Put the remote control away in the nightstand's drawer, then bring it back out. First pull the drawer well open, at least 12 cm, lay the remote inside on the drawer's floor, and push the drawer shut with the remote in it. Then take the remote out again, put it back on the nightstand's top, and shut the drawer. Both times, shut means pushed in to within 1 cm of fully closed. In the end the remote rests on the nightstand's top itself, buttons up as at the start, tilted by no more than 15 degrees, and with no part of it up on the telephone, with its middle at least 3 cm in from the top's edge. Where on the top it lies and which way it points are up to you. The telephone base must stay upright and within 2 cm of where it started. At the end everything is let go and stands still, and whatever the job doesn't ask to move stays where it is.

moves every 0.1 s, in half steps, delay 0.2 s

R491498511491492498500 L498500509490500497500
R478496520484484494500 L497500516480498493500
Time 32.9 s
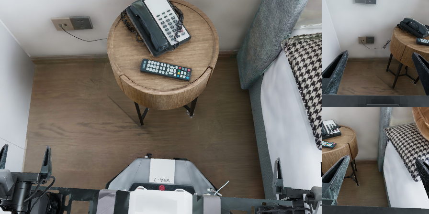C570 R584677282508509599600500491101 L416679292502505600600498498101

R467494532475476492500 L501502527468500488500
R465492538471474491500 L500500534464496487500
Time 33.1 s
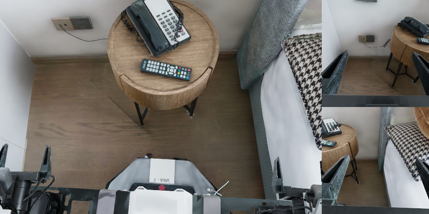C570 R584677282508510599600500492101 L416679293502507600600497499101

R460492544469470490500 L506498542461498488500
R457492547469468490500 L502498547461494488500
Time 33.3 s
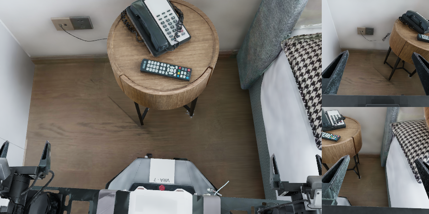C570 R581676286500520598600496501101 L416680296502521598600491499101

R455494553471468491500 L511498554461494488500
R452496556472468489500 L526502559459498489500
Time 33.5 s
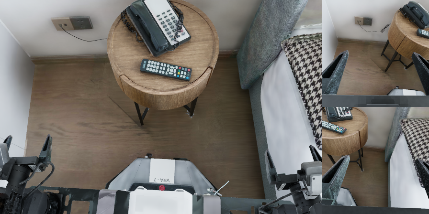C570 R577675290492530595599493511101 L416679300502533594599486503101

R449498559473466488466 L539504565462502492460
R449500559475468489466 L532506567465496491460
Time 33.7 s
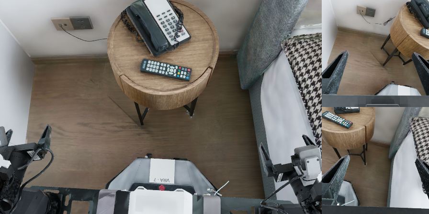C570 R574674294486537592598491519101 L416679304500542591598482509101

R465502541481480494480 L526504546475498495460
R465504538484478494500 L526506546477496496475
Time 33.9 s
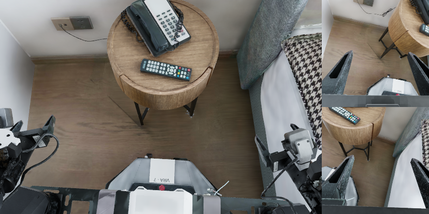C570 R569674301477547585594489532079 L420680311502556583597478512077

R461504546485474493500 L536508554475494492487
R463506550484476494500 L537510558477496493500
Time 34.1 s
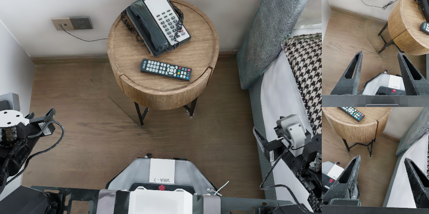C570 R567674305474552581593489536068 L423680315503562579596477514055

R461510548484478494500 L538516554478494495500
R460508553485476493500 L541518553477492493500
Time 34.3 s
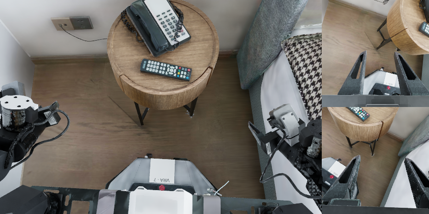C570 R563674310468557575588489546068 L426681321503569572595475520043

R456510555484474494500 L546518557477494493500
R458514556484474494500 L549522557477492493500
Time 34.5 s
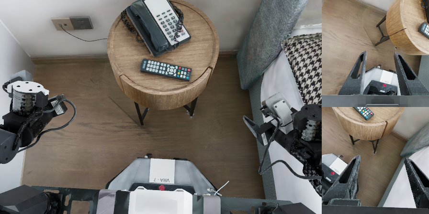C570 R560675315465562570585489552068 L430682326503574567593473525043

R456516557485474493500 L550524556478490492500
R457516560487476494500 L551528554478490492500
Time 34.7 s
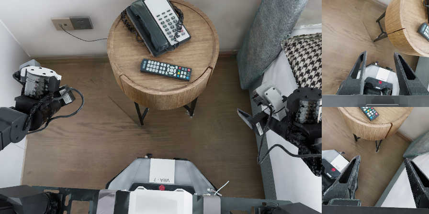C570 R556676321461566564580489559068 L434684332503579561591473531043

R469510537491482498500 L532518533487496497500
R469512537491482498500 L534520531487496497500
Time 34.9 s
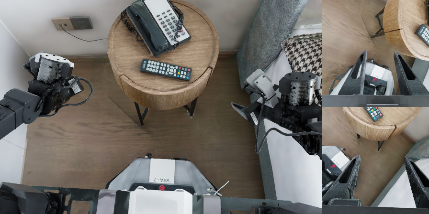C570 R553677326459570558575490566068 L439687337504584555589472537043

R463514547490476497500 L542524533482488493500
R454520563488474495500 L555532547481488492500
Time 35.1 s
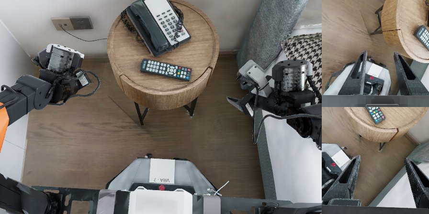C570 R551678330457573553571491570068 L442689341504586550587473540043

R469518539491484498500 L535524527487496497500
R468516538493482499500 L532522524490494497500
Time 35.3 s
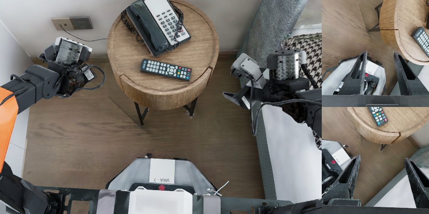C570 R548680336454575548566492575068 L446691344504589545584472547043

R464516545493474499500 L539526528485486493500
R457524563491472498500 L553536537482486493500
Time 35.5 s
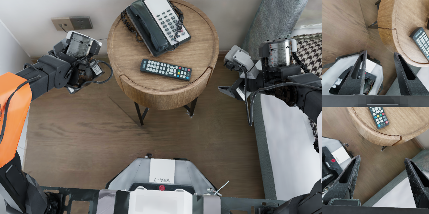C570 R546681340454577544563493577068 L449694347505591542583473548043

R470522538493484499500 L533528523487494497500
R468522538494482500500 L531528519490494497500
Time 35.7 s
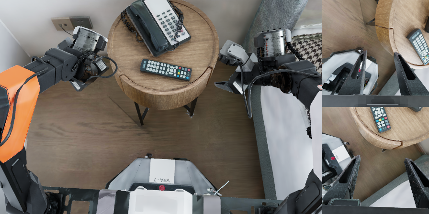C570 R543682343451578539556494582068 L453695349506592538579473555043

R461520543494474500500 L537532521488486492500
R455530559494472500500 L548544527484484491500
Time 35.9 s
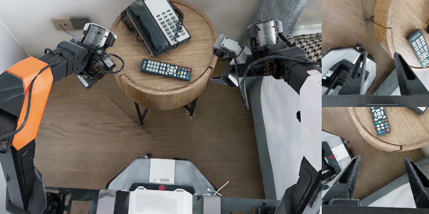C570 R540685349450580533550496586068 L457700352506595532576475560043

R470524535494482500500 L530534515487492497500
R467528530496486502500 L525538514490492497500
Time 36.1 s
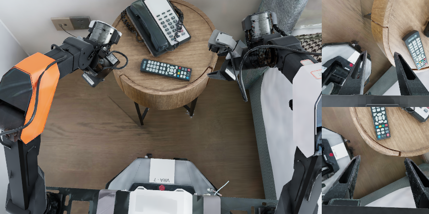C570 R537687354448581527543497590068 L461703355508596528571475566043

R456532531499482502500 L532546514490488494500
R450540537499480502500 L538556517488488492500
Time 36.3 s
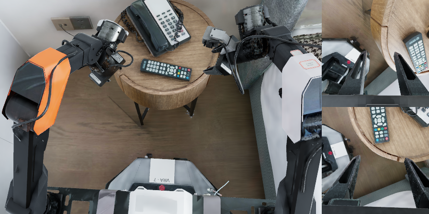C570 R535690358447582523539499592068 L463707356508597524568477569043

R465534520496486502500 L525544508490492497500
R477518509497494503500 L513534506494496500500
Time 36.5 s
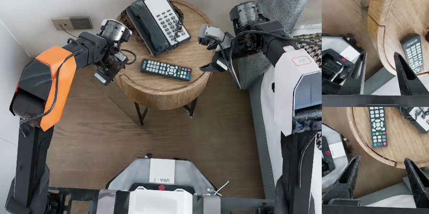C570 R531693361446582520533499594068 L467711358510597521564478574043

R483506501 L512530505498498499500
R483500501502496504500 L513532503497498497500
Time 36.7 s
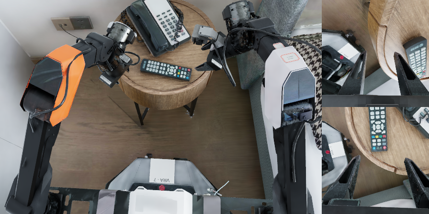C570 R529697363446582517531500595068 L468716358510598518562480576043

R484500500 L510532501
R486502498 L506526500
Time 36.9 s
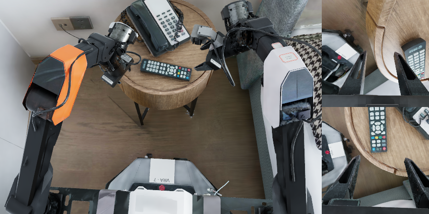C570 R528697364445582517530500595068 L470718359511598518560479577043

R486502498 L506518502500498500500
R487500497 L506516500
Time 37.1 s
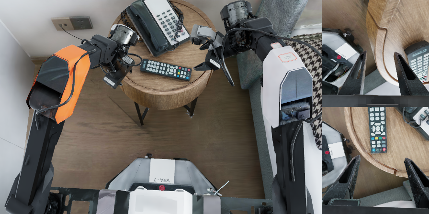C570 R528697364445582517530500595068 L470721359511598516560480578043

R487502497 L506516500498500499500
R488502498 L504516498
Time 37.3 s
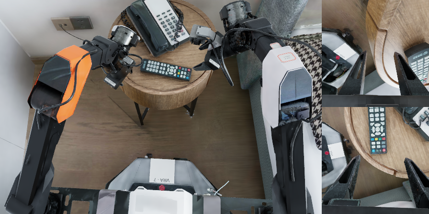C570 R528697364445582517530500595068 L471723360511598517559480578043

R488502498 L504516501
R488500498502496501500 L503510500
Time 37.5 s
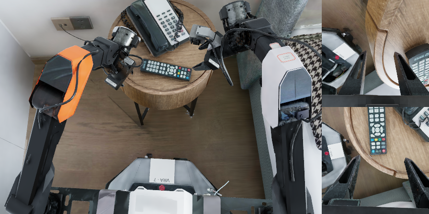C570 R527698364445582518530500595068 L471724360512598516559480579043

R488498498 L501506498
R490498497
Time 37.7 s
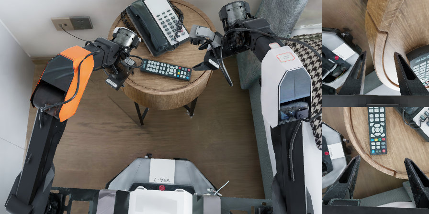C570 R527698364445582517530500595068 L471726360512598516558480579043

R491498498
R494498498
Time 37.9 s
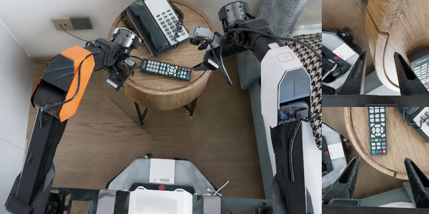C570 R527698364445582517530500595068 L471726360512598516558480579043

R496500499
hold
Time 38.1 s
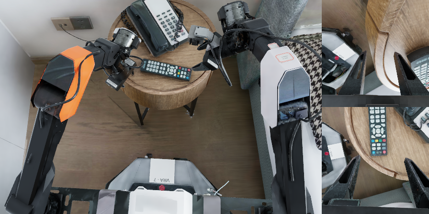C570 R527698364445582517530500596068 L471726360512598516558480579043

hold
hold
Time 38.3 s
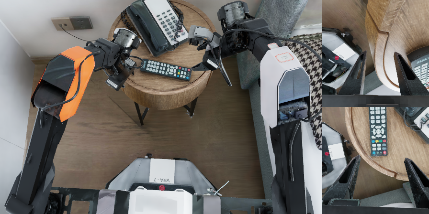C570 R526698364444581517529500596068 L471726360512598516559480579043

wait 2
L500504500
L500510500
L498512499
L498516496
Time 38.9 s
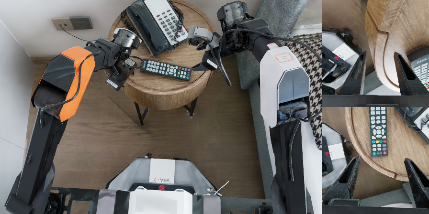C570 R526698364444581517529500596068 L472727360512598516559480579043

L498516499
L498516499
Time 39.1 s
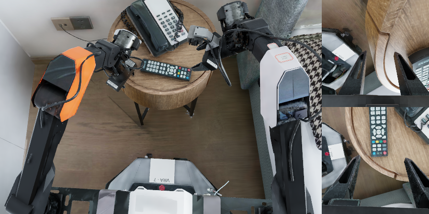C570 R526698364444581517529500596068 L472728360512598516559480578043

L500516500
L498516499
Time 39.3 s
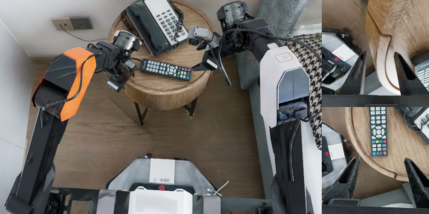C570 R526698364444581517529500596068 L472729360512598516559480579043

L498518499
L497524495
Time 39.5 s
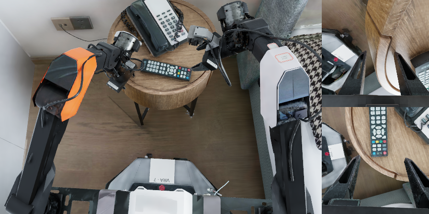C570 R526698364444581517529500596068 L472730360512598517559479578043

L500500500500500500500
L500500500
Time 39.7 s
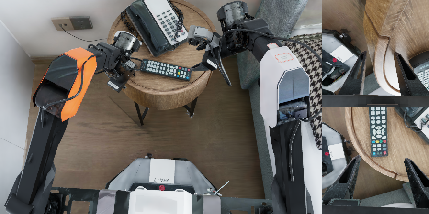C570 R526698364444581517529500596068 L472730361513598518558478578042

hold
L498504499
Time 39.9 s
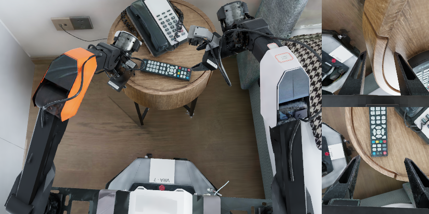C570 R526698364444581517529500596068 L472730361513597518558477578042

L498502499500500500488
L498500499500500500488
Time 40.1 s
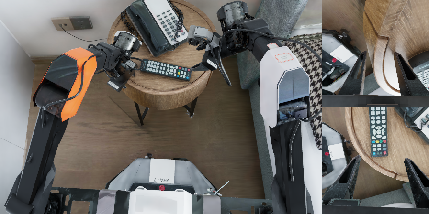C570 R526698364444581517529500596068 L472730361513598518558478578042

L498498499500500500463
L498500496499500502468
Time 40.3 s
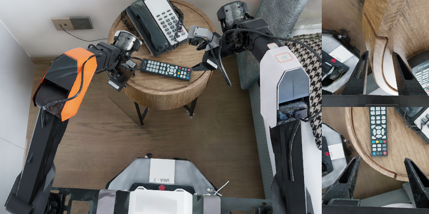C570 R526698364444581517529500596068 L472730361513597518558477578034

L503502505501500498482
L503504505501500498483
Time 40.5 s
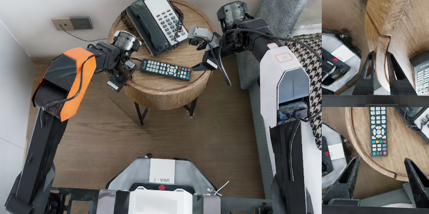C570 R526698364444581517529500596068 L472729360512598517559479578019

L503506503501500498483
L503504503501500498483
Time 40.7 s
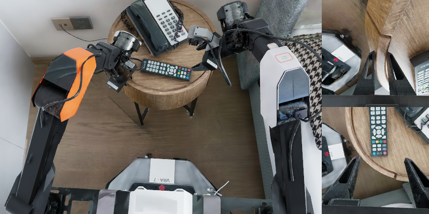C570 R526698364444581517529500596068 L471729360512598517559479578018

L506502490
L508502475
L510502445
L512502421
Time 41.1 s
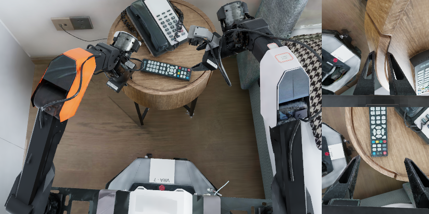C570 R526698364444581517529500596068 L471729360513597519558477578018

L512502421
R492512501 L512502418494502500490
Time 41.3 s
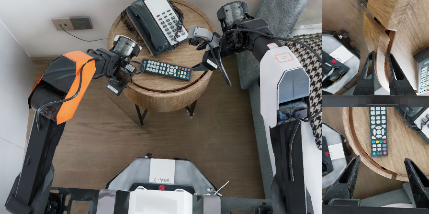C570 R526698364444581517529500596068 L472729356513597521558476578018

R483524504500498500500 L513502414
R479534503 L514502407
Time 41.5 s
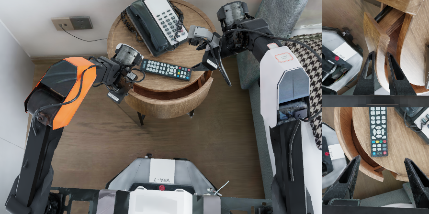C570 R526698364444581517529500596068 L472729351512597521558476578018

R486528501 L510502433496502499490
R486526501498498499500 L510502433494504498490
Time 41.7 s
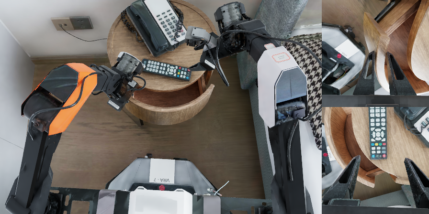C570 R524700365444581517528499596068 L473729343512597521558476578018

R483530504 L510502424
R480534504500498500500 L510502417
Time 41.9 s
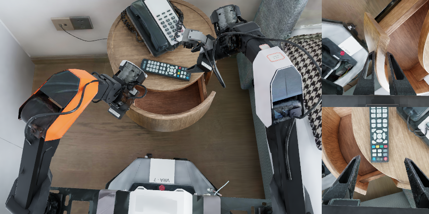C570 R522703365444581516527500596068 L474729337512597521558476578018

R489522504 L510500442
R487526502500498497500 L508502454
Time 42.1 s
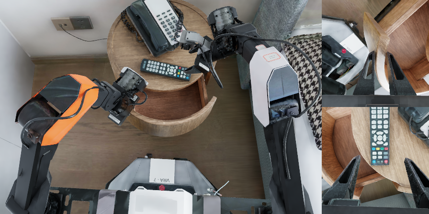C570 R520705365443581516526499597068 L475729331513597521558476578018

R482530506 L506502456
R479534506 L506502453
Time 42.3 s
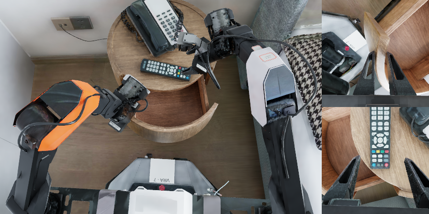C570 R519708366443581515525500597068 L475729327513597520558476578018

R489520504 L506500465
R495516503501500498500 L505500475
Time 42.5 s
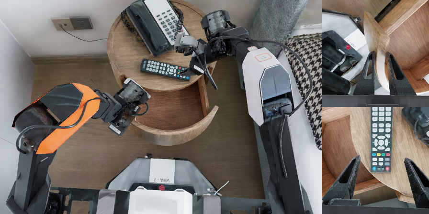C570 R517710366443581514524500597068 L475729324513597520558476578018

R495516506 L504500480
R493516505 L503502481
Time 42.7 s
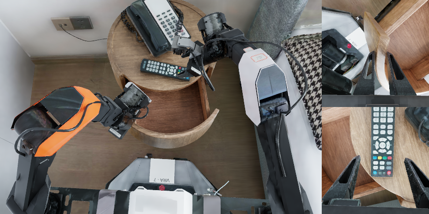C570 R515712366443581514524500597068 L476729322513597520558476578018

R493518502 L503502481
R495516503500500497500 L504500483
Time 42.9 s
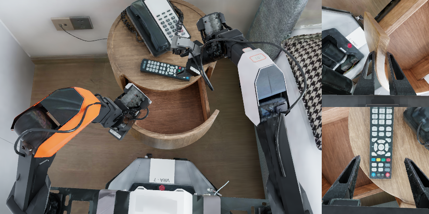C570 R515713366442580514523500597068 L476729321513597520558476578018

R496516505 L503500481
R495516506 L503502481
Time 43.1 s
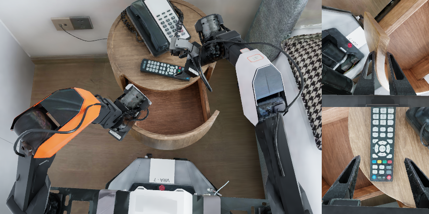C570 R514715366442580514523500597068 L476729321513597520558476578018

R497512503 L503502484
R502506501 L503500487
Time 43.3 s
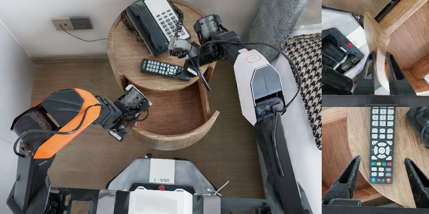C570 R513716367442580513523500597068 L476729320513597520558476578018

R503502503 L503500487
R505500504 L503502487
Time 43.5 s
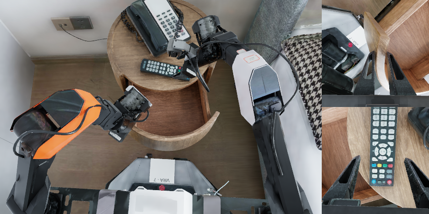C570 R512717367442580513522500598068 L476729320513597520558476578018

R505500504 L502502488
R506502502 L503500490
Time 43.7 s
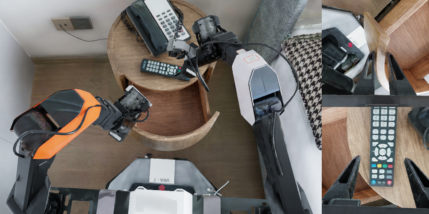C570 R512717367442580513522500598068 L476729320513597520558476578018

L502500491
L502500494
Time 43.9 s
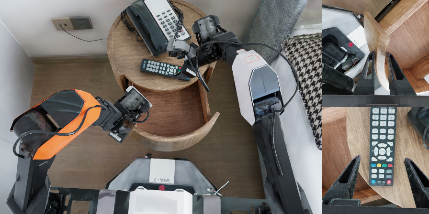C570 R512717367443581513523500597068 L476729319513597520559477578018

hold
hold
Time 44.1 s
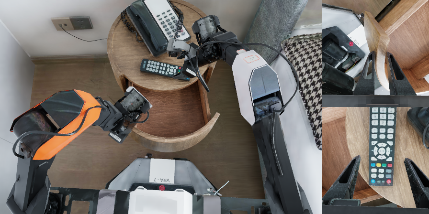C570 R512717367443581514523500597068 L476729319513597519559477578018

hold
R483518504
R468538507497500500500
R462546504
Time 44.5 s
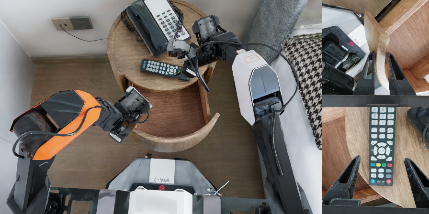C570 R512717367443581514523499597068 L476729318513597519559477578018

R466546500
R475538502
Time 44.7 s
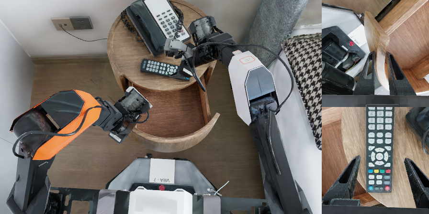C570 R509721368443581514524500597068 L476729318513597519559477578018

R476534503
R483520501500500500460
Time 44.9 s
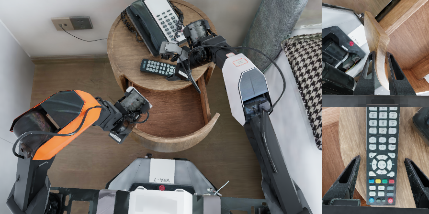C570 R507725369443581513523501597068 L476729318513597519559477578018

R491510498500498500460
R496502499500498500460
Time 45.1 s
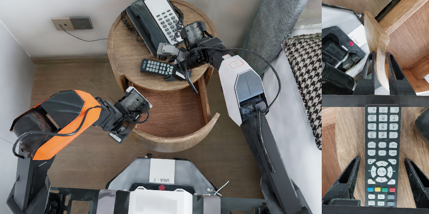C570 R505727369443581513523501597068 L476729318513597519559477578018

R497498500500500500460
R497498500502500501460
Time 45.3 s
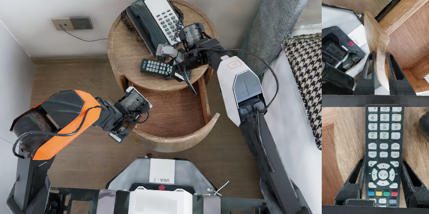C570 R504729369443581513524501597048 L476729318513597519559477578018

R498498499502498501460
R505480497
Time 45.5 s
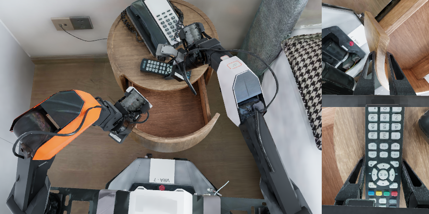C570 R504729369443581513524501597048 L476729318513597519559477578018

R511462496
R517448499
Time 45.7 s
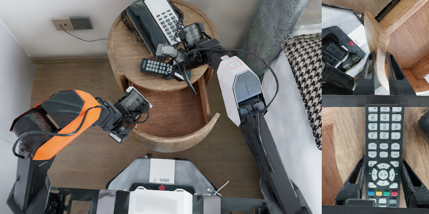C570 R504728369443581513523501597048 L476729318513597519559477578018

R518444500
R516462503
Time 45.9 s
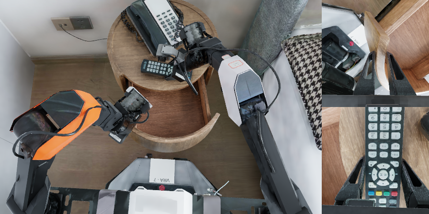C570 R505726367444582512523502597048 L476729318513597519559477578018

R509482505
R504496501
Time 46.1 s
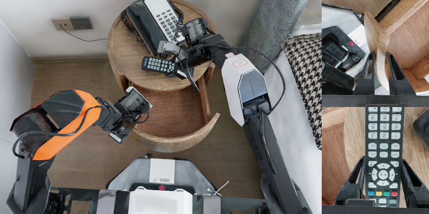C570 R506721368444581513523500597048 L476729318513597519559477578018

hold
hold
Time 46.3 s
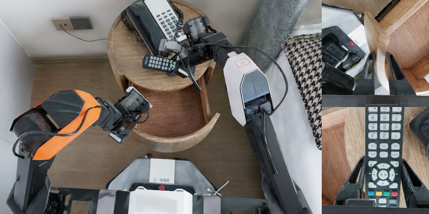C570 R507720368444582513523500597048 L476729318513597519559477578018

R503498503
R503496503
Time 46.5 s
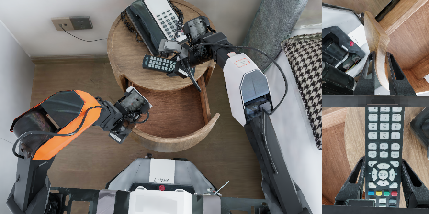C570 R507720368444582513523500597048 L476729318513597519559477578018

hold
hold
hold
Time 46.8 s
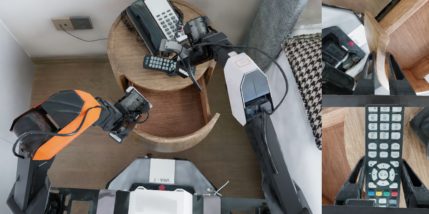C570 R507720368443581513523501597048 L476729318513597519559477578018

hold
hold
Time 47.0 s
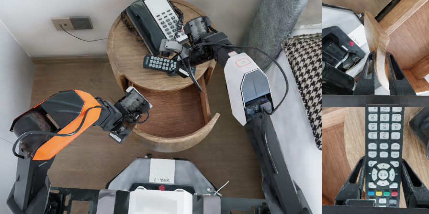C570 R507720368443581513523501597048 L476729318513597519559477578018

hold
R500502469500490500490
R499504439500480500490
R500500442498484499490
R498498441498484499490
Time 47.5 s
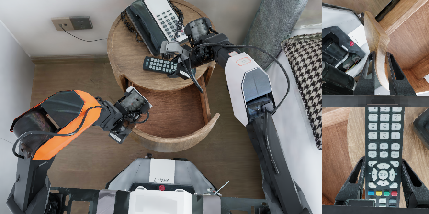C570 R508720365443581511519500598048 L476729318513597519559477578018

R494500430500478500490
R494500421497476500490
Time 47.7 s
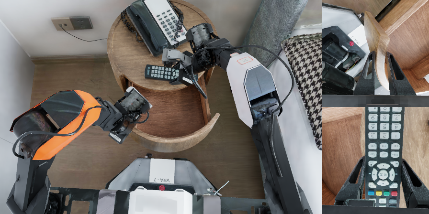C570 R509720360443582508515501599048 L476729318513597519559477578018

R494502421499476502490
R497506421500476500490
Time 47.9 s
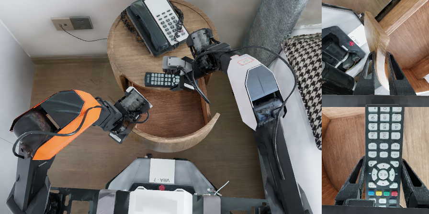C570 R509720353442581503505500600048 L476729318513597519559477578018

R498506428498478499490
R497526439498482499490
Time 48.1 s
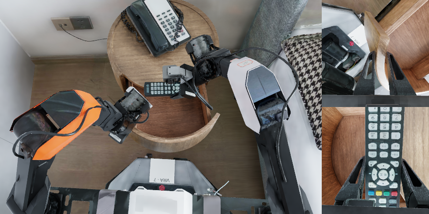C570 R509721346442581498497500600048 L476729318513597519559477578018

R494546448500484500490
R496568465497490500490
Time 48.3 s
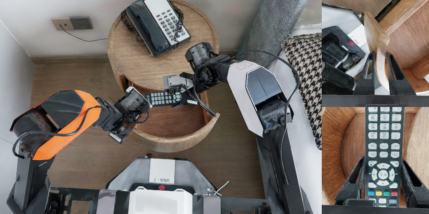C570 R509722339442581494490500599048 L476729318513597519559477578018

R496578480
R499570492
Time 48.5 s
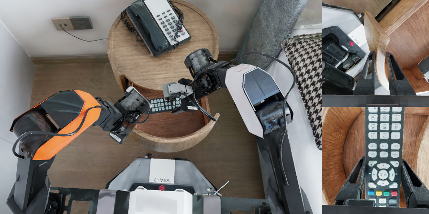C570 R509726335442581492485499599048 L476729318513597519559477578018

R501568490
R498572493
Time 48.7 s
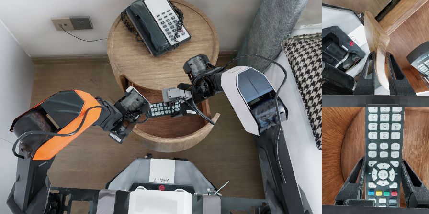C570 R508731335442581492485499599048 L476729318513597519559477578018

R497560495
R499556492
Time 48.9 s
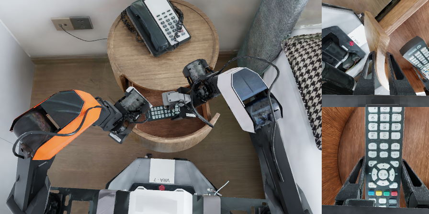C570 R508739335442581491485500599048 L476729318513597519559477578018

R500556494
R498550496
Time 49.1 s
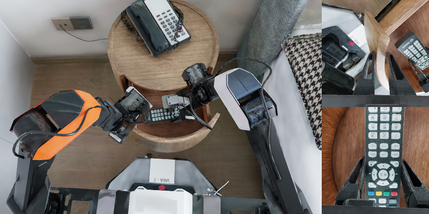C570 R508744334442581491485501599048 L476729318513597519559477578018

R500542494
R500524494498500499518
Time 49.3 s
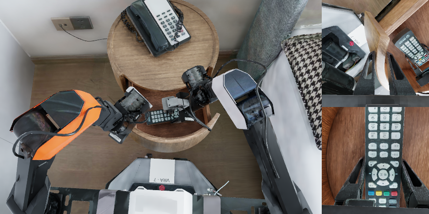C570 R508749334442581491485500599048 L476729318513597518559477578018

R498510496500500500518
R497504497500500500515
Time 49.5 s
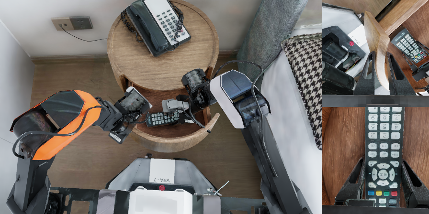C570 R509752334442581490484501599048 L476729318513597518559477578018

R498504496
R498504496
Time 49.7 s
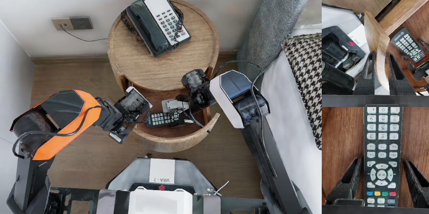C570 R508753334442581491484500599063 L476729318513597518559477578018

R500504497
R500504497
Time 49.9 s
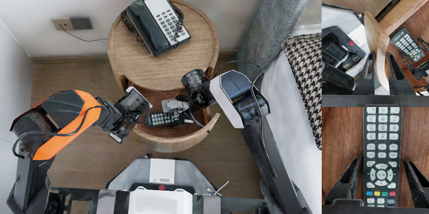C570 R508753334442581491484500599065 L476729318513597518559477578018

R500472497
R500440497
R497400503
R496380505
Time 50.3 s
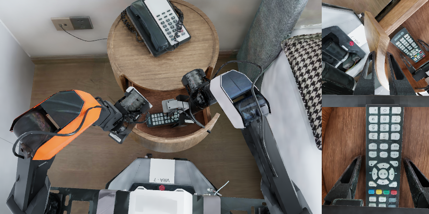C570 R509750333443581490484501599065 L476729318513597518559477578018

R496372505
R495370503
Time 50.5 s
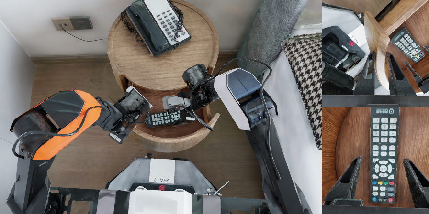C570 R509741333443581489484502599065 L476729318513597518559477578018

R495418503
R496468505
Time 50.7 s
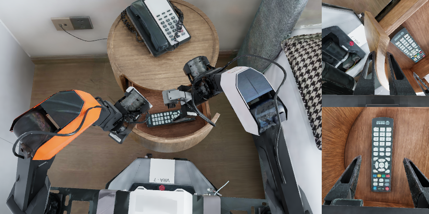C570 R509732333443581489484502599065 L476729318513597518559477578018

hold
R501506496
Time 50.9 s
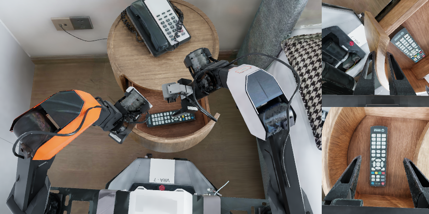C570 R508721334442581491484499599065 L476729318513597518559477578018

hold
hold
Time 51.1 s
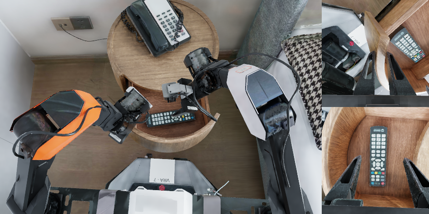C570 R508721334442581491484499599065 L476729318513597518559477578018

L498500530
L495500559
L491502582
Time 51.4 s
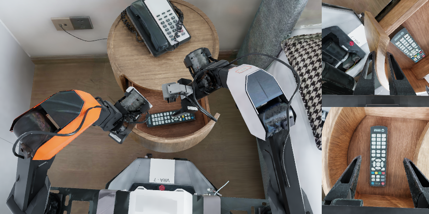C570 R508721334442581491484500599065 L476729318513598518559478578018

L490502604509494502490
L490502604510494501490
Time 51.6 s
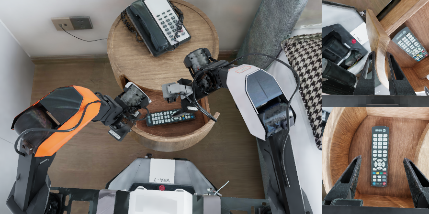C570 R508721334442581491484500599065 L476729321514598513560481578018

L491502603510496501490
L491502603510496501490
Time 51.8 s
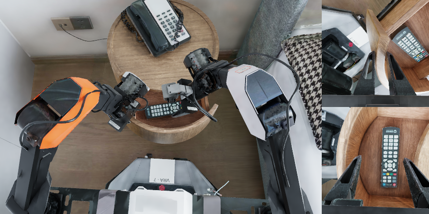C570 R508721334442581491484500599065 L475729328513598513560481578018

L491502603510496501490
L491502603510496501490
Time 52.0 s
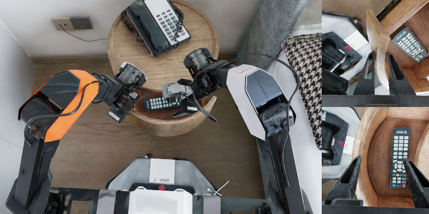C570 R508721334442581491484500599065 L474729335513598513560482578018

L492502596508496499490
L493502586508496499490
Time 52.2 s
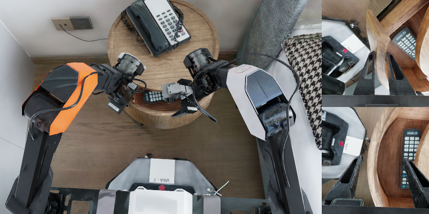C570 R508721334442581491484500599065 L474729341513598513560482578018

L495502564508498499490
L497502556508498499490
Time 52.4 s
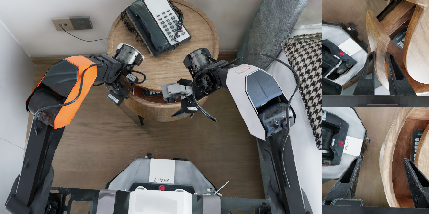C570 R508721334442581491484500599065 L473729348513598514560482578018

L496502551508498499490
L497502550508498499490
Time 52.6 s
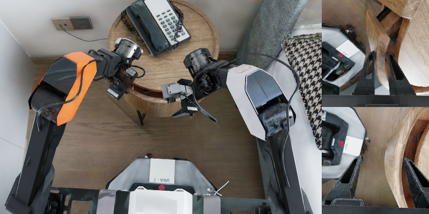C570 R508721334442581491484500599065 L472729353512598514560481578018

L498502543508498499490
L499502538508498499490
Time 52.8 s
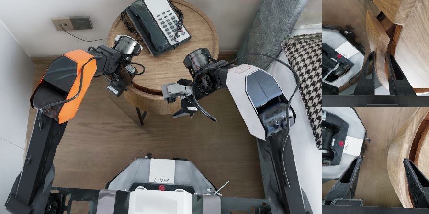C570 R508721334442581491484500599065 L472729355512598514560481578018

L499502538508498499490
L499504538508498499490
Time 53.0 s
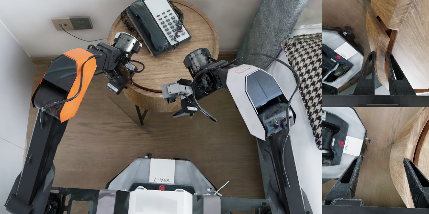C570 R508721334442581491484500599065 L472729358512598514559481578018

L499504538508498499490
L499502538508498499490
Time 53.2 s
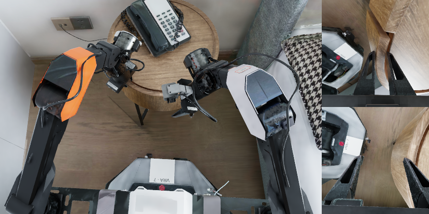C570 R508721334442581491484500599065 L472729359512598514559481578018

L499502536508498499490
L500502534510498498490
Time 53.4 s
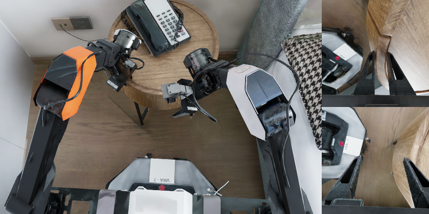C570 R508721334442581491484500599065 L472729360512598514560482578018

L500502534510498498490
L501504533510498498490
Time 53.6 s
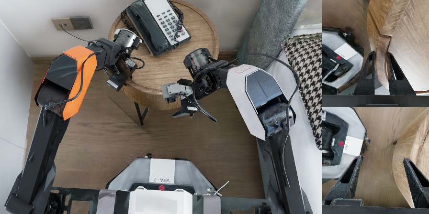C570 R508721334442581491484500599065 L472729360512599513560483578018

L501504533513498498490
L501502533513498498490
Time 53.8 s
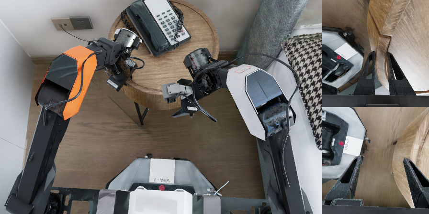C570 R508721334442581491484500599065 L472729360512599512560483578017

L500502534513498498490
L498504533511498499490
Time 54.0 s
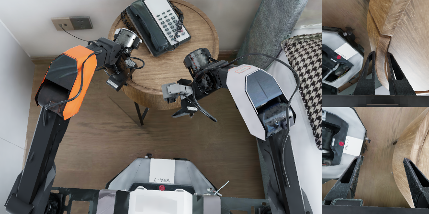C570 R508721334442581491484500599065 L472729360512599512560483578017

L498504533511498499490
L501502514511498499490
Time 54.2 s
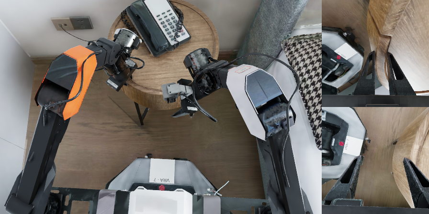C570 R508721334442581491484500599065 L472729360512599512560483578017

L502502494511498499490
L506502468511498499490
L508502441
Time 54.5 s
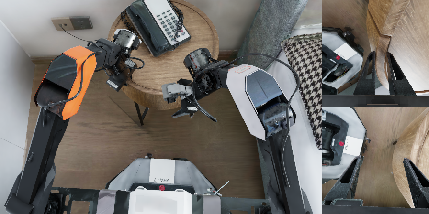C570 R508721334442581491484500599065 L472729360512598515559481578018

L510502435
L510500430
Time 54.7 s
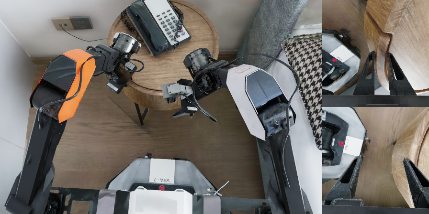C570 R508721334442581491484500599065 L472729358513597519558477578018

L510502427
L510502424
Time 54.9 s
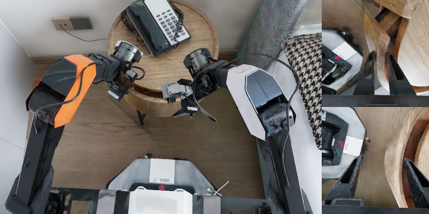C570 R508721334442581491484500599065 L472729351513597519558477578018

L510502424
L509502421
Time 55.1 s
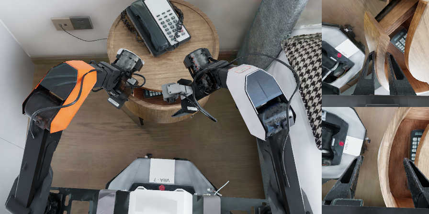C570 R508721334442581491484500599065 L473729345513597519558477578018

L510502424
R500502500 L510502424
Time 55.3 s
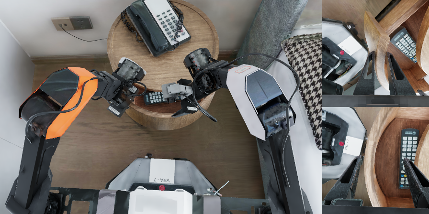C570 R508721334442581491484500599065 L474729338513597519558477578018

R500506500503500500500 L508502423
R499508502 L508502438
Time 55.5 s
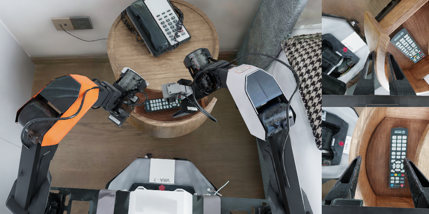C570 R508721334442581491484500599065 L475729330513597519558477578018

R496532499507500504500 L505502460
R494552500512500505500 L504502477
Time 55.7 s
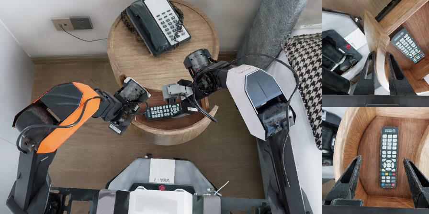C570 R508722333442581491484500599065 L476729323513597519558477578018

R498554493507498501500 L503502484
R500546494507500501500 L502502491
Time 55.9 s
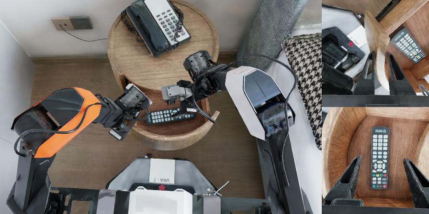C570 R507723334440580493484497599065 L476729320513598518558478578018

R498536499509500502500
R500532500506500502500
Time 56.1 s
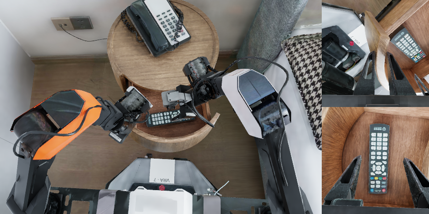C570 R507730333440579495484494598065 L476729318513598518558478578018

R500528500
R500522500504500501500
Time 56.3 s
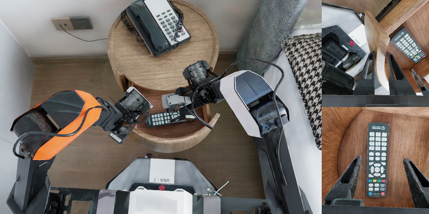C570 R507733333438579497484491598065 L476729318513598518558478578018

R500518500
R500516500504500501500
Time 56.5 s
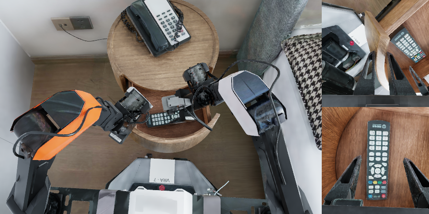C570 R507735333438579498484490598065 L476729318513598518558478578018

R499516502
R499516502504500498500
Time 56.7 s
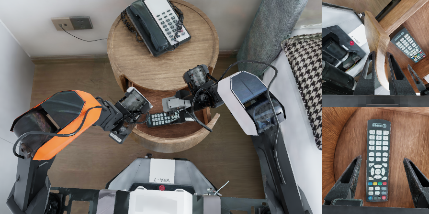C570 R507737333438578499484489598065 L476729318513598518558478578018

R500512500
R500506500
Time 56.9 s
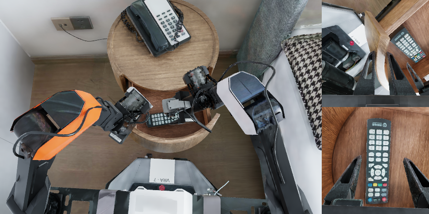C570 R506738333437578500484488598065 L476729318513598518558478578018

hold
R500502503
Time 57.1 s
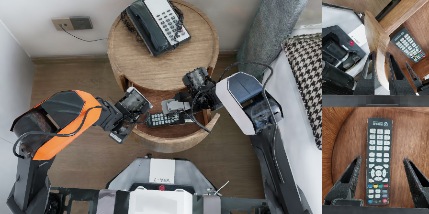C570 R506739333438578500484487598065 L476729318513598518558478578018

hold
hold
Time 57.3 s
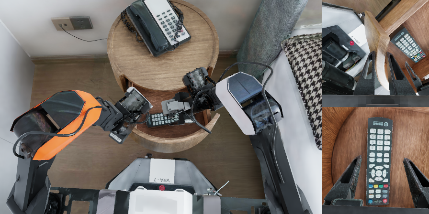C570 R506739333438578500484487598065 L476729318513598518558478578018

hold
hold
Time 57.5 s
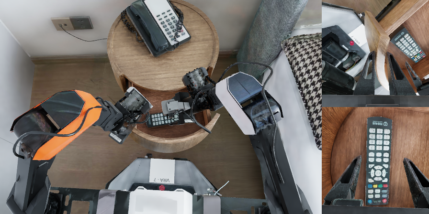C570 R506739333438578500484487598065 L476729318513598518558478578018

R513518503490502502500
R526536506479502506500
R523546507482502506500
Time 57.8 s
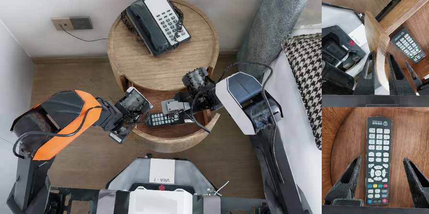C570 R506740333438578500484487598065 L476729318513598518558478578018

R515546510493502502500
R502538504
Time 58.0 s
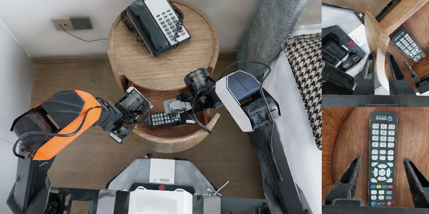C570 R509744333437578495484494599065 L476729318513598518558478578018

R497534500
R497518500500500503460
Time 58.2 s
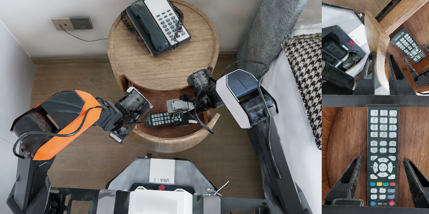C570 R510749333438578494485496599065 L476729318513598518558478578018

R498506499500500503460
R499498502500500503460
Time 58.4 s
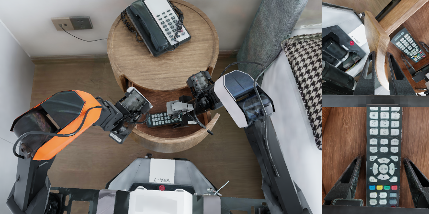C570 R510752333438578494485496599058 L476729318513598518558478578018

R499496502500500503460
R499496502500500503460
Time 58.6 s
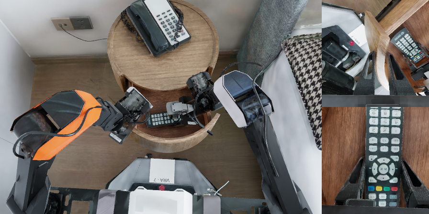C570 R510753334437578494485495599048 L476729318513598518558478578018

R499496502500500503460
R499464502
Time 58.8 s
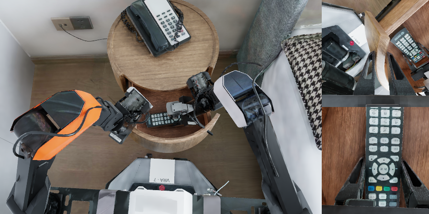C570 R510753334437578494485495599048 L476729318513598518558478578018

R499432502
R496394505
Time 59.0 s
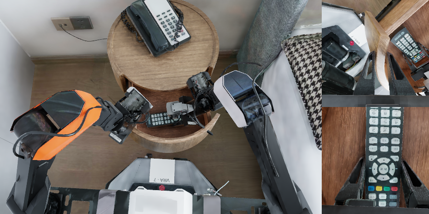C570 R510752333437578494485495599048 L476729318513598518558478578018

R495376506
R495366506
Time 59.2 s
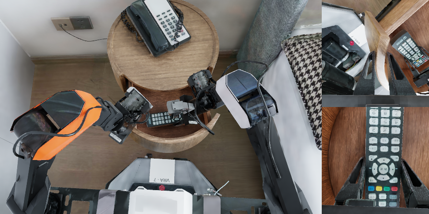C570 R510748333438578493485497599048 L476729318513598518558478578018

R495366506
R496414505
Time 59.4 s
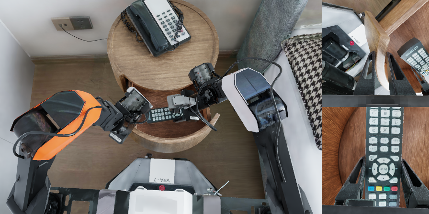C570 R511735333438578493485497599048 L476729318513598518558478578018

R495464503
R496496499
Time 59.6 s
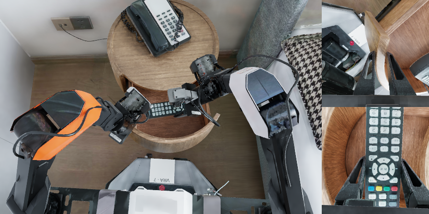C570 R511725333438578493485497599048 L476729318513598518558478578018

R498500496
R498498496
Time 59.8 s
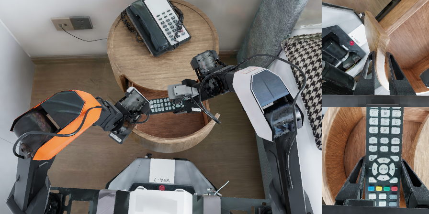C570 R510720335436577496486494599048 L476729318513598518558478578018

R498500496
hold
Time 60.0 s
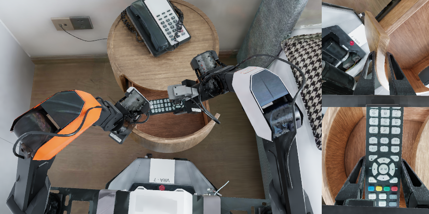C570 R510721334437577495485494599048 L476729318513598518558478578018

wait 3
R495498530500508500490
R491498560500516500490
R492500556503514500490
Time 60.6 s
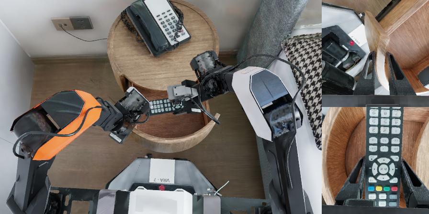C570 R510721334437577495486496599048 L476729318513598518558478578018

R496504557501516498490
R497504571501520498490
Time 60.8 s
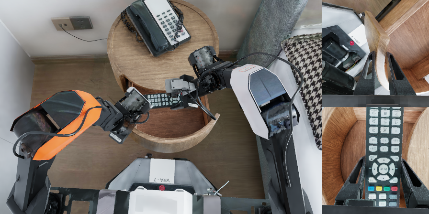C570 R508720338436576497490496599048 L476729318513598518558478578018

R497502581504520498490
R498506580503522497490
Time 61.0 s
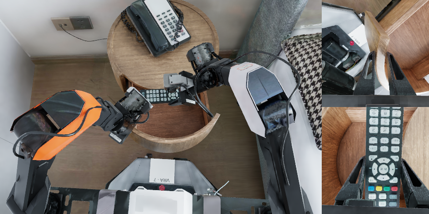C570 R506720344435576500496497600048 L476729318513598518558478578018

R497506581503522497490
R498504580503520497490
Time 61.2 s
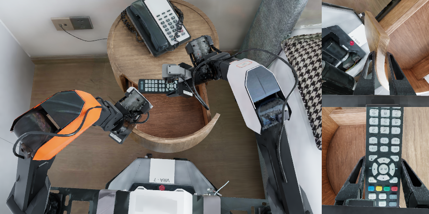C570 R505720351435576504503497600048 L476729318513598518558478578018

R495510580503522497490
R494518581503522497490
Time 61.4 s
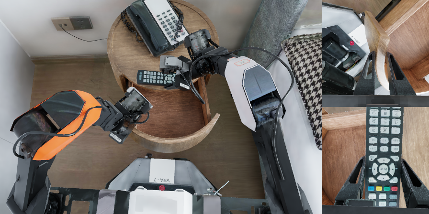C570 R504720358436576508509497600048 L476729318513598518558478578018

R497514553504512498490
R501524530504506498490
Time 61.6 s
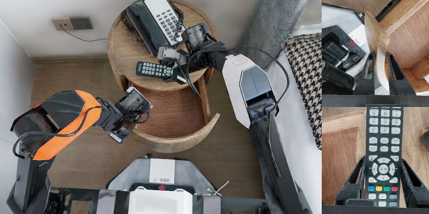C570 R503720363437576512515498599048 L476729318513598518558478578018

R500532521501506496490
R500534518503506497490
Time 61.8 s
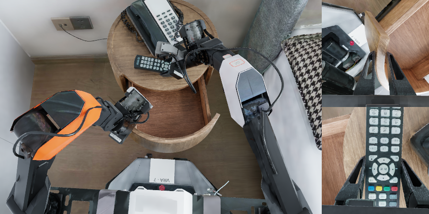C570 R501722369437576515519497598048 L476729318513598518558478578018

R502532510
R506520505503502497519
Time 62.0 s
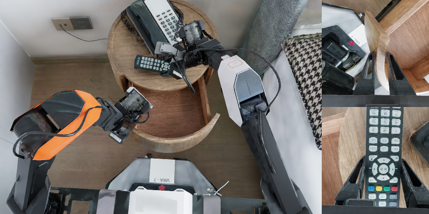C570 R501725370437576516521497598048 L476729318513598518558478578018

R508508506503502497519
R506504508503502497515
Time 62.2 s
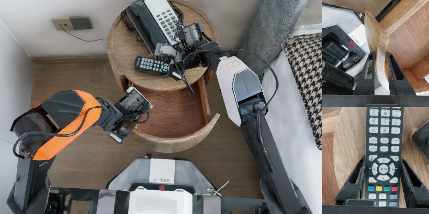C570 R501727370437576516521497598049 L476729318513598518558478578018

R508504506
R508504506
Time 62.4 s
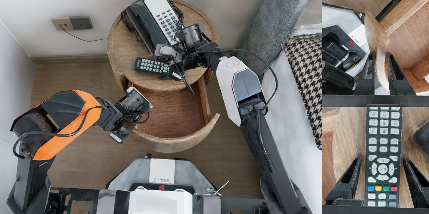C570 R501728371437576516521496598064 L476729318513598518558478578018

R508504506
R505502504
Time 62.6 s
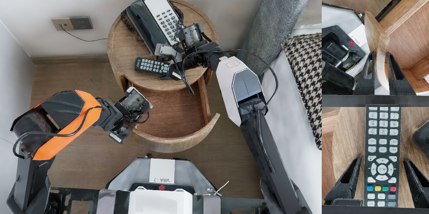C570 R501728371437576517521496598065 L476729318513598518558478578018

R511478499
R518454497
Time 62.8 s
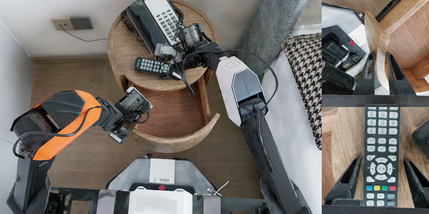C570 R501728371438576517522496598065 L476729318513598518558478578018

R534422497
R548406496
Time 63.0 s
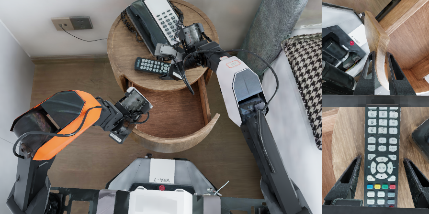C570 R502726370438577517522496598065 L476729318513598518558478578018

R534434500
R513472500
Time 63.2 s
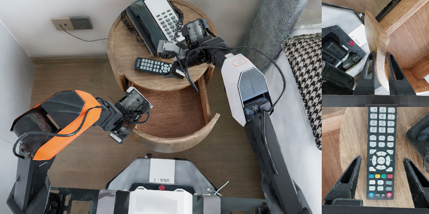C570 R505719370439577517522495598065 L476729318513598518558478578018

R501500496
R500504494
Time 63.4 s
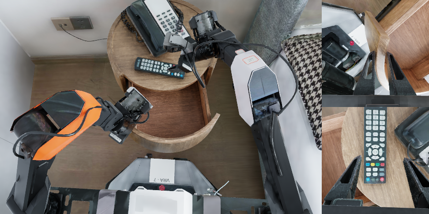C570 R508712371439577520523493597065 L476729318513598518558478578018

R498502496
R498502496
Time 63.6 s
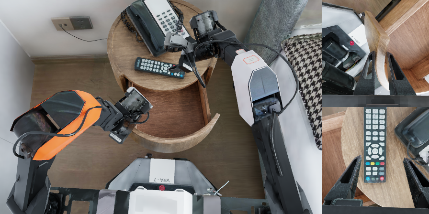C570 R509712371439577520523493597065 L476729318513598518558478578018

hold
hold
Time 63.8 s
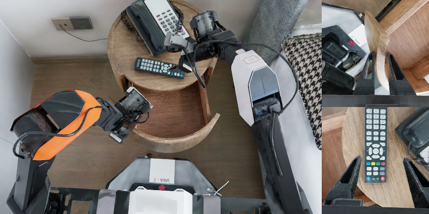C570 R509712371439577519523494597065 L476729318513598518558478578018

hold
R522484490 L497502531
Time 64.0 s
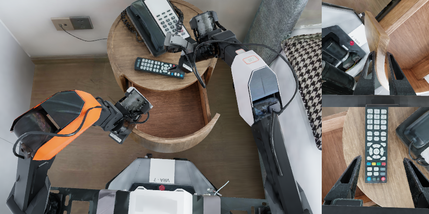C570 R508712370439577519523494597065 L476729318513598518558478578018

R542466481 L495502561
R542464488 L492502562
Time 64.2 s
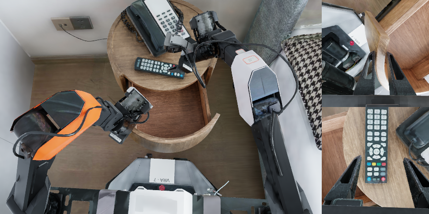C570 R509713370439577518522495597065 L476729318513598517559478578018

R543458492502504501536 L491502582507496501490
R546460486502502501536 L492502590507496501490
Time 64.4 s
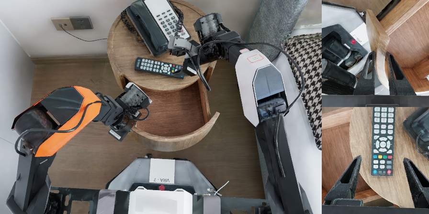C570 R513711367439577516521496598065 L476729321513598514560481578018

R554458483500502500521 L488502603508496499490
R539466491 L492502580508496499490
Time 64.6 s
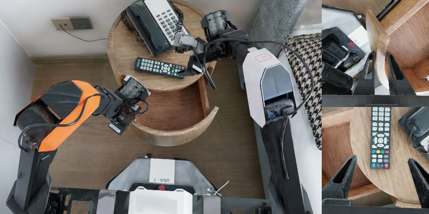C570 R515708367438577518522495597079 L475729324513598514560481578018

R537466490 L492502580510496501490
R544466482 L491502587507496501490
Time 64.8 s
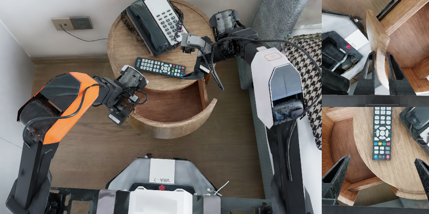C570 R521704365439577517522495597099 L475729333513598514560481578018

R554460480 L491504600507496501490
R539466491 L494502581508496499490
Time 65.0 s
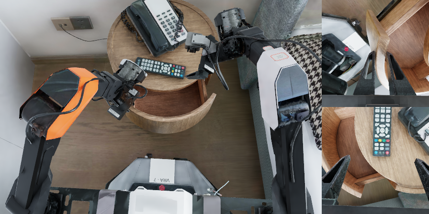C570 R524701363438577517521496598099 L474729338513598514560481578018

R537468490 L494502579508498499490
R544466482 L493504586507498501490
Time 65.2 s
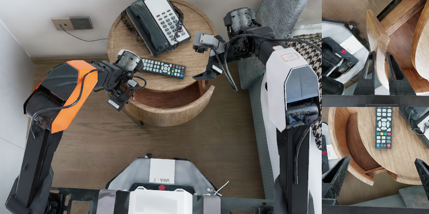C570 R528698361439577517522496597099 L473729345513598514559481578018

R541470485 L495502580508498499490
R524478497 L496502570510496498490
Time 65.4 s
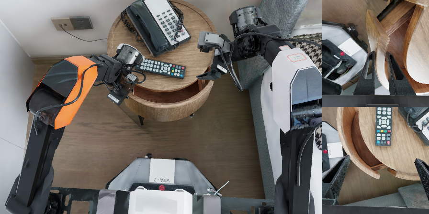C570 R531695360438577517521496598099 L473729350512598513560482578018

R508490499 L495504561508498499490
R503498500 L496504557508498499490
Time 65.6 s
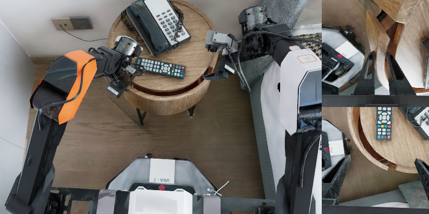C570 R535692359439577518522495597099 L472729355512598514559481578018

R504498501 L497502550508498499490
R504498501 L499502536508498499519
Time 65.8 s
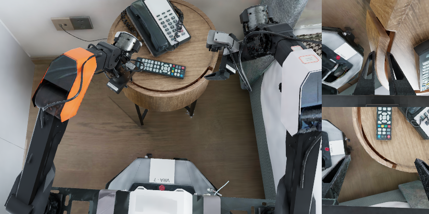C570 R535692358439577518522495597099 L472729358512598514559481578018

R503498503 L500502534510498498519
L498504533510498498515
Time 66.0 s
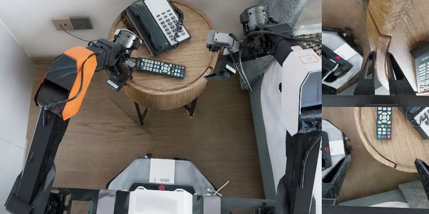C570 R535692358439577518522495597099 L472729360512598513559482578019

L491500523507498501500
L490500521506498502500
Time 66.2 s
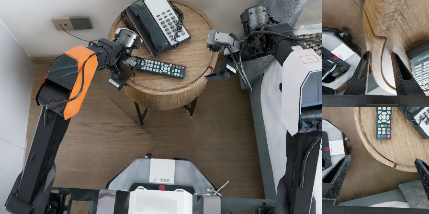C570 R536692358439577518522495597099 L473729362513598515559480578034

L490500521506498502500
L492500519507498501500
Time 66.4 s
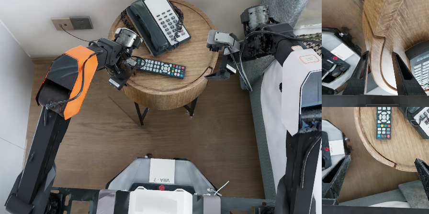C570 R536692358439577518522495597099 L473729362514598514559480578036

L491472508507498501500
L488446495507498501500
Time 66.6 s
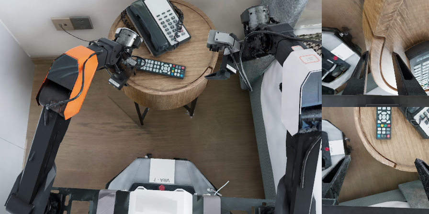C570 R536692359439577518522495597099 L473729362514598514559480578036

L480428483506498502500
L473420477
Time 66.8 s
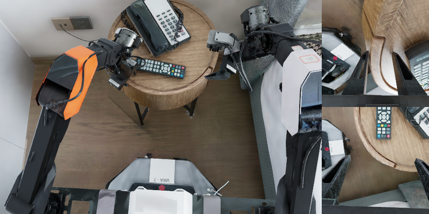C570 R536692359439577518522495597099 L473728362514598515559479578036

L472430474
L477456483
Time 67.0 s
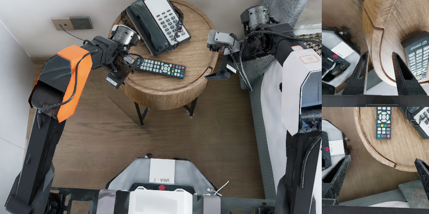C570 R536692359439577518522495597099 L472721360514598517559478578036

L478464489503498503540
L476466488502498504540
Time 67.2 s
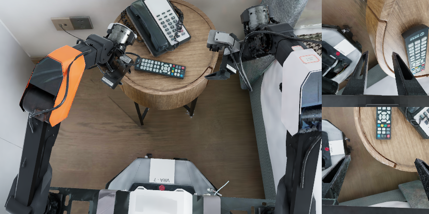C570 R536692359439577518522495597099 L470715357515597517559477578036

L476466488502500504540
L480466493503500503531
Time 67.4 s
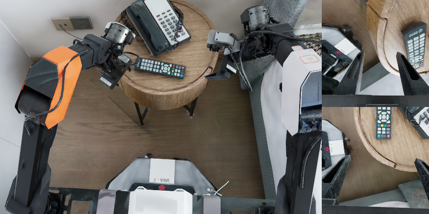C570 R536692359439577518523495597099 L469713356515597517559478578060

L481474494503498503518
L480478496502498504507
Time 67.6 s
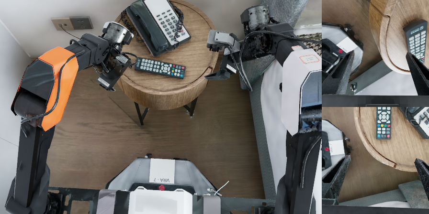C570 R536692359439577518522495597099 L468710354514597517559478578088

L481480497
L481480497
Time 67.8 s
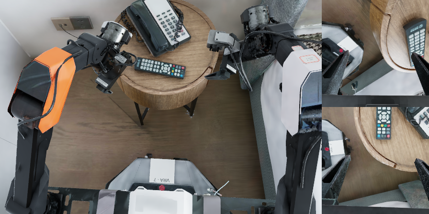C570 R536692359439577518522495597099 L468709353514598517559478578100

L482480500
L482478500
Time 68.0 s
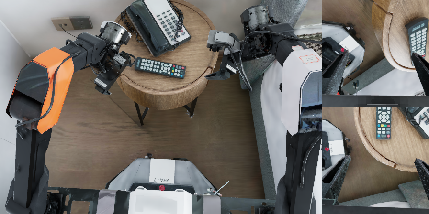C570 R536692359439577518522495597099 L467708352514598516559479578100

L483486501
L486490504
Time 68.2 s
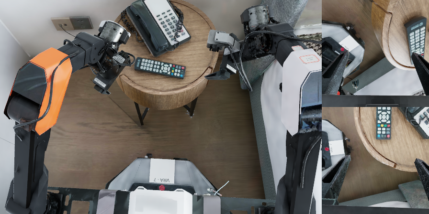C570 R536692359439577518522495597099 L467706352514598516559478578100

L486492504
L486494504
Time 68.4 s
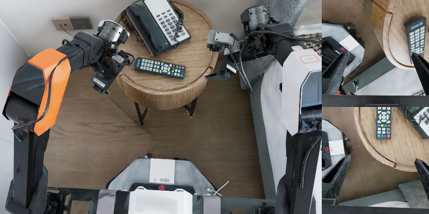C570 R536692359439577518522495597099 L467706351514598517559478578100

L486494504
L488494505
L492494503
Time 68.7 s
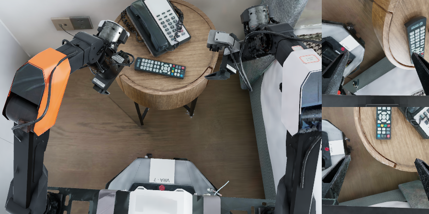C570 R536692359439577518522495597099 L466705351514598517559478578100

L496496502
L496498502
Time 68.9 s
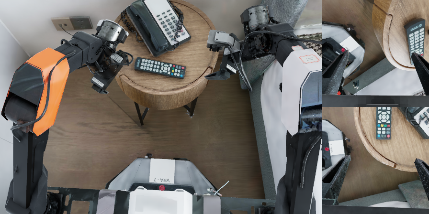C570 R536692359439577518522495597099 L465705352513598517558478578100

hold
hold
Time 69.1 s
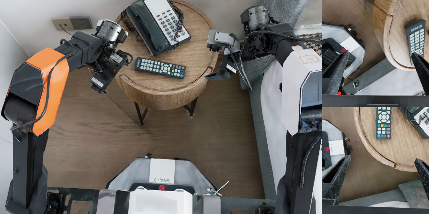C570 R536692359439577518522495597099 L465705352513598517559478578100

hold
hold
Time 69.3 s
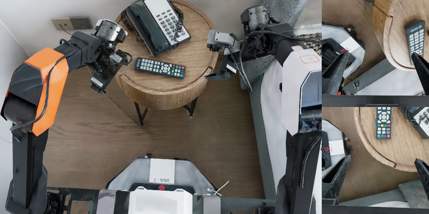C570 R536692359439577518522495597099 L465705352513598517558478578100

hold
hold
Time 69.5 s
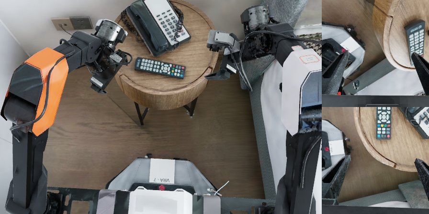C570 R536692359439577518522495597099 L465705352513598517558478578100

hold
hold
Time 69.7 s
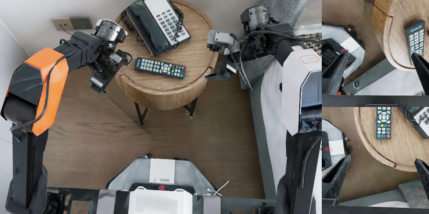C570 R536692359439577518522495597099 L465705352513598517558478578100

hold
hold
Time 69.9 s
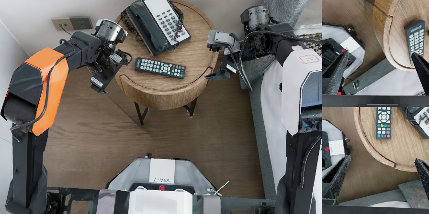C570 R536692359439577518522495597099 L465705352513598518558478578100

hold
hold
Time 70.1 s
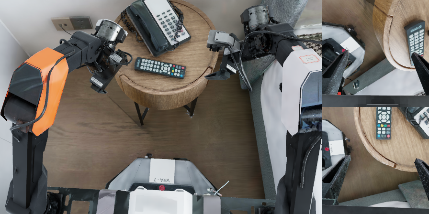C570 R536692359439577518522495597099 L465705352513598518558478578100

hold
hold
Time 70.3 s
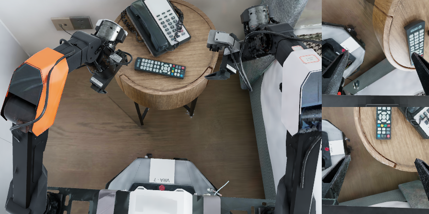C570 R536692359439577518522495597099 L465705352513598518558478578100

done
